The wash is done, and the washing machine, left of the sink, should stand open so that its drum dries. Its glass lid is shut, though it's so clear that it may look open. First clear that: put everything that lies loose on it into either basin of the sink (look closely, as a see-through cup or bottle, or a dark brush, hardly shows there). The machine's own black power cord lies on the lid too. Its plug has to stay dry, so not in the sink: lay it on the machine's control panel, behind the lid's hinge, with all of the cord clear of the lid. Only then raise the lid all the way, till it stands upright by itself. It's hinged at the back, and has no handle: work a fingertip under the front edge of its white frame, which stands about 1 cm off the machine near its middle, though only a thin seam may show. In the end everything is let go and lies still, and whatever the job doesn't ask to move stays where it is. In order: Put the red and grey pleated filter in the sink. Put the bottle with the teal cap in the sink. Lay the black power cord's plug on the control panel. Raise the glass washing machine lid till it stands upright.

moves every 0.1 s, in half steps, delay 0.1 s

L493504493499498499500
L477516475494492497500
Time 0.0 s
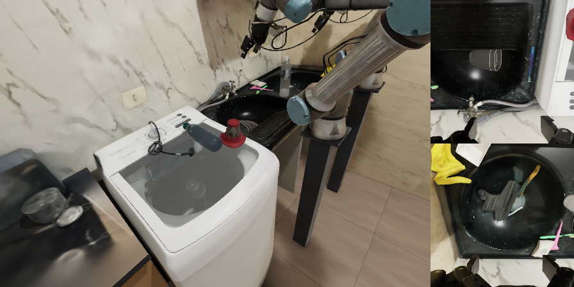C536 R659566627465589529431497427087 L531559499465586537430502429088

L454532444489484492500
L427552406483474486500
L408570366477466481500
L396586326476458473500
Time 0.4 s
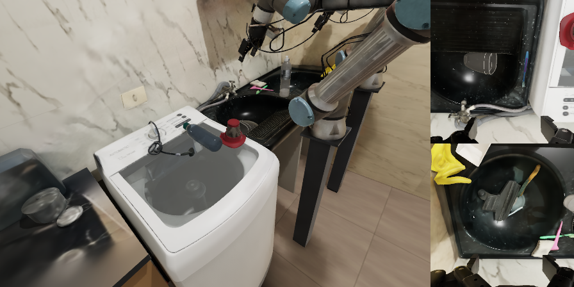C536 R659566627465589529431497427087 L526562493465588532434501425088

L395600292475452468500
L421580331483462472500
L432584314485460469500
L448586304488458466500
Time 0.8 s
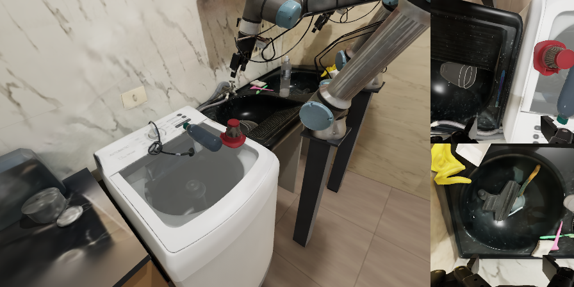C536 R659566627465589529431497427087 L514573471471594517449500414088

L459590290492456465500
L472588291495456465500
L485578312500462469500
L495558356501470476500
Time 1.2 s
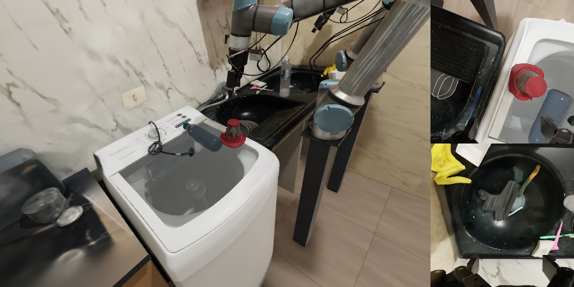C536 R659566627465589529431497427087 L508583448483598509465502407088

L499538404501480484500
L501522445501488490500
L500510472501494496500
L500504486
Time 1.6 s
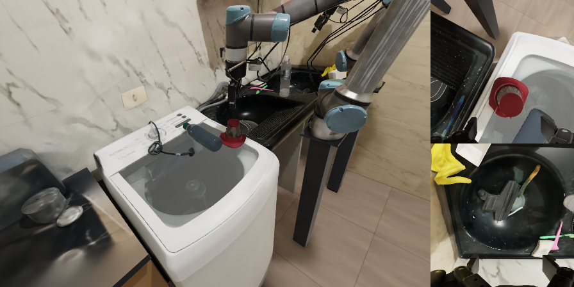C536 R659566627465589529431497427087 L508589434490599508474505403088

L498502493
hold
hold
hold
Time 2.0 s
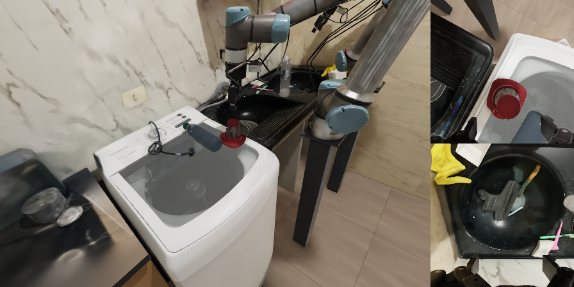C536 R659566627465589529431497427087 L508589433490599508475506403088

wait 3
L493528504
L482592505
L477656506
L482672505
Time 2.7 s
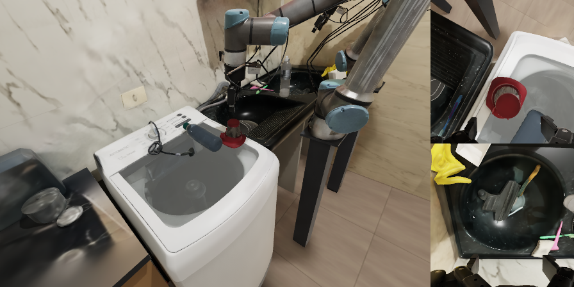C536 R659566627465589529431497427087 L507591433490599508475506403088

L490638502
L499592501
L503552500
L503526500
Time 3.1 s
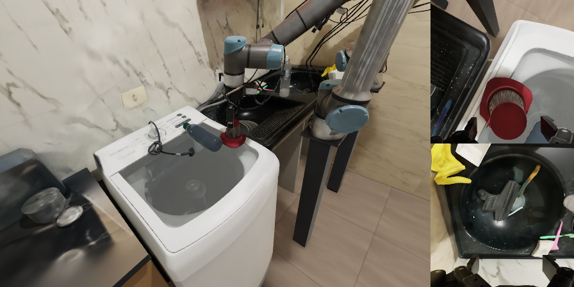C536 R659566627465589529431497427087 L504610433490599508475506403088

L503514500
L503508500
L503504500
hold
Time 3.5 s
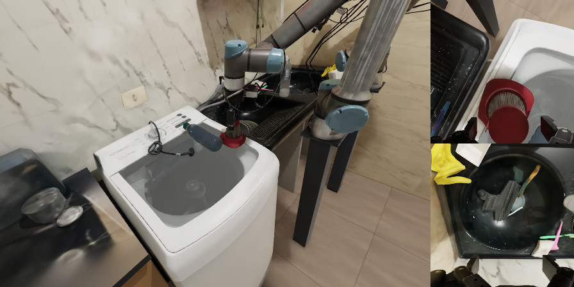C536 R659566627465589529431497427087 L505612433490599508475506403088

hold
hold
L500498500499500499460
L500496500499500499460
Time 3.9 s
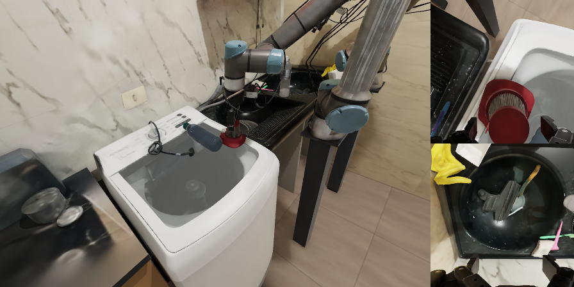C536 R659566627465589529431497427087 L505612433490599508475506403088

L500496500500500500460
L497496500
L497496500500500500460
L497496500500500500460
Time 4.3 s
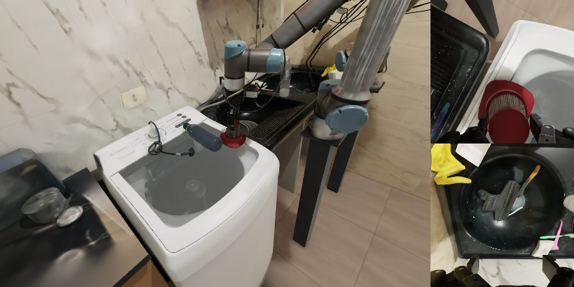C536 R659566627465589529431497427087 L505612433491599508475505403057

L500498500500500500460
L500500500500500500460
L500500500500500500460
hold
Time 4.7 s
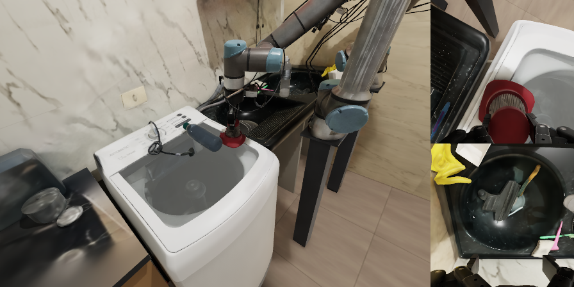C536 R659566627465589529431497427087 L505612433491599508475505403052

L507460507
L514420514
L532402531506512500490
L547398546511522500490
L570402565517534500490
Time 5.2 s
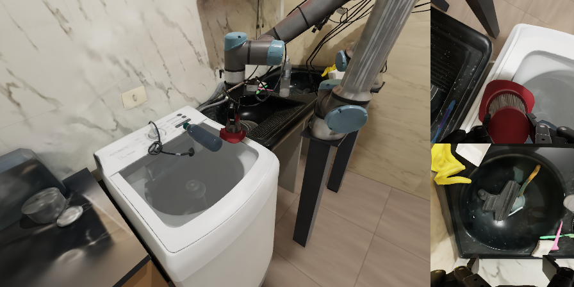C536 R659566627465589529431497427087 L506605435491599509474506404052

L587406582520544500490
L600406595521548498490
L609406603523550500490
L613404607524552498490
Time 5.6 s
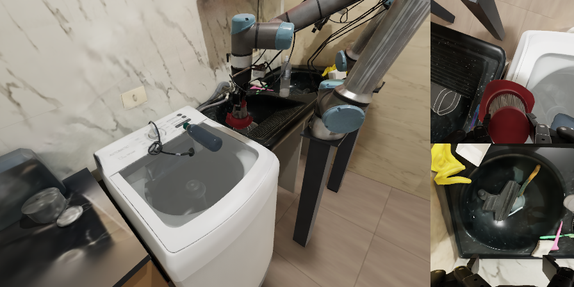C536 R659566627465589529431497427087 L516593444493598517459513410052

L615404609524552498490
L618404609524552498490
L618404609524552498490
L618404609524552498490
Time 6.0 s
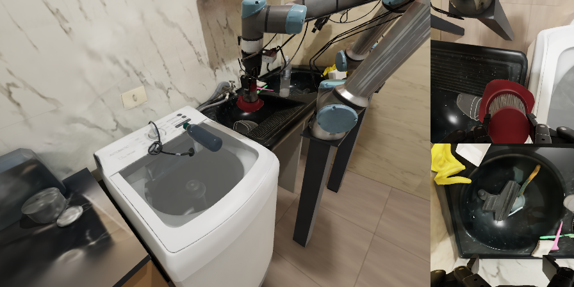C536 R659566627465589529431497427087 L529582457498596528441522422052

L618404609524552498490
L619404607524554498490
L619404607524554498490
L619404607524554498490
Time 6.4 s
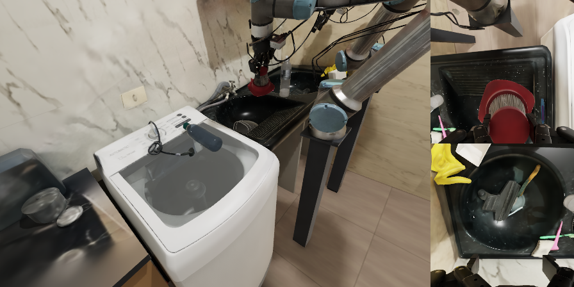C536 R659566627465589529431497427087 L543570470506593537426529439052

L619404607525554497490
L619404607525552497490
L619404607524552495490
L602418590520544497490
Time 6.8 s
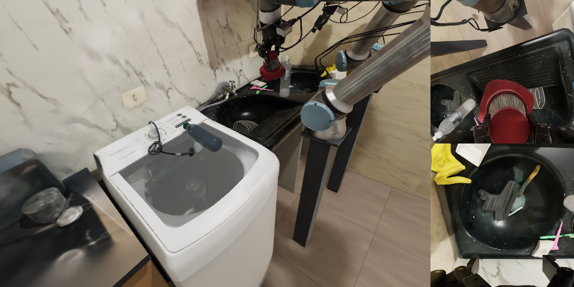C536 R659566627465589529431497427087 L557559483516588544415535461052

L586432575516538498490
L559454549511526500490
L537472531507516498490
L520484517504508499490
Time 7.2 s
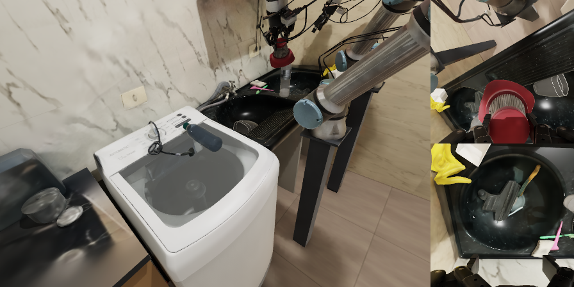C536 R659566627465589529431497427087 L567550493524585547410538478052

L510492510
L504496504
hold
hold
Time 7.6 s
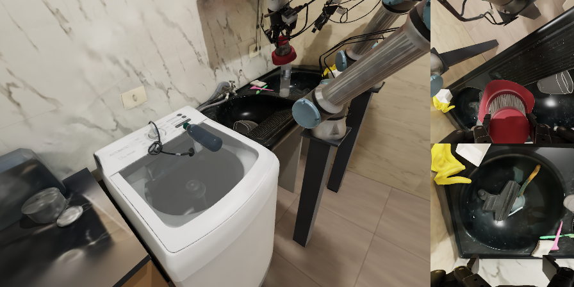C536 R659566627465589529431497427087 L569549494526584548410538480052

hold
L497502506
L489508517
L475516537
L461528560
L446544587
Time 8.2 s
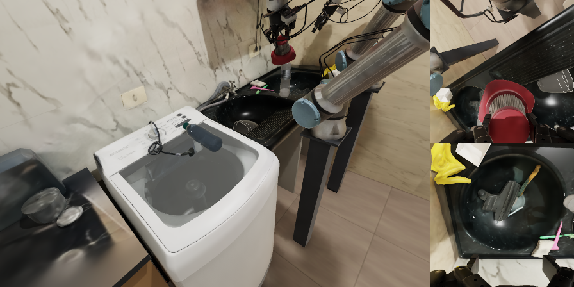C536 R659566627465589529431497427087 L568549496526584548410539481052

L432562610
L423582631
L416604650
L413626664
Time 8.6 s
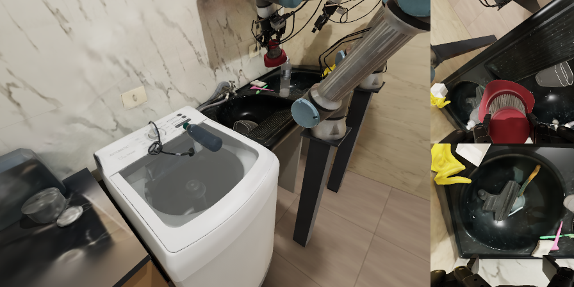C536 R659566627465589529431497427087 L561555509526584548410539481052

L413650672
L420672677
L440640634
L448656631
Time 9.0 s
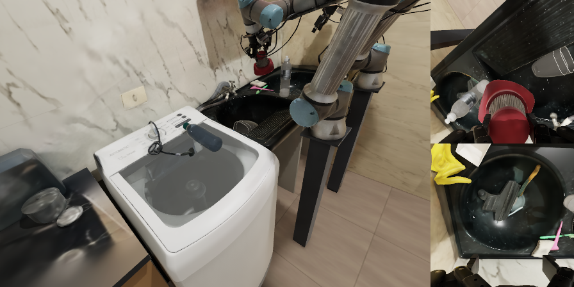C536 R659566627465589529431497427087 L550571529526584548410539481052

L457676628
L462704631
L469730629
L480686595
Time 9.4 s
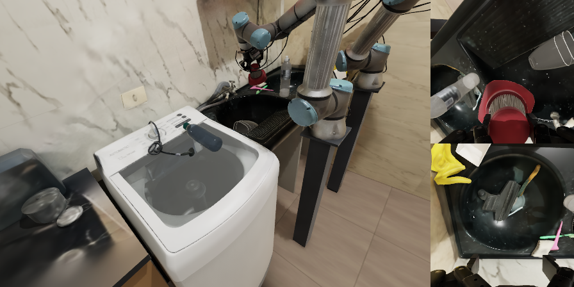C536 R659566627465589529431497427087 L545591545526584548410539481052

L490696585
L500704572
L509722565
L518734553
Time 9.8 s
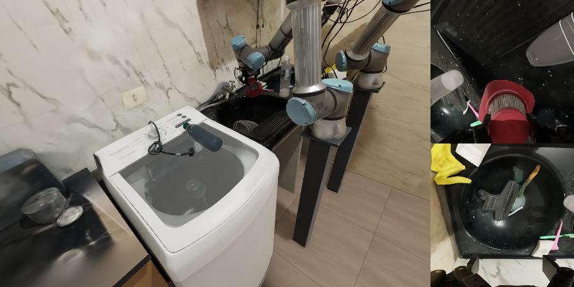C536 R659566627465589529431497427087 L543611556526584548410539481052

L526734539
L533726524
L537710508
L540688497
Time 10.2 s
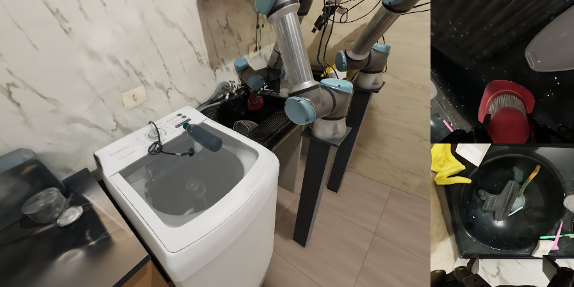C536 R659566627465589529431497427087 L545642564526584548410539481052

L538664487
L537638483
L529610481
L522580483
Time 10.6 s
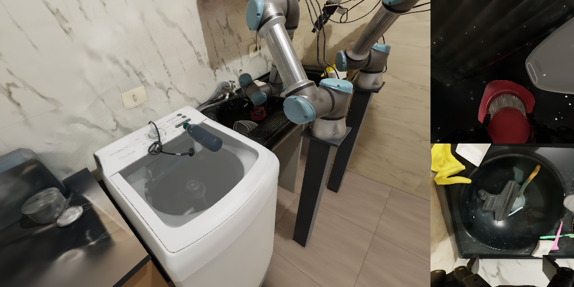C536 R659566627465589529431497427087 L550662563526584548410539481052

L514552486
L507530490
L504516493
L501510496
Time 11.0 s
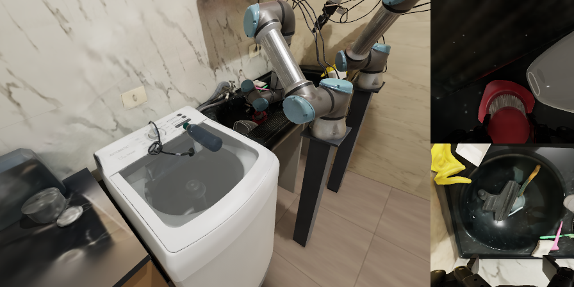C536 R659566627465589529431497427087 L552669562526584548410539481052

L501506496
L500504497
L500504497
hold
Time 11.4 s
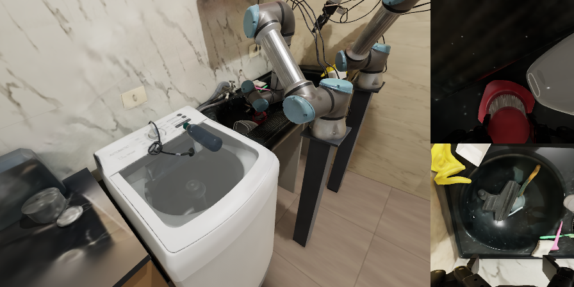C536 R659566627465589529431497427087 L552670562526584548410539481052

hold
L499500499500500500536
L500498500500500500536
L500498500500500500536
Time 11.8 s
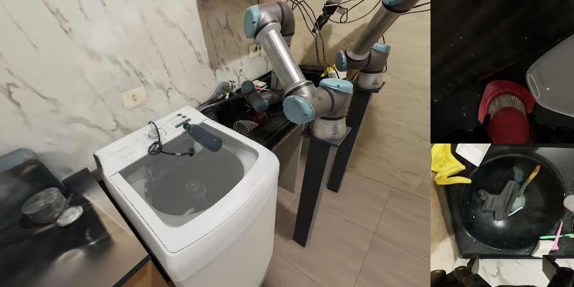C536 R659566627465589529431497427087 L552670561526584547410539480052

L500496500500500500536
L490458485500500500533
L483418469500500500517
L472388448496498501500
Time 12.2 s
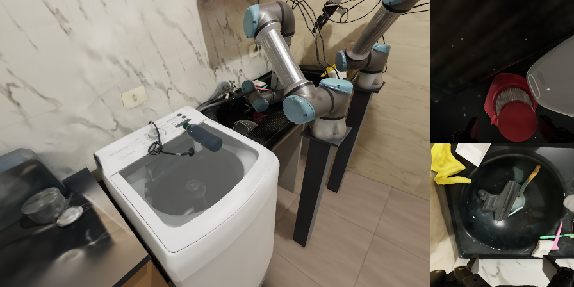C536 R659566627465589529431497427087 L552670561526584547410539480085

L468372430492498500500
L463376406479492499500
L460386386466488498500
L457394369456484496500
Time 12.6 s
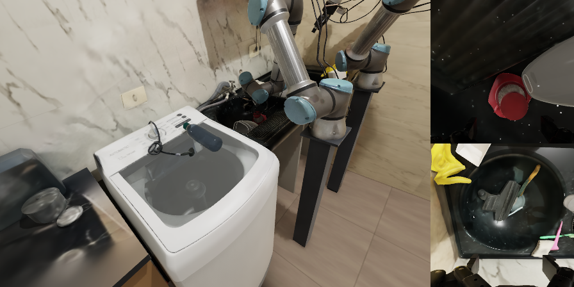C536 R659566627465589529431497427087 L549657555525585545410538479088

L456400356450482496500
L454402349448480496500
L466424383458484498500
L466424383458484498500
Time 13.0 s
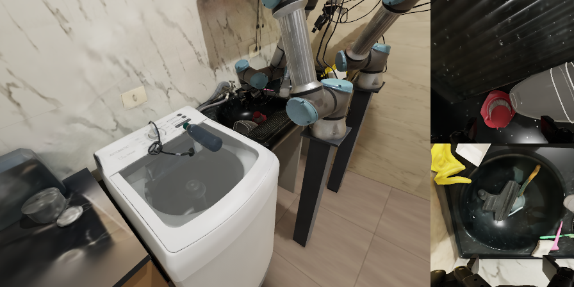C536 R659566627465589529431497427087 L543644537524593528413533464088

L472436403465486499500
L473442413469488498500
L479458438479492499500
L485472461487494499500
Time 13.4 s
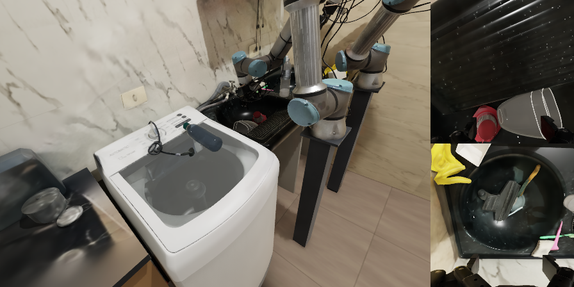C536 R659566627465589529431497427087 L540636525524596515415528454088

L493484479493496499500
L496490490
L497494497
L497496500
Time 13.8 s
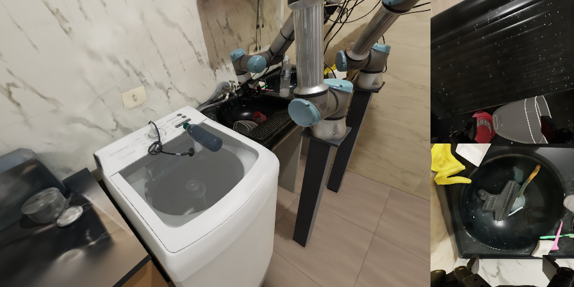C536 R659566627465589529431497427087 L539634521524596511416526452088

L497496500
hold
hold
hold
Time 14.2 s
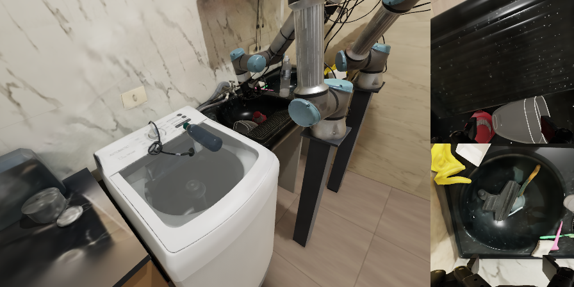C536 R659566627465589529431497427087 L538633521524596511417526451088

L489500500499500501500
L457494495496498504500
L411486483489496506500
L357476464482492507500
L303462436475488509500
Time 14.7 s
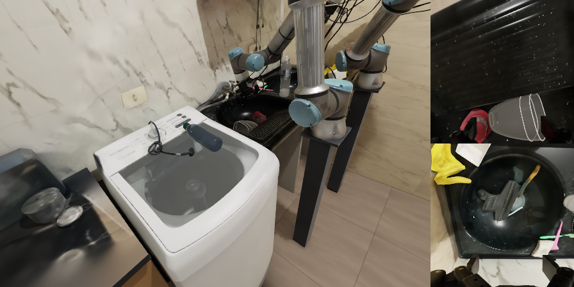C536 R659566627465589529431497427087 L533632520522597509417524450088

L258446402468484508500
L304454412473488505500
L286440379469486503500
L276428341466486500500
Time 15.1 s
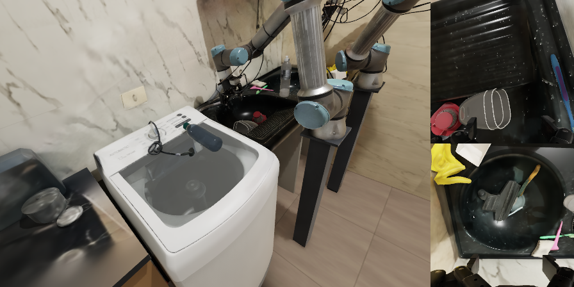C536 R659566627465589529431497427087 L508626512519598500419515443088

L323440364472490500500
L311426324469488498500
L315414292467488493500
L356432327473492493500
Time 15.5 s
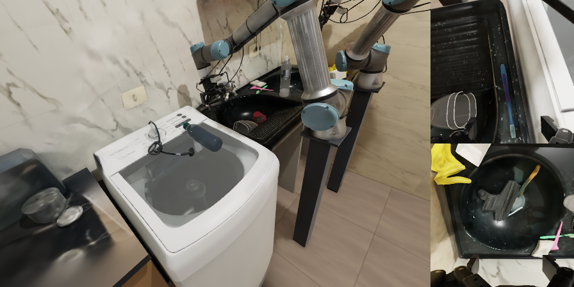C536 R659566627465589529431497427087 L484618494519598488422507438088

L359422298472490489500
L373418287473492488500
L406436330479494490500
L417434324480494489500
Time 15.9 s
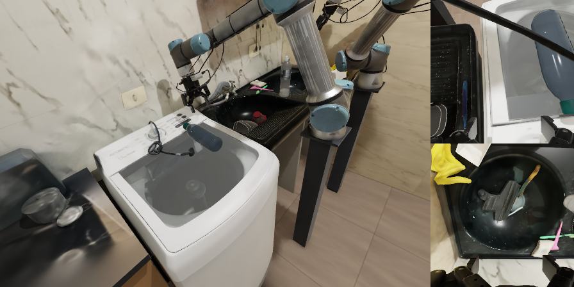C536 R659566627465589529431497427087 L466608471522595478425502434088

L436442343483494489500
L451452369487496490500
L468468407490496493500
L481482442494498494500
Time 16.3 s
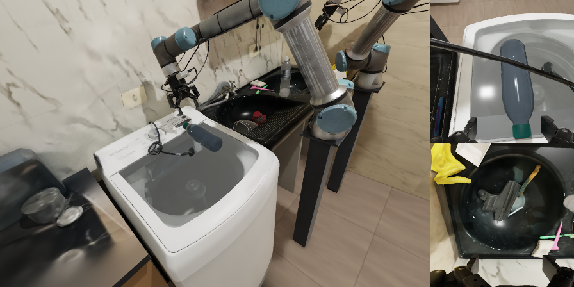C536 R659566627465589529431497427087 L458600452527592472427500432088

L491494469
L496500485
L498504493
L500504497
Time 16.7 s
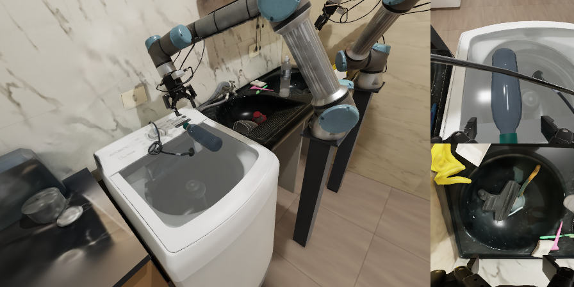C536 R659566627465589529431497427087 L456598447528591470428500431088

L500504500
L501504501
hold
hold
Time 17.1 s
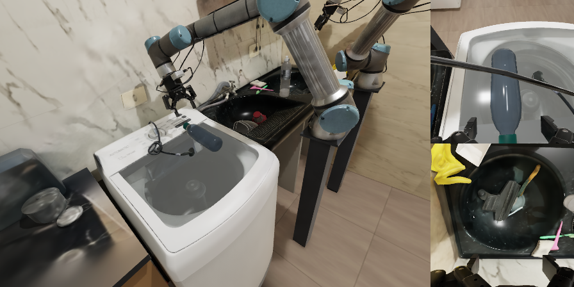C536 R659566627465589529431497427087 L456599446529591470427500431088

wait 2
L508532491
L524588473
L533616460
L531600463
L522570471
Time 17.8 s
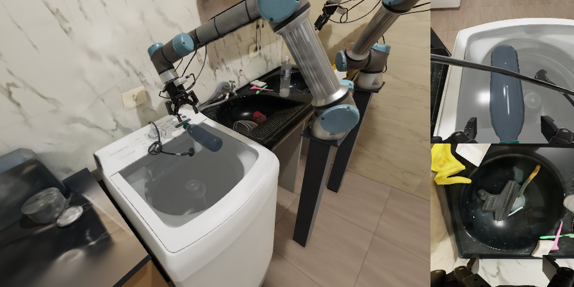C536 R659566627465589529431497427087 L457605445529591470427501431088

L514538483
L507518490
L503506494
L501500496
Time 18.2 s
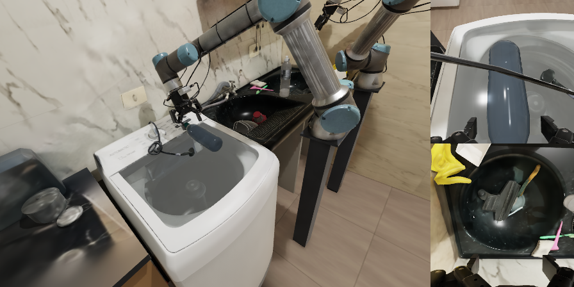C536 R659566627465589529431497427087 L460614442529591470427501431088

hold
L499496499
L499496499
hold
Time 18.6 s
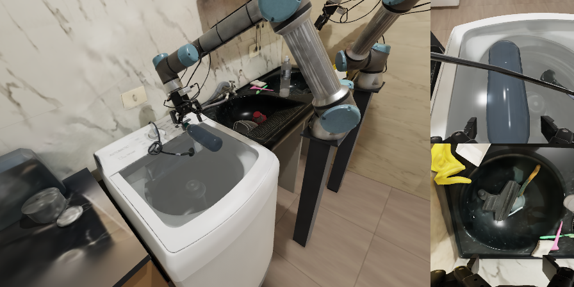C536 R659566627465589529431497427087 L460614441529591470427500431088

L501504499
L503510497
L504516496
L506520494
L506522494
L506520494
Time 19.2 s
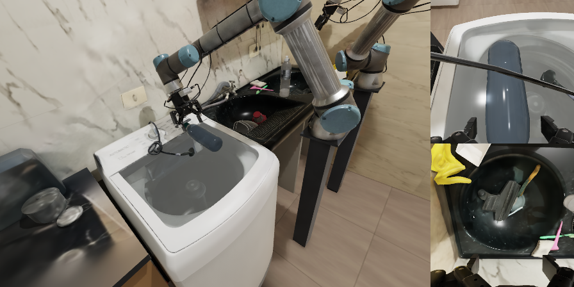C536 R659566627465589529431497427087 L461615441529591470427500431088

L506520494
L507520496
L507518496
L506518497
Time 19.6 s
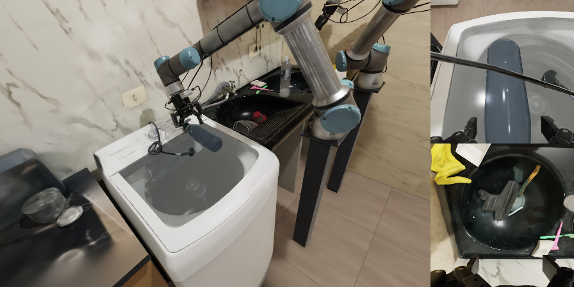C536 R659566627465589529431497427087 L461617440528591470427500431088

L506516497
L504516496
L503514497
L503514497
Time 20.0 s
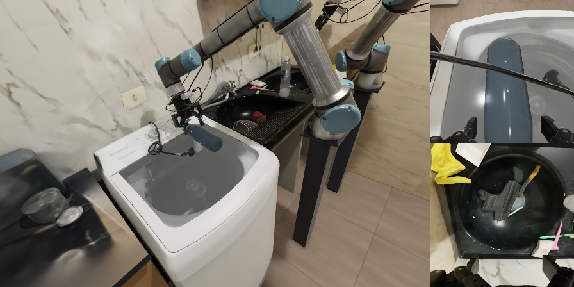C536 R659566627465589529431497427087 L462618440528591470427500431088

L503514497
L504514499
L504516499
L504516499
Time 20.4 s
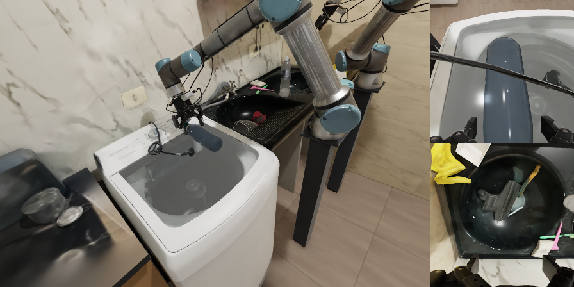C536 R659566627465589529431497427087 L462619439528591470427500431088

L506516497
L506514497
L506514497
L503514497
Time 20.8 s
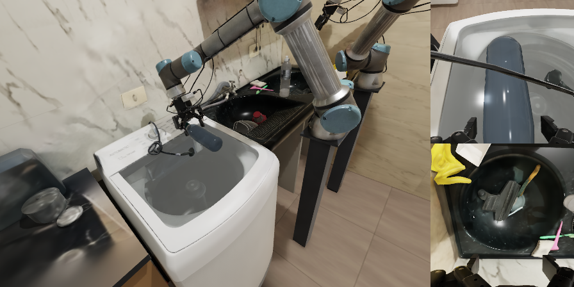C536 R659566627465589529431497427087 L462620439528591470427500431088

L503512497
L501510499
L503510500
L503508500
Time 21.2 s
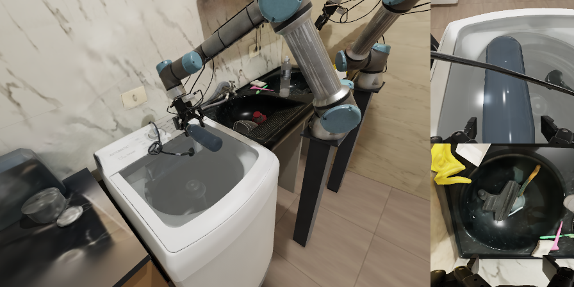C536 R659566627465589529431497427087 L463621439528591470427500431088

L503508500
L501506501
L501504501
hold
hold
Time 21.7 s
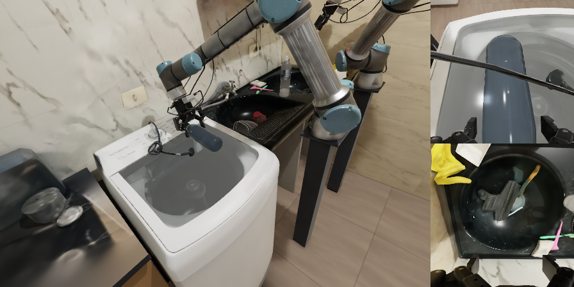C536 R659566627465589529431497427087 L463622439529591470427500431088

hold
L500498500500500500460
L500498500500500500460
L500498500500500500460
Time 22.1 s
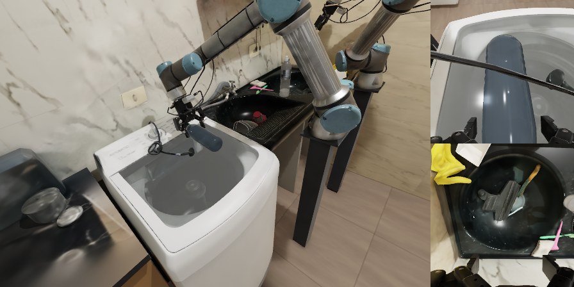C536 R659566627465589529431497427087 L463622439529591470427500431088

hold
L499498501500500500460
L499498501500500500460
L499498501500500500460
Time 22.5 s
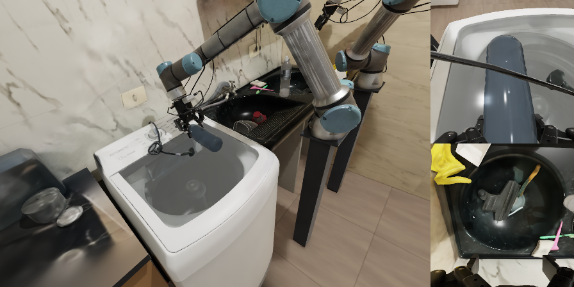C536 R659566627465589529431497427087 L463622439529591470427501431067

L499498501500500500460
L503456511
L507414521
L518394551506486506490
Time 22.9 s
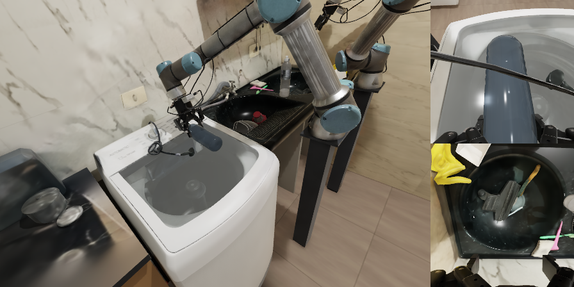C536 R659566627465589529431497427087 L463621439529591470427501431067

L527386576511470511490
L538388607517458514490
L547392629520448517490
L552394645523444517490
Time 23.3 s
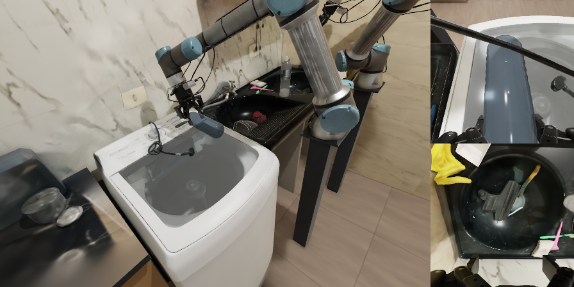C536 R659566627465589529431497427087 L466608447529593476434501425067

L541418615517458514490
L544420618519456512490
L538434598514464511490
L534442589513468510490
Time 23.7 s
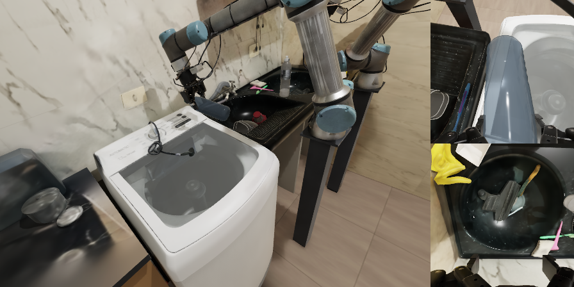C536 R659566627465589529431497427087 L471597463526596489451504413067

L525458563510476507490
L516472541507486504490
L509484523503492503490
L506492511
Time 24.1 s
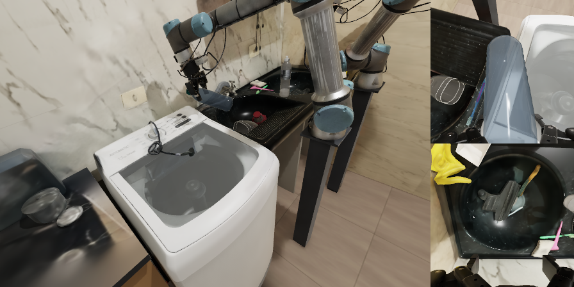C536 R659566627465589529431497427087 L474591471524597496460506408067

L503496506
hold
hold
hold
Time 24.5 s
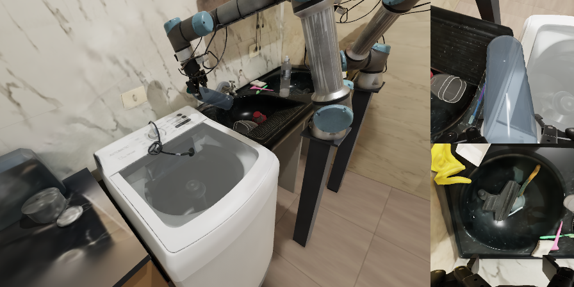C536 R659566627465589529431497427087 L474591472524597497461506408066

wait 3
L499504501
L499512510500496503490
L497524523500490506490
L498540540500484511490
L499556555499476516490
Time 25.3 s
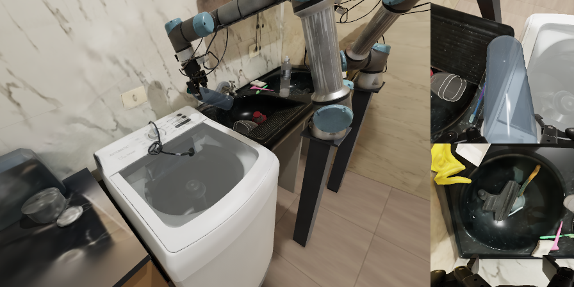C536 R659566627465589529431497427087 L474592474522597497463506407066

L502568572499470521490
L505580586500464525490
L513588596503458528490
L520594606507452530490
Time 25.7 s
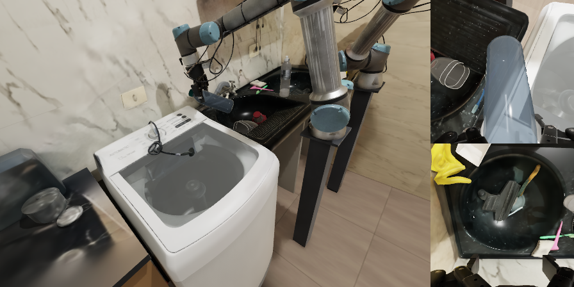C536 R659566627465589529431497427087 L474599481515599499473503404066

L530596610512448531490
L541594613516444532490
L554590611520442531490
L564584607524440529490
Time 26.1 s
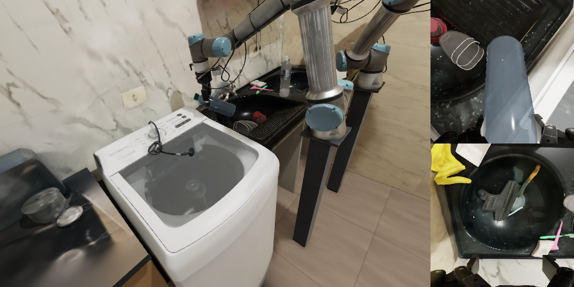C536 R659566627465589529431497427087 L477611495501600505494505400066

L575576601530440526490
L582568594533440524490
L589556584537442519490
L593546571538444515490
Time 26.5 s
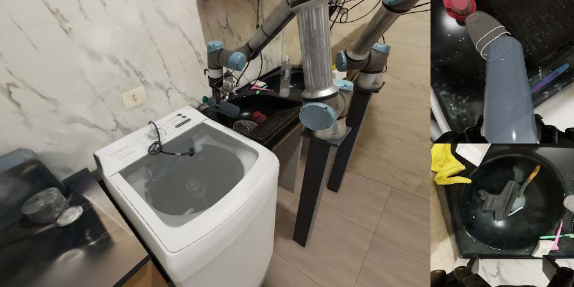C536 R659566627465589529431497427087 L484620506489599513514514402066

L593536560540448511490
L593526548540452508490
L587518537538458507490
L580510530535462504490
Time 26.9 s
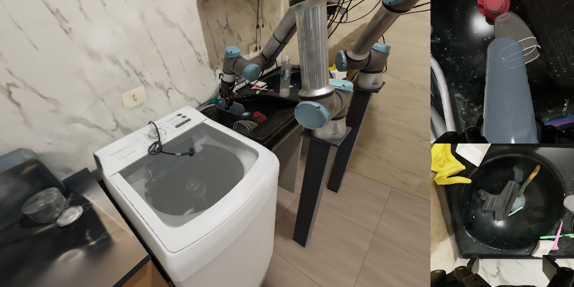C536 R659566627465589529431497427087 L497626515477594526537533413066

L570506520531468502490
L555502515525474500490
L541500509520482500490
L526500505511488500490
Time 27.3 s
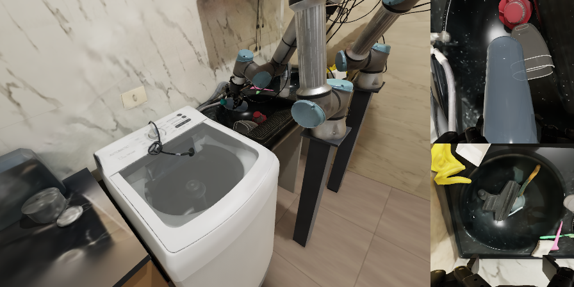C536 R659566627465589529431497427087 L505627518472590534548544424066

L514500503506494500490
L507500501
hold
hold
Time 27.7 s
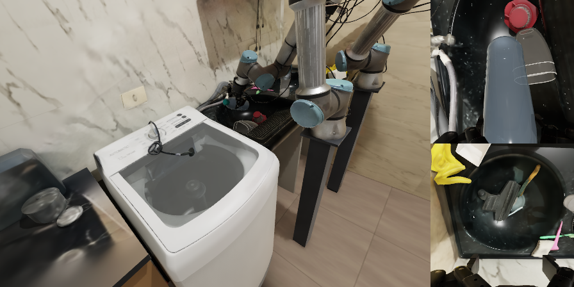C536 R659566627465589529431497427087 L508626518471588537550547427066

hold
L496506507
L485526524
L471558547
L457596573
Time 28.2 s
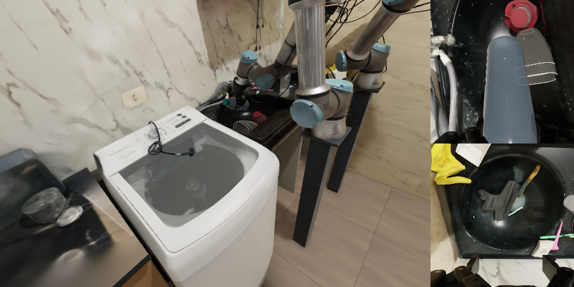C536 R659566627465589529431497427087 L507627519470588537550547428066

L448636591
L446670598
L450694597
L459702585
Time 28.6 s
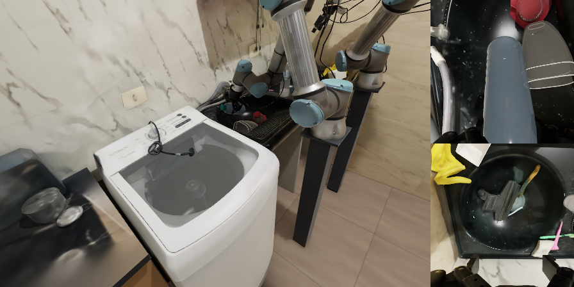C536 R659566627465589529431497427087 L502641529470588537550547428066

L471688567
L481652546
L489604528
L495564514
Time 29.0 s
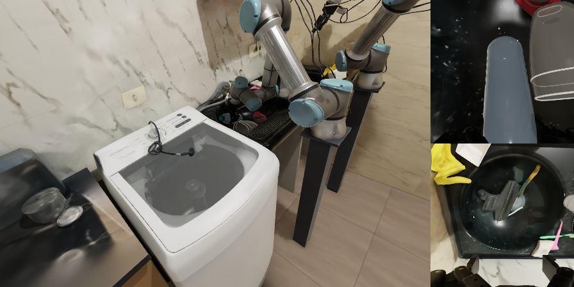C536 R659566627465589529431497427087 L498663538470588537550547428066

L496536507
L497520503
L499510501
L500506500
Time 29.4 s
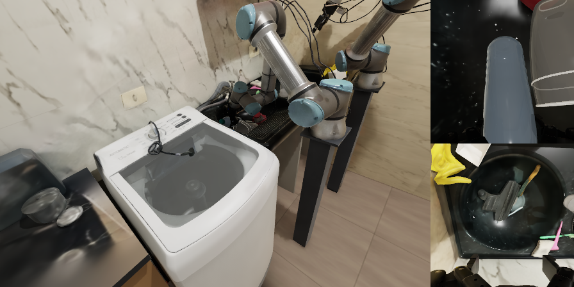C536 R659566627465589529431497427087 L497668539470588537550547428066

L500504500
hold
hold
hold
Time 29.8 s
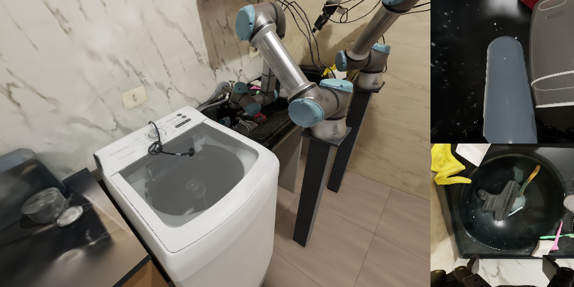C536 R659566627465589529431497427087 L497669539470588537550547427066

L500498500500500500522
L500498500500500500522
L500498500500500500522
L500498500500500500522
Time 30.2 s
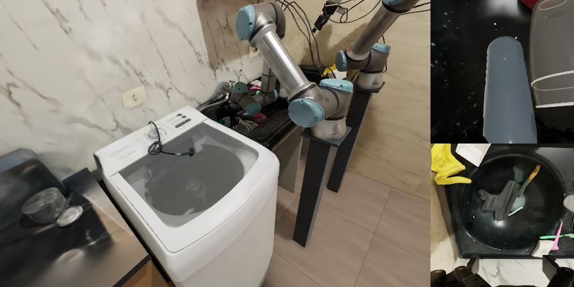C536 R659566627465589529431497427087 L497669539470588537550547427067

L508460489500500500520
L517422477500500500505
L519388460500502500500
L519370446500504500500
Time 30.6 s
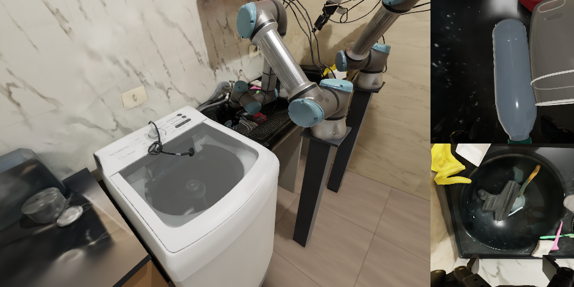C536 R659566627465589529431497427087 L498665538471588536550547427088

L507370429492516500500
L493374415486528500500
L480380400480538500500
L473382390477544500500
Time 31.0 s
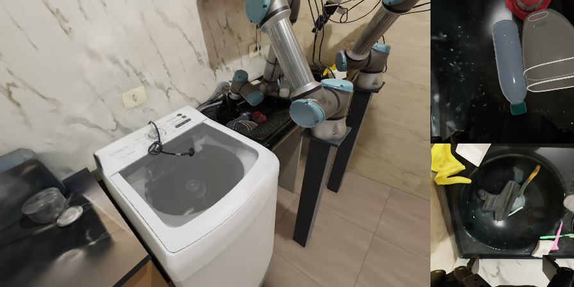C536 R659566627465589529431497427087 L499650531472589536546545423088

L466382383475548500500
L463382380475550500500
L462380379475550500500
L462380379475550500500
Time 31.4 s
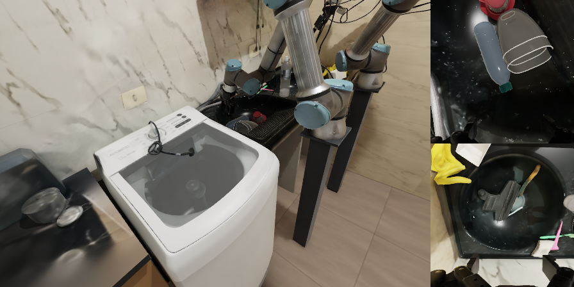C536 R659566627465589529431497427087 L495636518479593531530536412088

L467398396477542500500
L473414413482536502500
L482442441489524500500
L490462462492514500500
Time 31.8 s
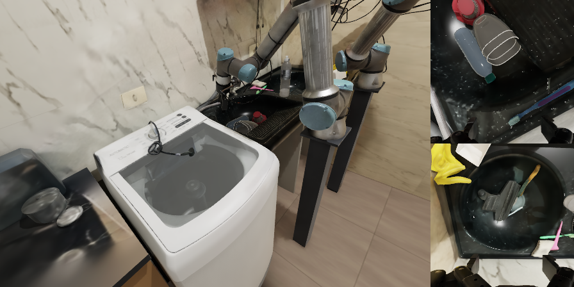C536 R659566627465589529431497427087 L491625506484595526514528405088

L494480480497508500500
L496488490
L497494494
L497496497
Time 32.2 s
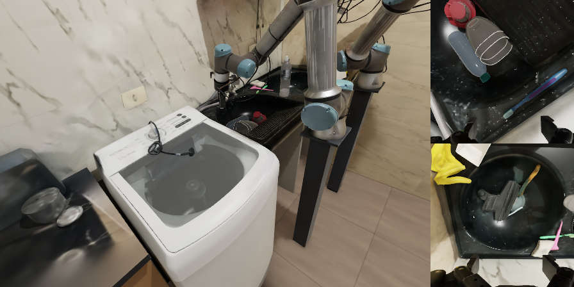C536 R659566627465589529431497427087 L490621501485596524508525403088

hold
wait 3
L496500496
L484500482497502500500
L467500459494506503500
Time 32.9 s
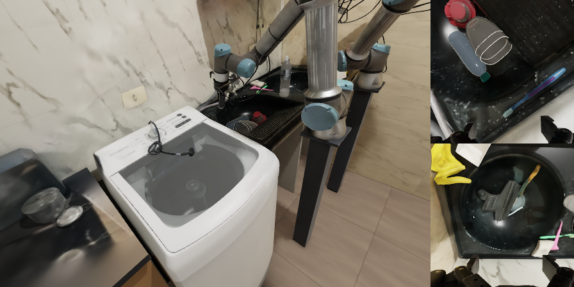C536 R659566627465589529431497427087 L490620501485596524508525404088

L445498430492510503500
L425500396487514504500
L409498364485518504500
L397498333483522503500
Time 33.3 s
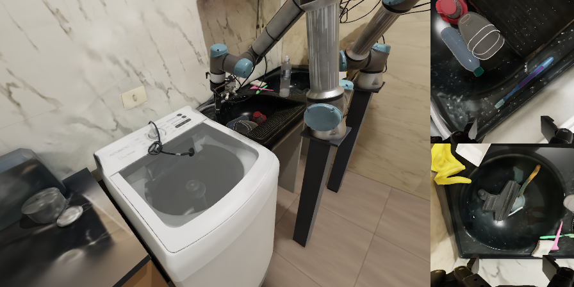C536 R659566627465589529431497427087 L484619494484596522504523403088

L394496305482526502500
L395494281480528500500
L402494262480530500500
L414494249482530499500
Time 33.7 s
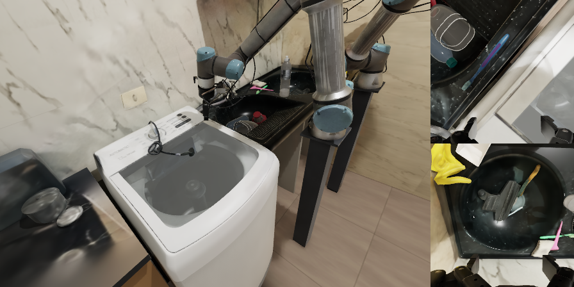C536 R659566627465589529431497427087 L471618472485597516494516401088

L439496304486524497500
L452496303487524496500
L463496303487524496500
L469496294489524495500
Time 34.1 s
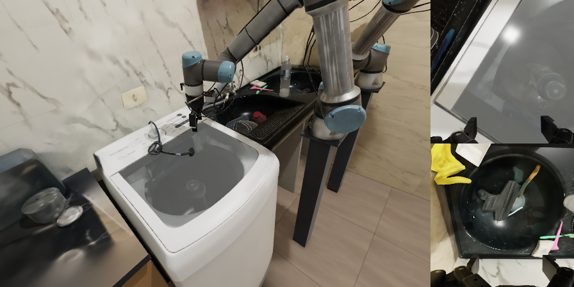C536 R659566627465589529431497427087 L462617446487598512483509402088

L477496294490524496500
L487496309491522494500
L495498339493518496500
L500500380496514496500
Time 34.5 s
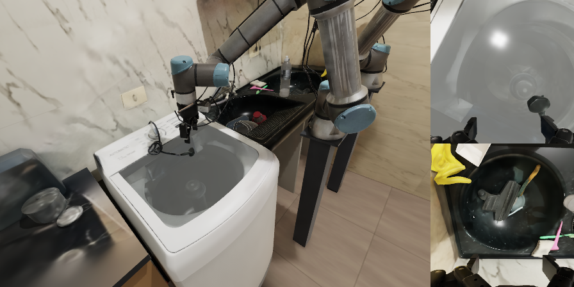C536 R659566627465589529431497427087 L459616422489599509473505404088

L503502422497508497500
L502504455
L503504477
L501504490
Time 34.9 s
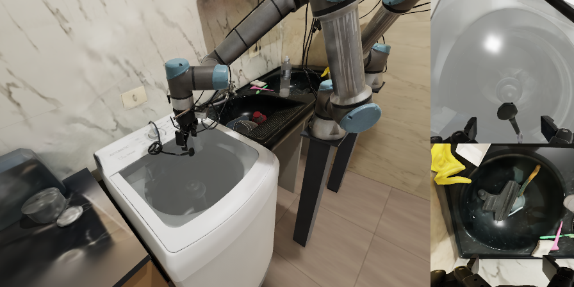C536 R659566627465589529431497427087 L459616411490599508469504405088

L501504496
L501504499
L501504499
L500504500
hold
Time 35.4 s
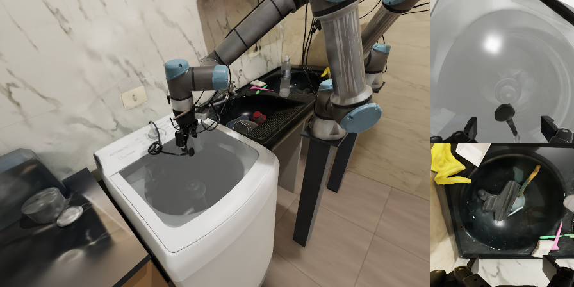C536 R659566627465589529431497427087 L459616410491599507469504405088

hold
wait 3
L499522504500490500500
L495566511503468497500
L495588514503458497500
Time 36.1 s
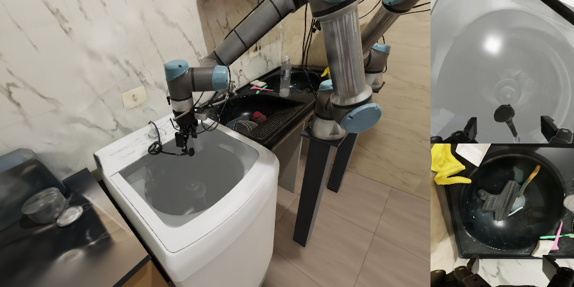C536 R659566627465589529431497427087 L459617410491599507470504405088

L496580513503464497500
L499558510501474499500
L500534506501484499500
L501516504501492499500
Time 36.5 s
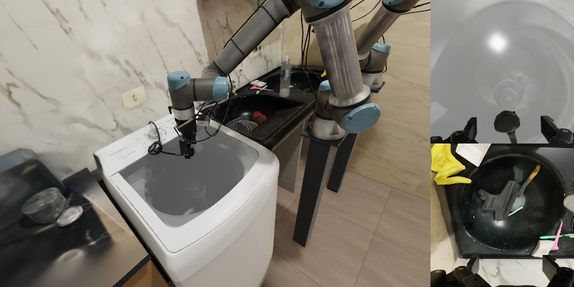C536 R659566627465589529431497427087 L458626411491599507485505401088

L500508503
L501504501
hold
hold
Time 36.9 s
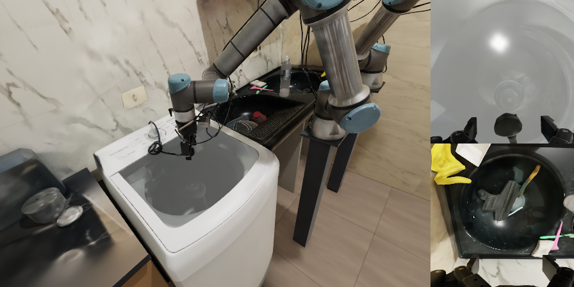C536 R659566627465589529431497427087 L458627411491599507487506401088

L500498500500500500460
L500498500500500500460
L500498500499500501460
hold
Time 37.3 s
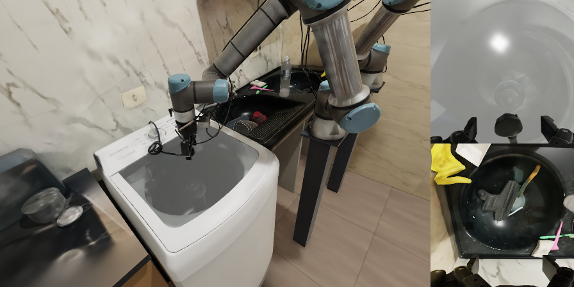C536 R659566627465589529431497427087 L458627411491599507487506401082

L500498500499500501460
L500496500500500500460
L500496500500500500460
L500496500500500500460
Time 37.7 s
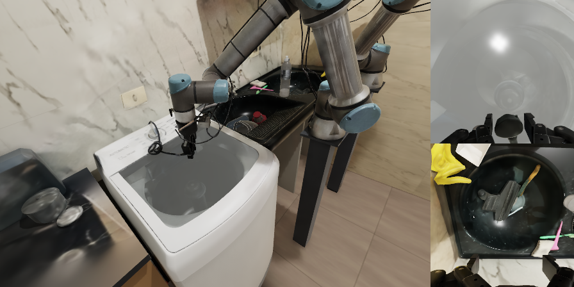C536 R659566627465589529431497427087 L458628411491599507487506401044

L500496500500500500460
L499498499501500501463
L497466520501496501463
L495434540504492501463
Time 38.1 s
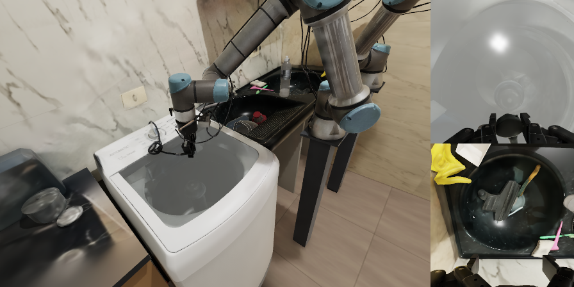C536 R659566627465589529431497427087 L458627411491599507487506401038

L493412574507482501490
L490398605509476503490
L489394626510470501490
L488394639510466501490
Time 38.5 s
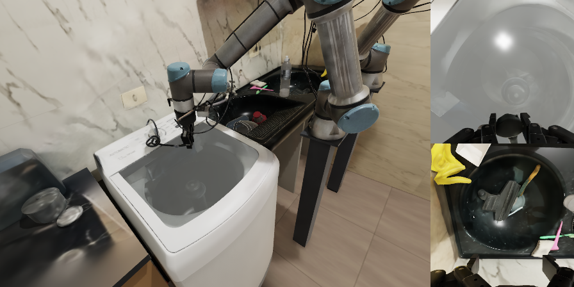C536 R659566627465589529431497427087 L457618419490599509493508401038

L488394647511466503490
L488396650511464503490
L488396650513464501490
L488396650513464501490
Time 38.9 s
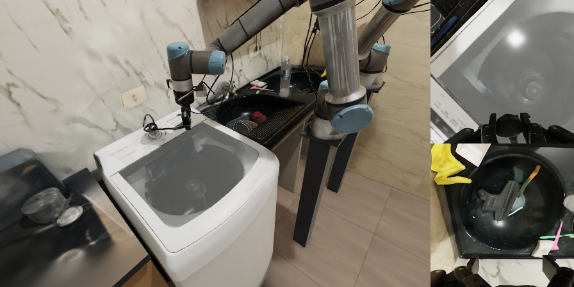C536 R659566627465589529431497427087 L456605436487599511508512401038

L491410630510470501490
L492426609510474501490
L495450574506482500490
L498470545503490500490
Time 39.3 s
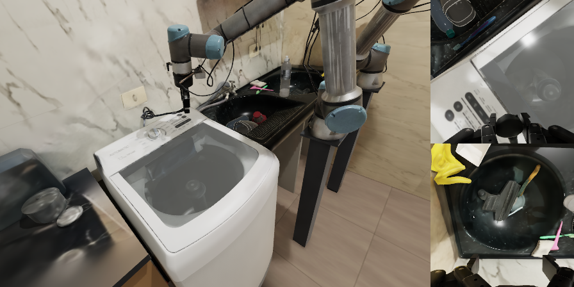C536 R659566627465589529431497427087 L454594452485598514520517404037

L498484525503494500490
L499492513
L499496507
hold
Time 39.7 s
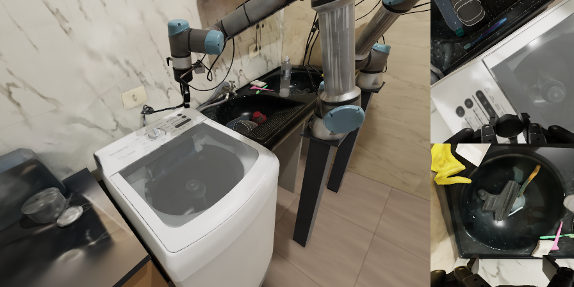C536 R659566627465589529431497427087 L454591456485598515524518405037

hold
hold
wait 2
L495510517
L483530567500494500490
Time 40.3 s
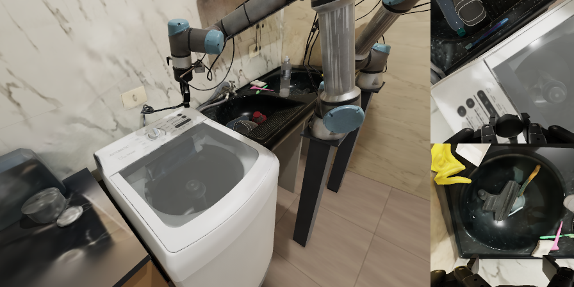C536 R659566627465589529431497427087 L454591456485598515524518405037

L472560635501486501490
L469590701504478501490
L474610748507474501490
L483592704507478501490
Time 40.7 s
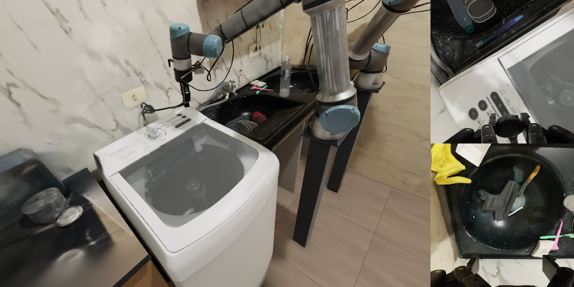C536 R659566627465589529431497427087 L451596470483597515528519406037

L496590697507480501490
L504572654506484500490
L506554609503488500490
L505536569503492500490
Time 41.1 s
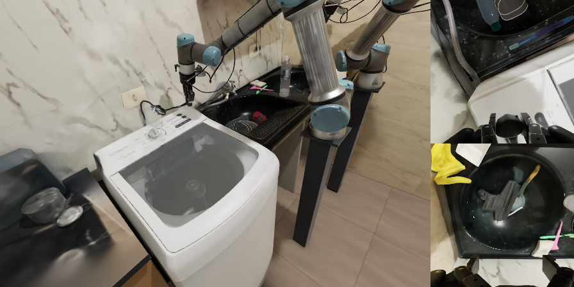C536 R659566627465589529431497427087 L450606494481597517536523410037

L503522537
L503514517
L502510507
L501508501
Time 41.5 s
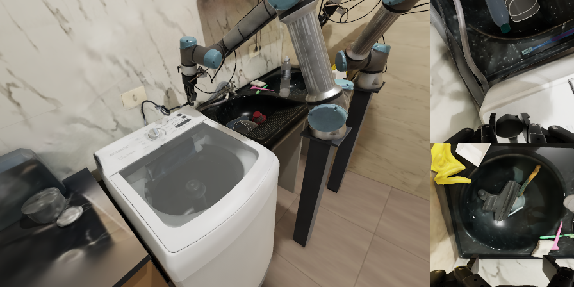C536 R659566627465589529431497427087 L450609501481597517539524411037

L501506499
L500504497
L500502497
hold
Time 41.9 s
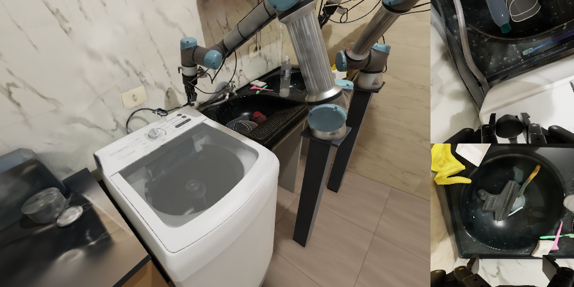C536 R659566627465589529431497427087 L450610501481597517539524411037

L488510480500504494490
L468528441500514486490
L446544400505522477490
L442546391507524476490
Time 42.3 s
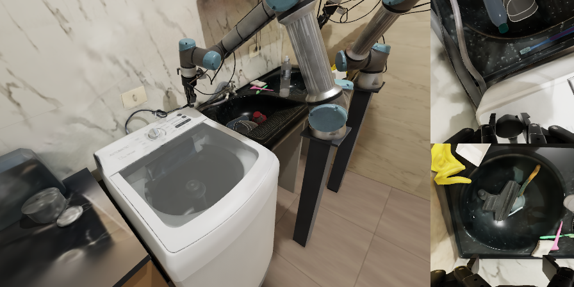C536 R659566627465589529431497427087 L450611500482597517538523410037

L452536412507520482490
L469522440505514489490
L483510466504508493490
L491504483
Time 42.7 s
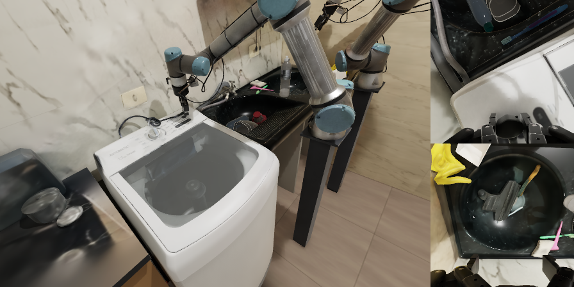C536 R659566627465589529431497427087 L443616488493598520532522408037

L494500492
L496498496
hold
hold
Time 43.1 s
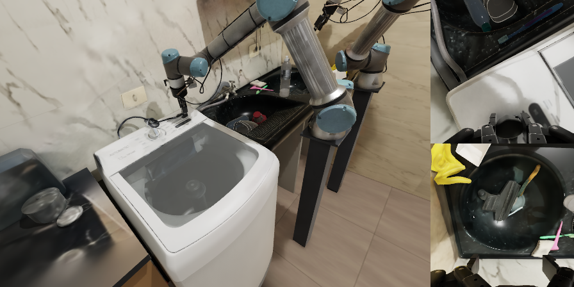C536 R659566627465589529431497427087 L442617486495598521531522407037

hold
hold
hold
hold
L501500501499500501540
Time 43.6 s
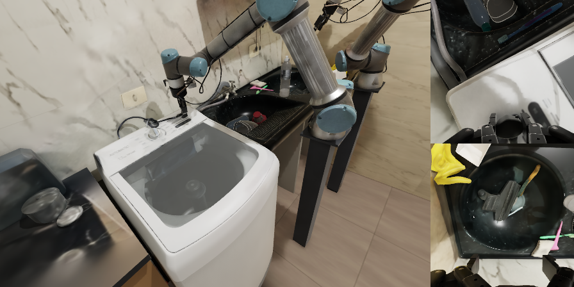C536 R659566627465589529431497427087 L442617486495598521531522407037

L501498501499500501540
L501498501499500501540
L501498501500500500540
L504456487500500500540
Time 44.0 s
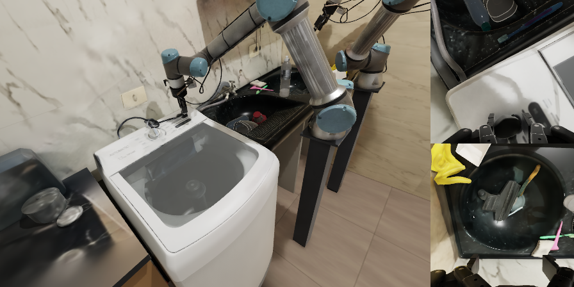C536 R659566627465589529431497427087 L442617486494598521531522407049

L508416472500500500532
L511390443503498511517
L509376419503496523511
L511376394505494532508
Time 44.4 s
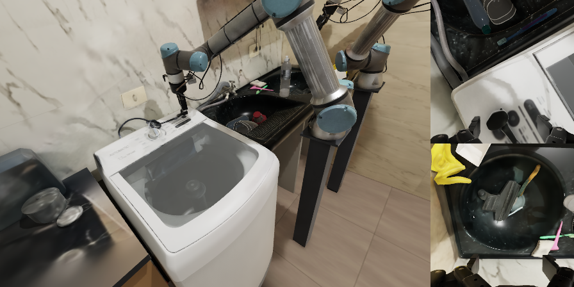C536 R659566627465589529431497427087 L443609483493598521531522407083

L514382377505492541500
L514384365506490545500
L515384358505490547500
L513412390503492537500
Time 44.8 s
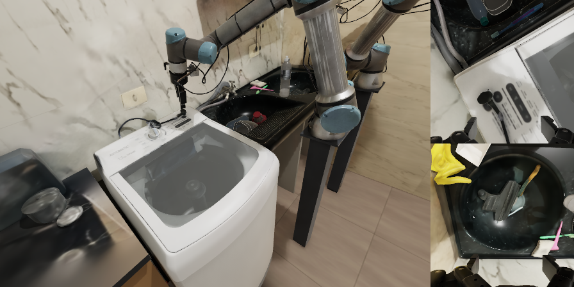C536 R659566627465589529431497427087 L444594470477595523529529409088

L513412387503492537500
L512412384503492537500
L511420394503494534500
L509428405503494531500
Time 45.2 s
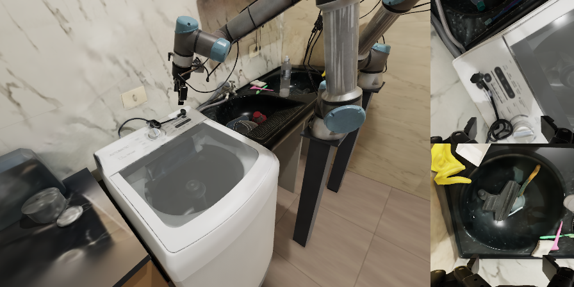C536 R659566627465589529431497427087 L446583456462589523527535410088

L506450433502496521500
L505468457502498513500
L504482476502498507500
L501492487
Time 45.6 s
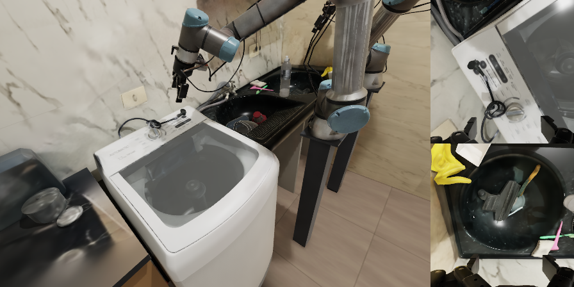C536 R659566627465589529431497427087 L447576447452585523525539411088

L501496493
L500498494
hold
hold
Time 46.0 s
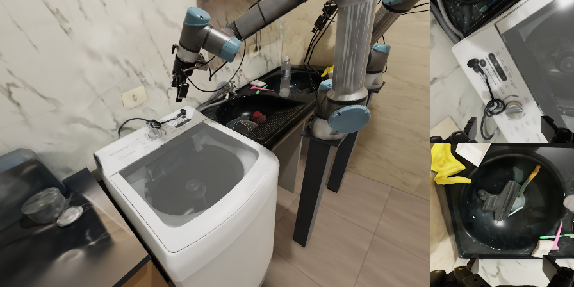C536 R659566627465589529431497427087 L447575446451584523525539412088

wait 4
L499504499500498497500
L500516489503494491500
L502532472508486483500
L505552449515478470500
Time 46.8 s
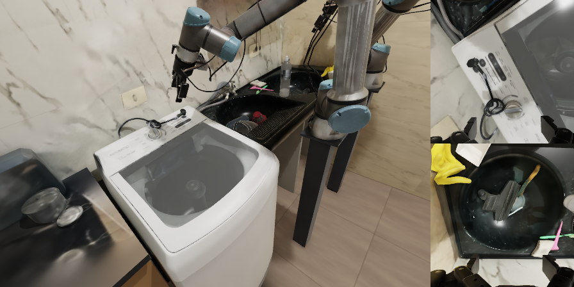C536 R659566627465589529431497427087 L447575445452584523526539412088

L510572426523466459500
L517588405529454447500
L525602385536442434500
L538610367541432426500
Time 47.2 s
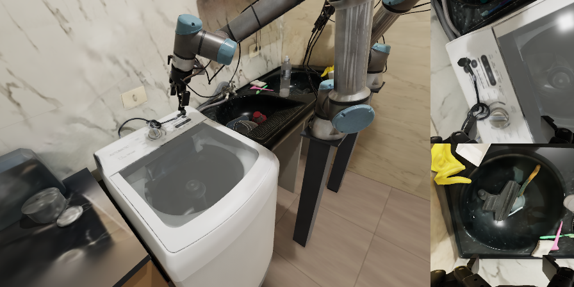C536 R659566627465589529431497427087 L448583437462589525543541420088

L550614354548420416500
L564612342555410409500
L574608335559400402500
L585598329564392397500
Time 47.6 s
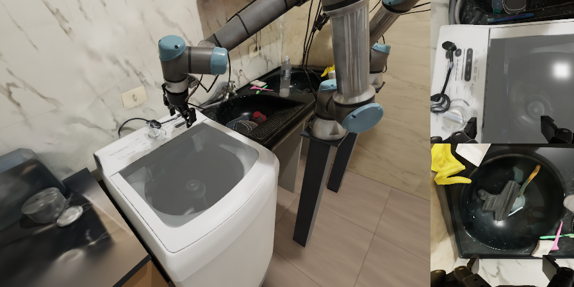C536 R659566627465589529431497427087 L453596420484593534577533446088

L592588328566384392500
L597574326569380389500
L598560325573376387500
L594548323575376386500
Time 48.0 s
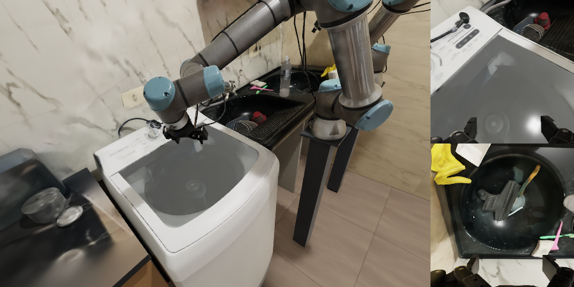C536 R659566627465589529431497427087 L464607400502583556600501494088

L592538322578376386500
L587528319579378387500
L582522321580382391500
L577520321581388397500
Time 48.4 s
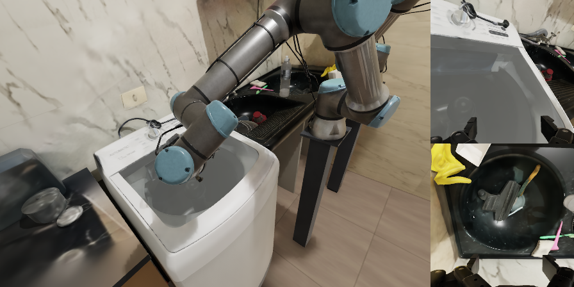C536 R659566627465589529431497427087 L475612379500559580580451535088

L574518324578396403500
L568518329575406411500
L566518338571416421500
L560518352564426431500
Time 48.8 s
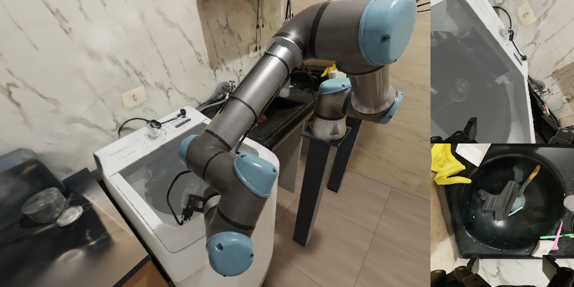C536 R659566627465589529431497427087 L483614360483537591539418541088

L553518373557438441500
L545518396546450453500
L534514425535464467500
L522512452521478478500
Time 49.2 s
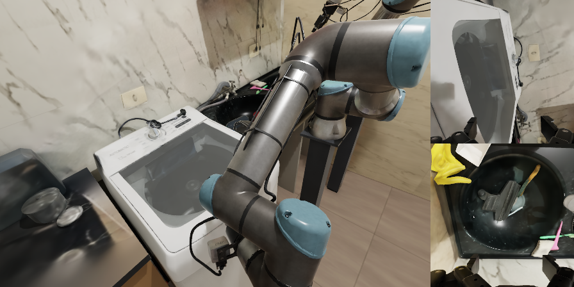C536 R659566627465589529431497427087 L491616342462520590502402522088

L512508473513488487500
L505506486507494493500
L503504494504496496500
L501504499
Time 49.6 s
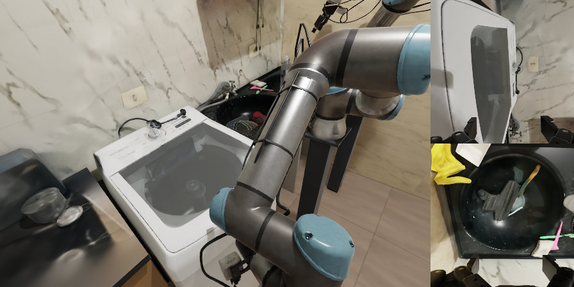C536 R659566627465589529431497427087 L493616337457516589494401515088

L501504499
L501504501
L501504501
hold
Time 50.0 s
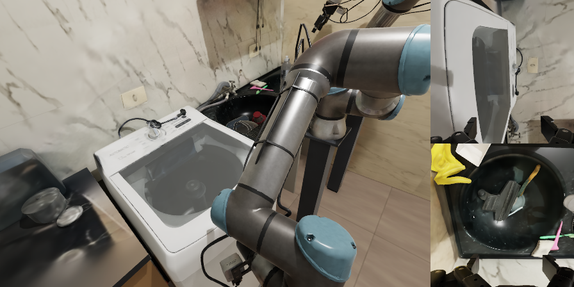C536 R659566627465589529431497427087 L493617337456516589493401514088

hold
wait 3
L487530504
L468588513
L458618520
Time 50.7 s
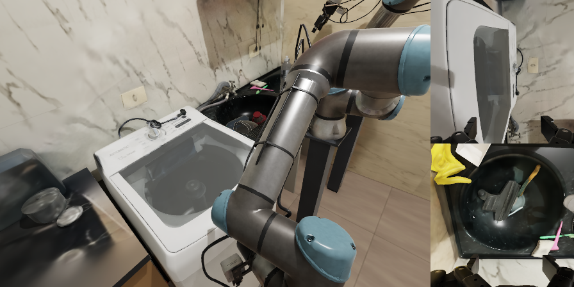C536 R659566627465589529431497427087 L493618337456516588493401514088

L461604520
L473574516
L485542510
L492520506
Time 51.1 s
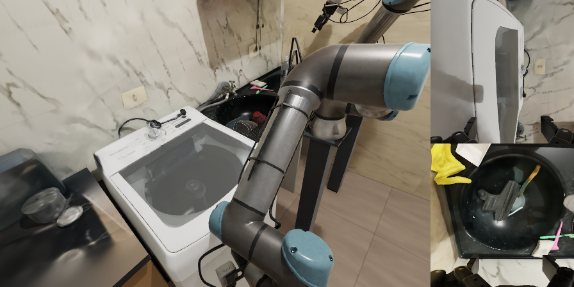C536 R659566627465589529431497427087 L488630339456516588493401514088

L494510503
L497504503
hold
hold
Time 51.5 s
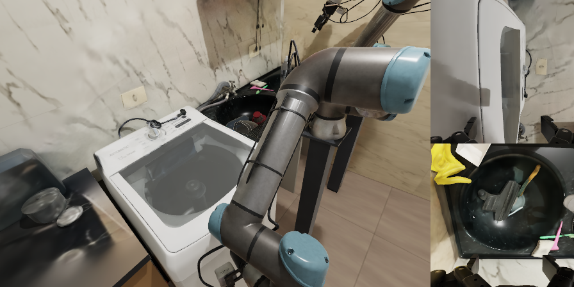C536 R659566627465589529431497427087 L488632339456516589493401514088

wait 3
L499498501
L497498503
L496498504
L494498503
L493498504
L493496504
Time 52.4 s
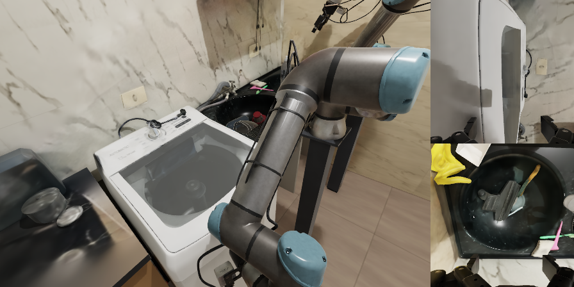C536 R659566627465589529431497427087 L487632340456515589492401513088

L493496504
L494496503
L494496503
L494496503
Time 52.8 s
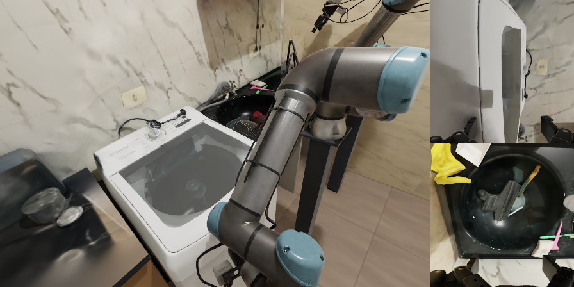C536 R659566627465589529431497427087 L487633341456515589492401513088

L494496503
L493496504
L493496504
L493496504
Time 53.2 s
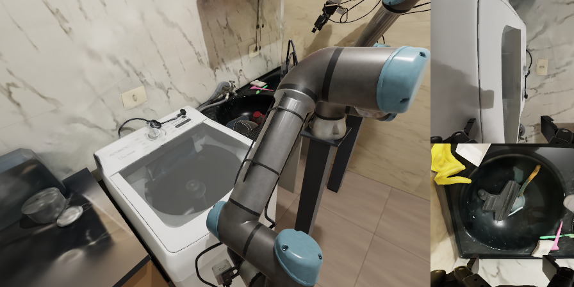C536 R659566627465589529431497427087 L486633341456515589492401513088

L500500500
hold
L501500499
L503498497
L504498496
L506498494
L507498493
L504498493
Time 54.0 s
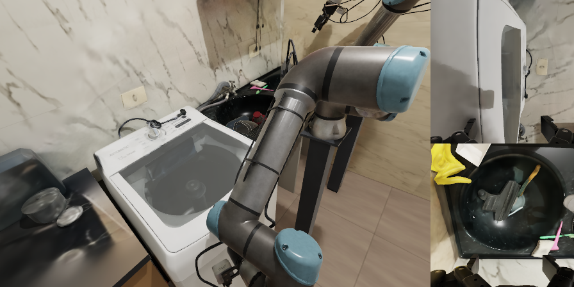C536 R659566627465589529431497427087 L486633341456516589492401514088

L503494494
L500492497
L497490500
L494490503
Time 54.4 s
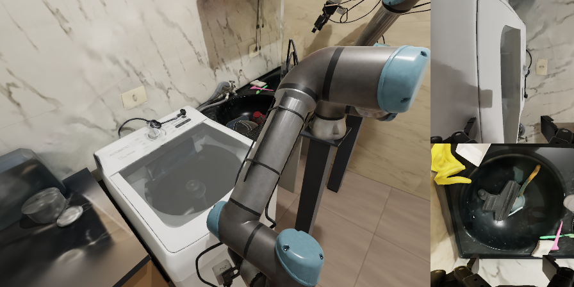C536 R659566627465589529431497427087 L486632341456516589492401513088

L493490504
L492488506
L490490507
L490490507
L492492506
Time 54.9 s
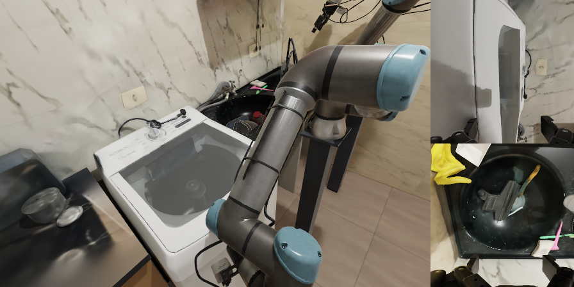C536 R659566627465589529431497427087 L486632342456515589492401513088

L492492506
L493492504
L493492504
L493492504
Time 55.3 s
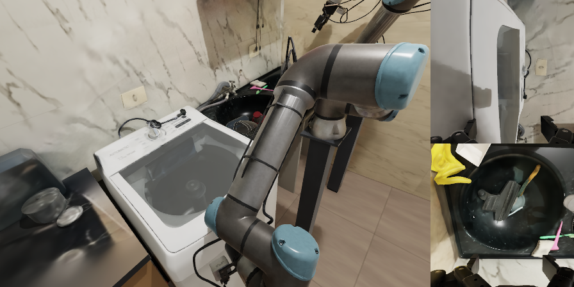C536 R659566627465589529431497427087 L485631343456515589492401513088

L493492504
L494488503
L496486501
L499484499
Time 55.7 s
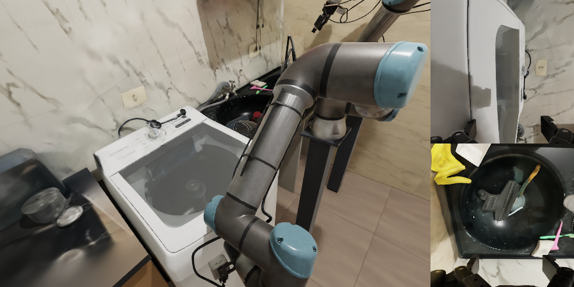C536 R659566627465589529431497427087 L484630343456515589492401513088

L500482497
L500482497
L500484497
L500488497
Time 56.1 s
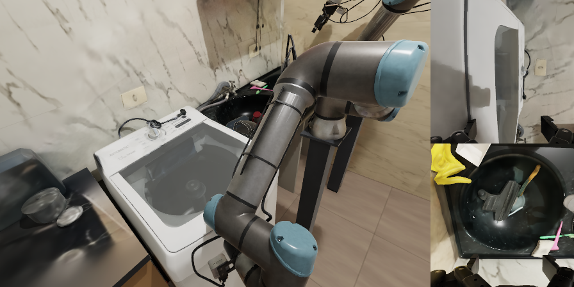C536 R659566627465589529431497427087 L484630343456515589492401513088

L500490497
L500492497
L500492497
L500492497
L500492497
L503478497
L507464496
L508448494
L508434494
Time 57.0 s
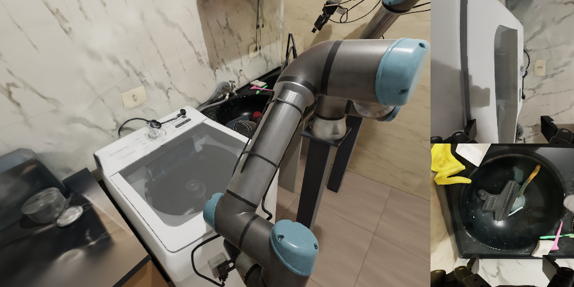C536 R659566627465589529431497427087 L484628343456515589492401513088

L508422494
L506412494
L503398497496500499500
L501386499494500497500
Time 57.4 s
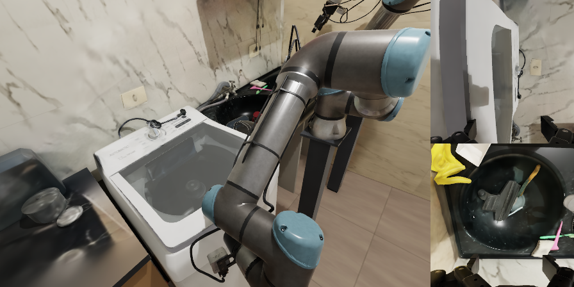C536 R659566627465589529431497427087 L485621343456515589492401513088

L496370504490498496500
L492358509487496493500
L483344517484496493500
L478332523482494493500
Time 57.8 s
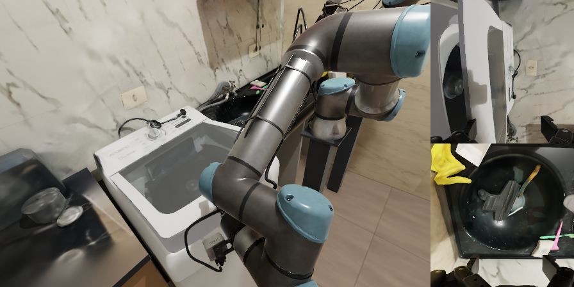C536 R659566627465589529431497427087 L485606343456519588490402516088

L468326530480494492500
L473364524484496493500
L468362530484496493500
L462360536483496495500
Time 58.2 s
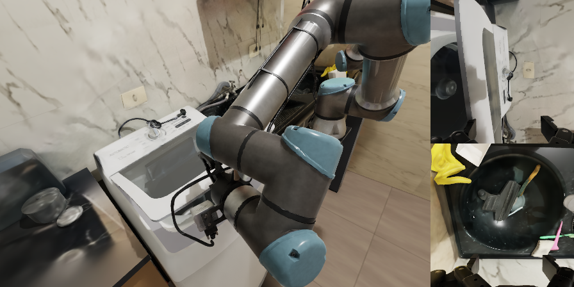C536 R659566627465589529431497427087 L482587346455527585486404523088

L453348543482494493500
L443340553480494492500
L453374543484496493500
L448372547484496493500
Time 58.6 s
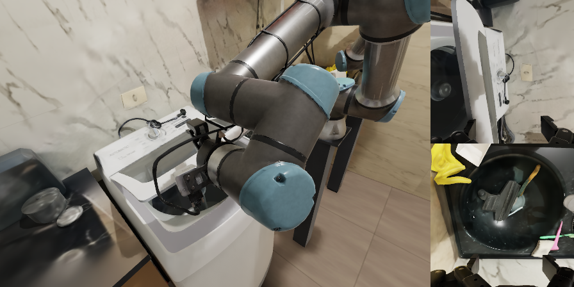C536 R659566627465589529431497427087 L477571350455534582482406529088

L441374555484496493500
L432364565482494493500
L422358575480494492500
L436388560486496495500
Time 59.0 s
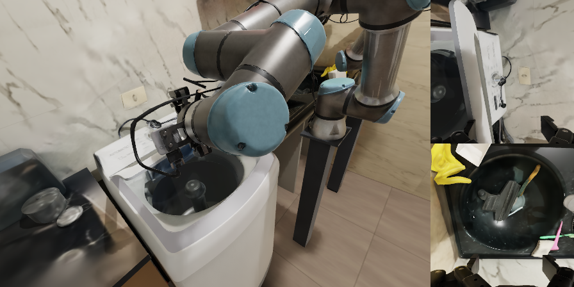C536 R659566627465589529431497427087 L471557356455541579477409535088

L432388565484496493500
L426390570487496496500
L415382579490494496500
L404378588493494499500
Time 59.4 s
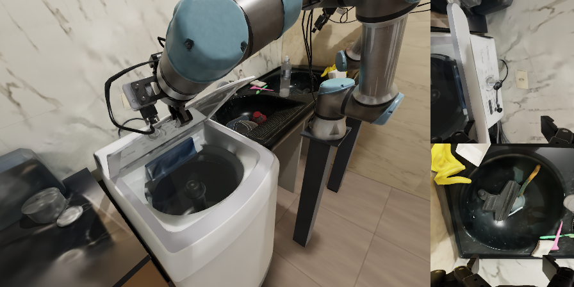C536 R659566627465589529431497427087 L462544364455548575473412540088

L423404570494496500500
L419406575497496500500
L413408580
L402404592499496501500
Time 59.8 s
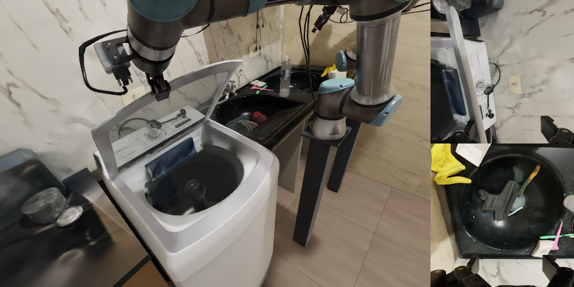C536 R659566627465589529431497427087 L452531373454550573472413541088

L412420582
L426438568
L443454553499496501500
L454466542
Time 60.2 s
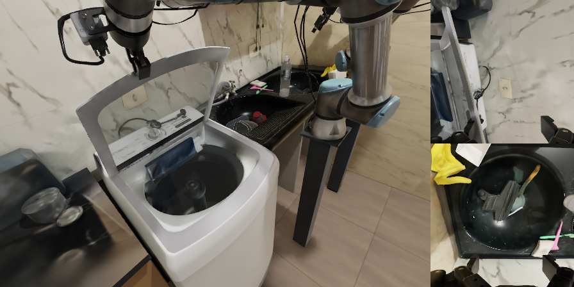C536 R659566627465589529431497427087 L442522383453550572471414541088

L459472536
L462474533
L464476532
L468480527
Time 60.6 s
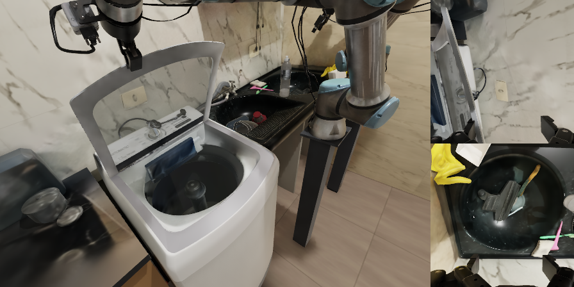C536 R659566627465589529431497427087 L437518387452550572471414541088

L468482527
L468482527500498500500
L466482529
L465482530
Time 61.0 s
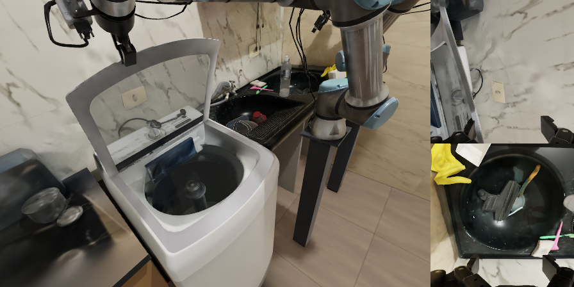C536 R659566627465589529431497427087 L434516390452550572471414541088

L464482532
L464484532
L464484532500498500500
L468486527
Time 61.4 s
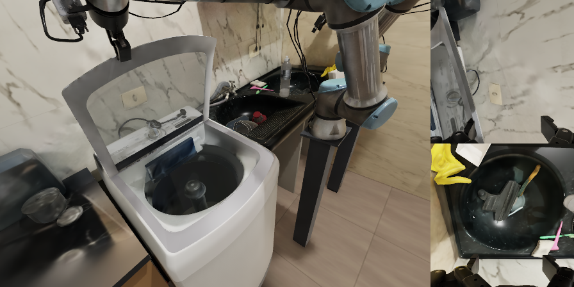C536 R659566627465589529431497427087 L429514394451550571470414541088

L468488527
L466488529
L465488530499498501500
L464488532
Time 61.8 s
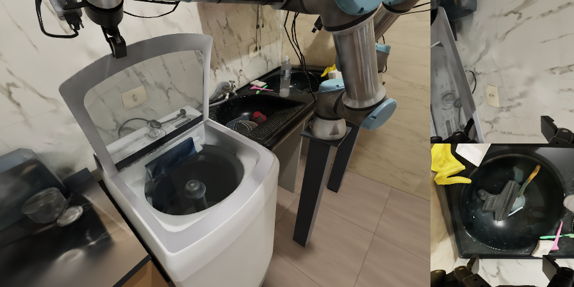C536 R659566627465589529431497427087 L425512398451550571470414540088

L462488533
L462490533
L462490533
L466492529500498500500
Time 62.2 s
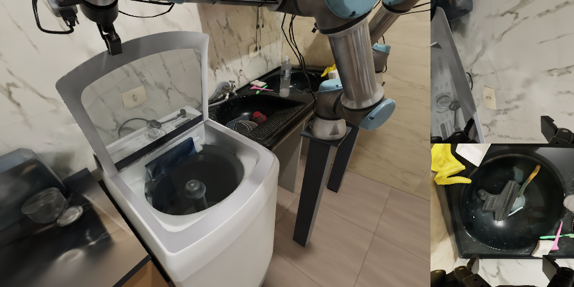C536 R659566627465589529431497427087 L421511402450550570470414540088

L466492529
L466492529
L465492530
L464494532
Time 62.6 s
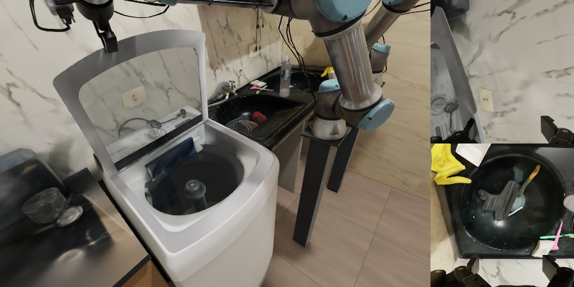C536 R659566627465589529431497427087 L417509405450550570470414540088

L462494533
L461494532
L462494533
L466494529
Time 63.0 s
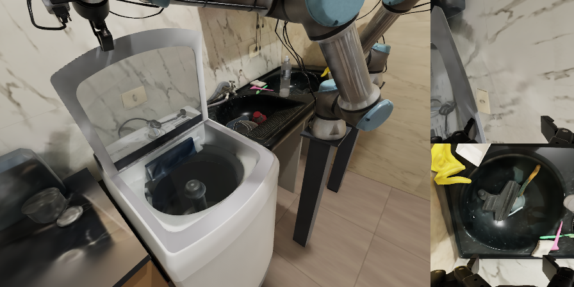C536 R659566627465589529431497427087 L413509409450550570469414540088

L468496527
L471498524
L472498523
L475498520
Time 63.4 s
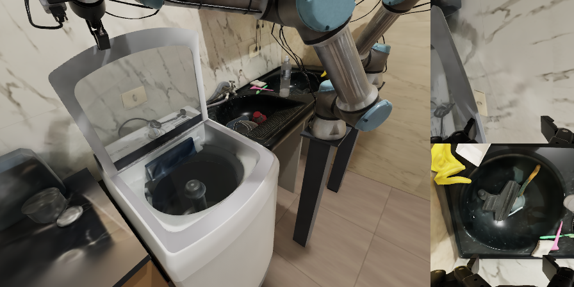C536 R659566627465589529431497427087 L409508413450550570469414540088

L476500519
L478500517
L480500517
L482500516
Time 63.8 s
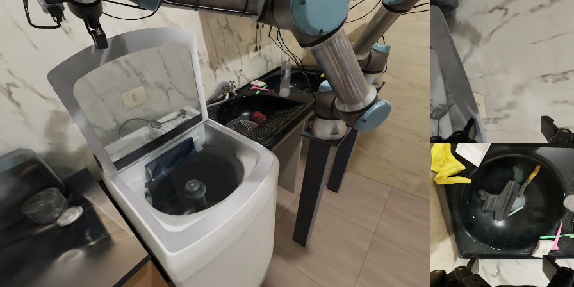C536 R659566627465589529431497427087 L407508415450550570469414540088

L485500513
L486500512
L487500510
L487500510
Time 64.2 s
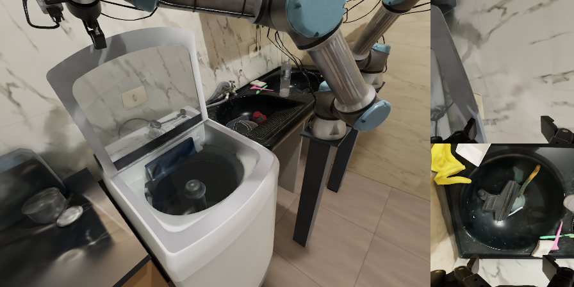C536 R659566627465589529431497427087 L405508417450550570469414540088

L489500509
L489500509
L490500507
L492500506
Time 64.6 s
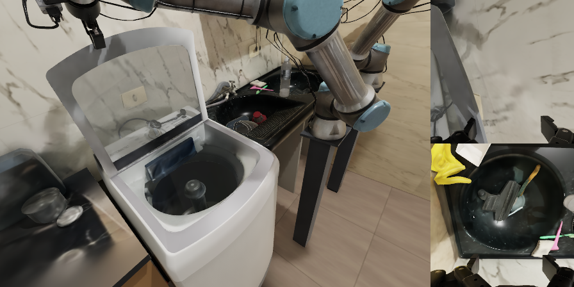C536 R659566627465589529431497427087 L404508418450550570469414540088

L492500506
L492500506
L492500506
L492500506
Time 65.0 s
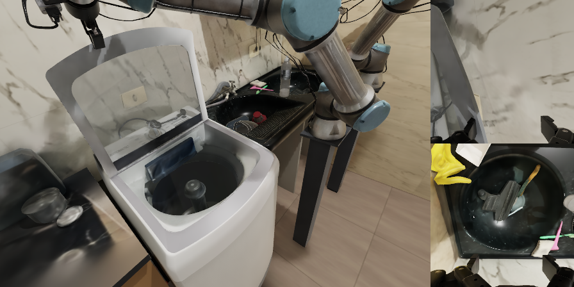C536 R659566627465589529431497427087 L403508419450550570469414540088

L492500506
L492500506
L492500506
L493500504
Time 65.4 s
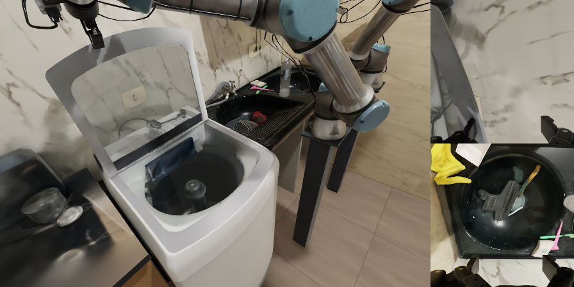C536 R659566627465589529431497427087 L402508419450550570469414540088

L493500504
L494500503
L496500501
hold
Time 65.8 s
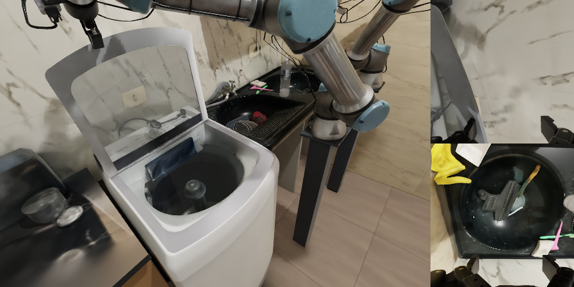C536 R659566627465589529431497427087 L402508420450550570469414540088

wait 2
L507500493
L528504474500496500500
L560508450497494500500
L601510425496492499500
L636516409493490499500
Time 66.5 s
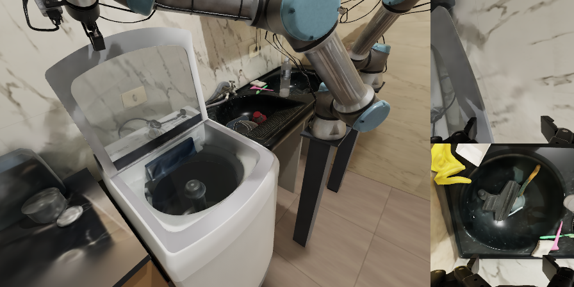C536 R659566627465589529431497427087 L404509418449551570469414540088

L663526404494488497500
L673534408494488497500
L666538421494488497500
L635532442496492499500
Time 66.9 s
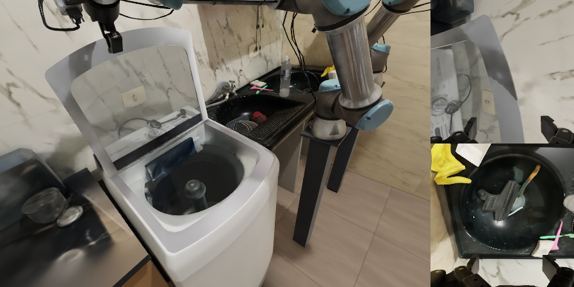C536 R659566627465589529431497427087 L418511408447553566466415541088

L596522462496494499500
L561512478
L534506488
L518500493
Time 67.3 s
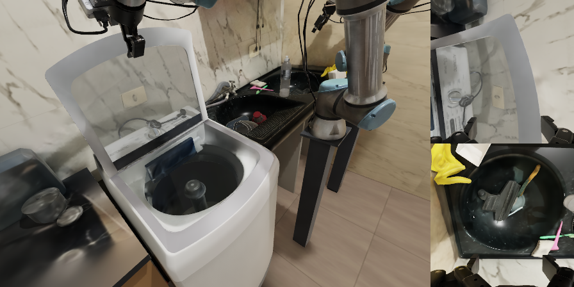C536 R659566627465589529431497427087 L433515401445555564464416541088

L511498497
L507498498
L504498499
hold
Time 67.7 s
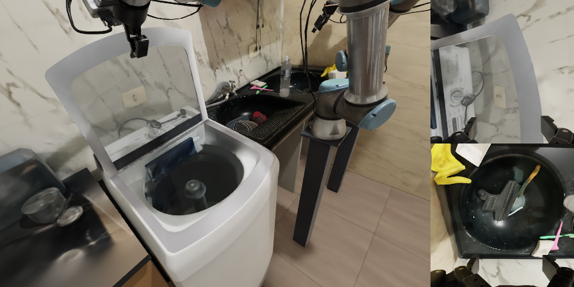C536 R659566627465589529431497427087 L435515401445555563464416541088

hold
hold
hold
hold
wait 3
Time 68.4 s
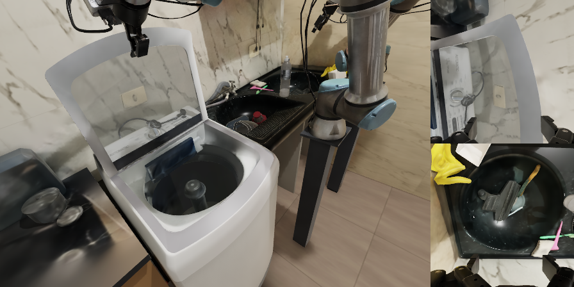C536 R659566627465589529431497427087 L435515401445555563464416541088

hold
hold
hold
hold
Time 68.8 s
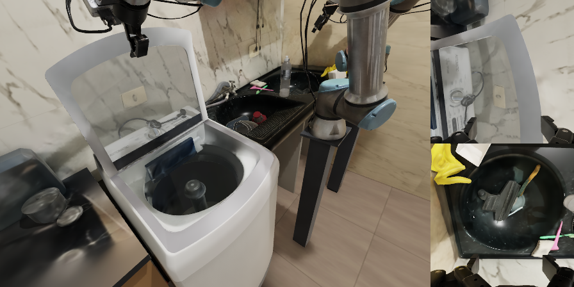C536 R659566627465589529431497427087 L435515401445555563464416541088

hold
hold
hold
hold
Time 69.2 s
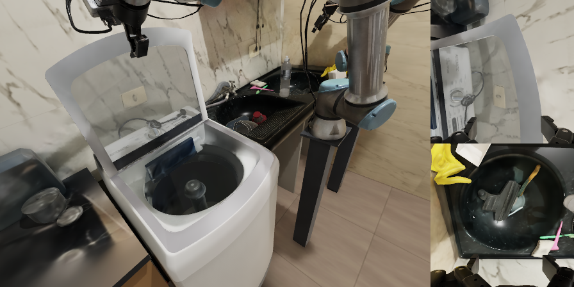C536 R659566627465589529431497427087 L435515401445555563464416541088

hold
hold
hold
hold
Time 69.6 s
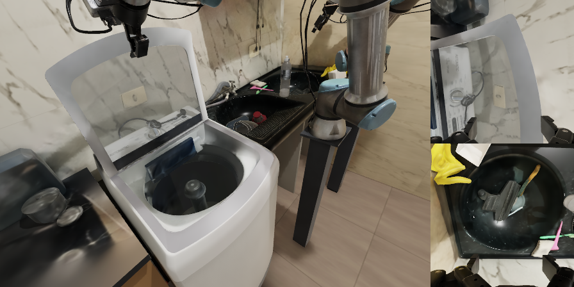C536 R659566627465589529431497427087 L435515401445555563464416541088

done
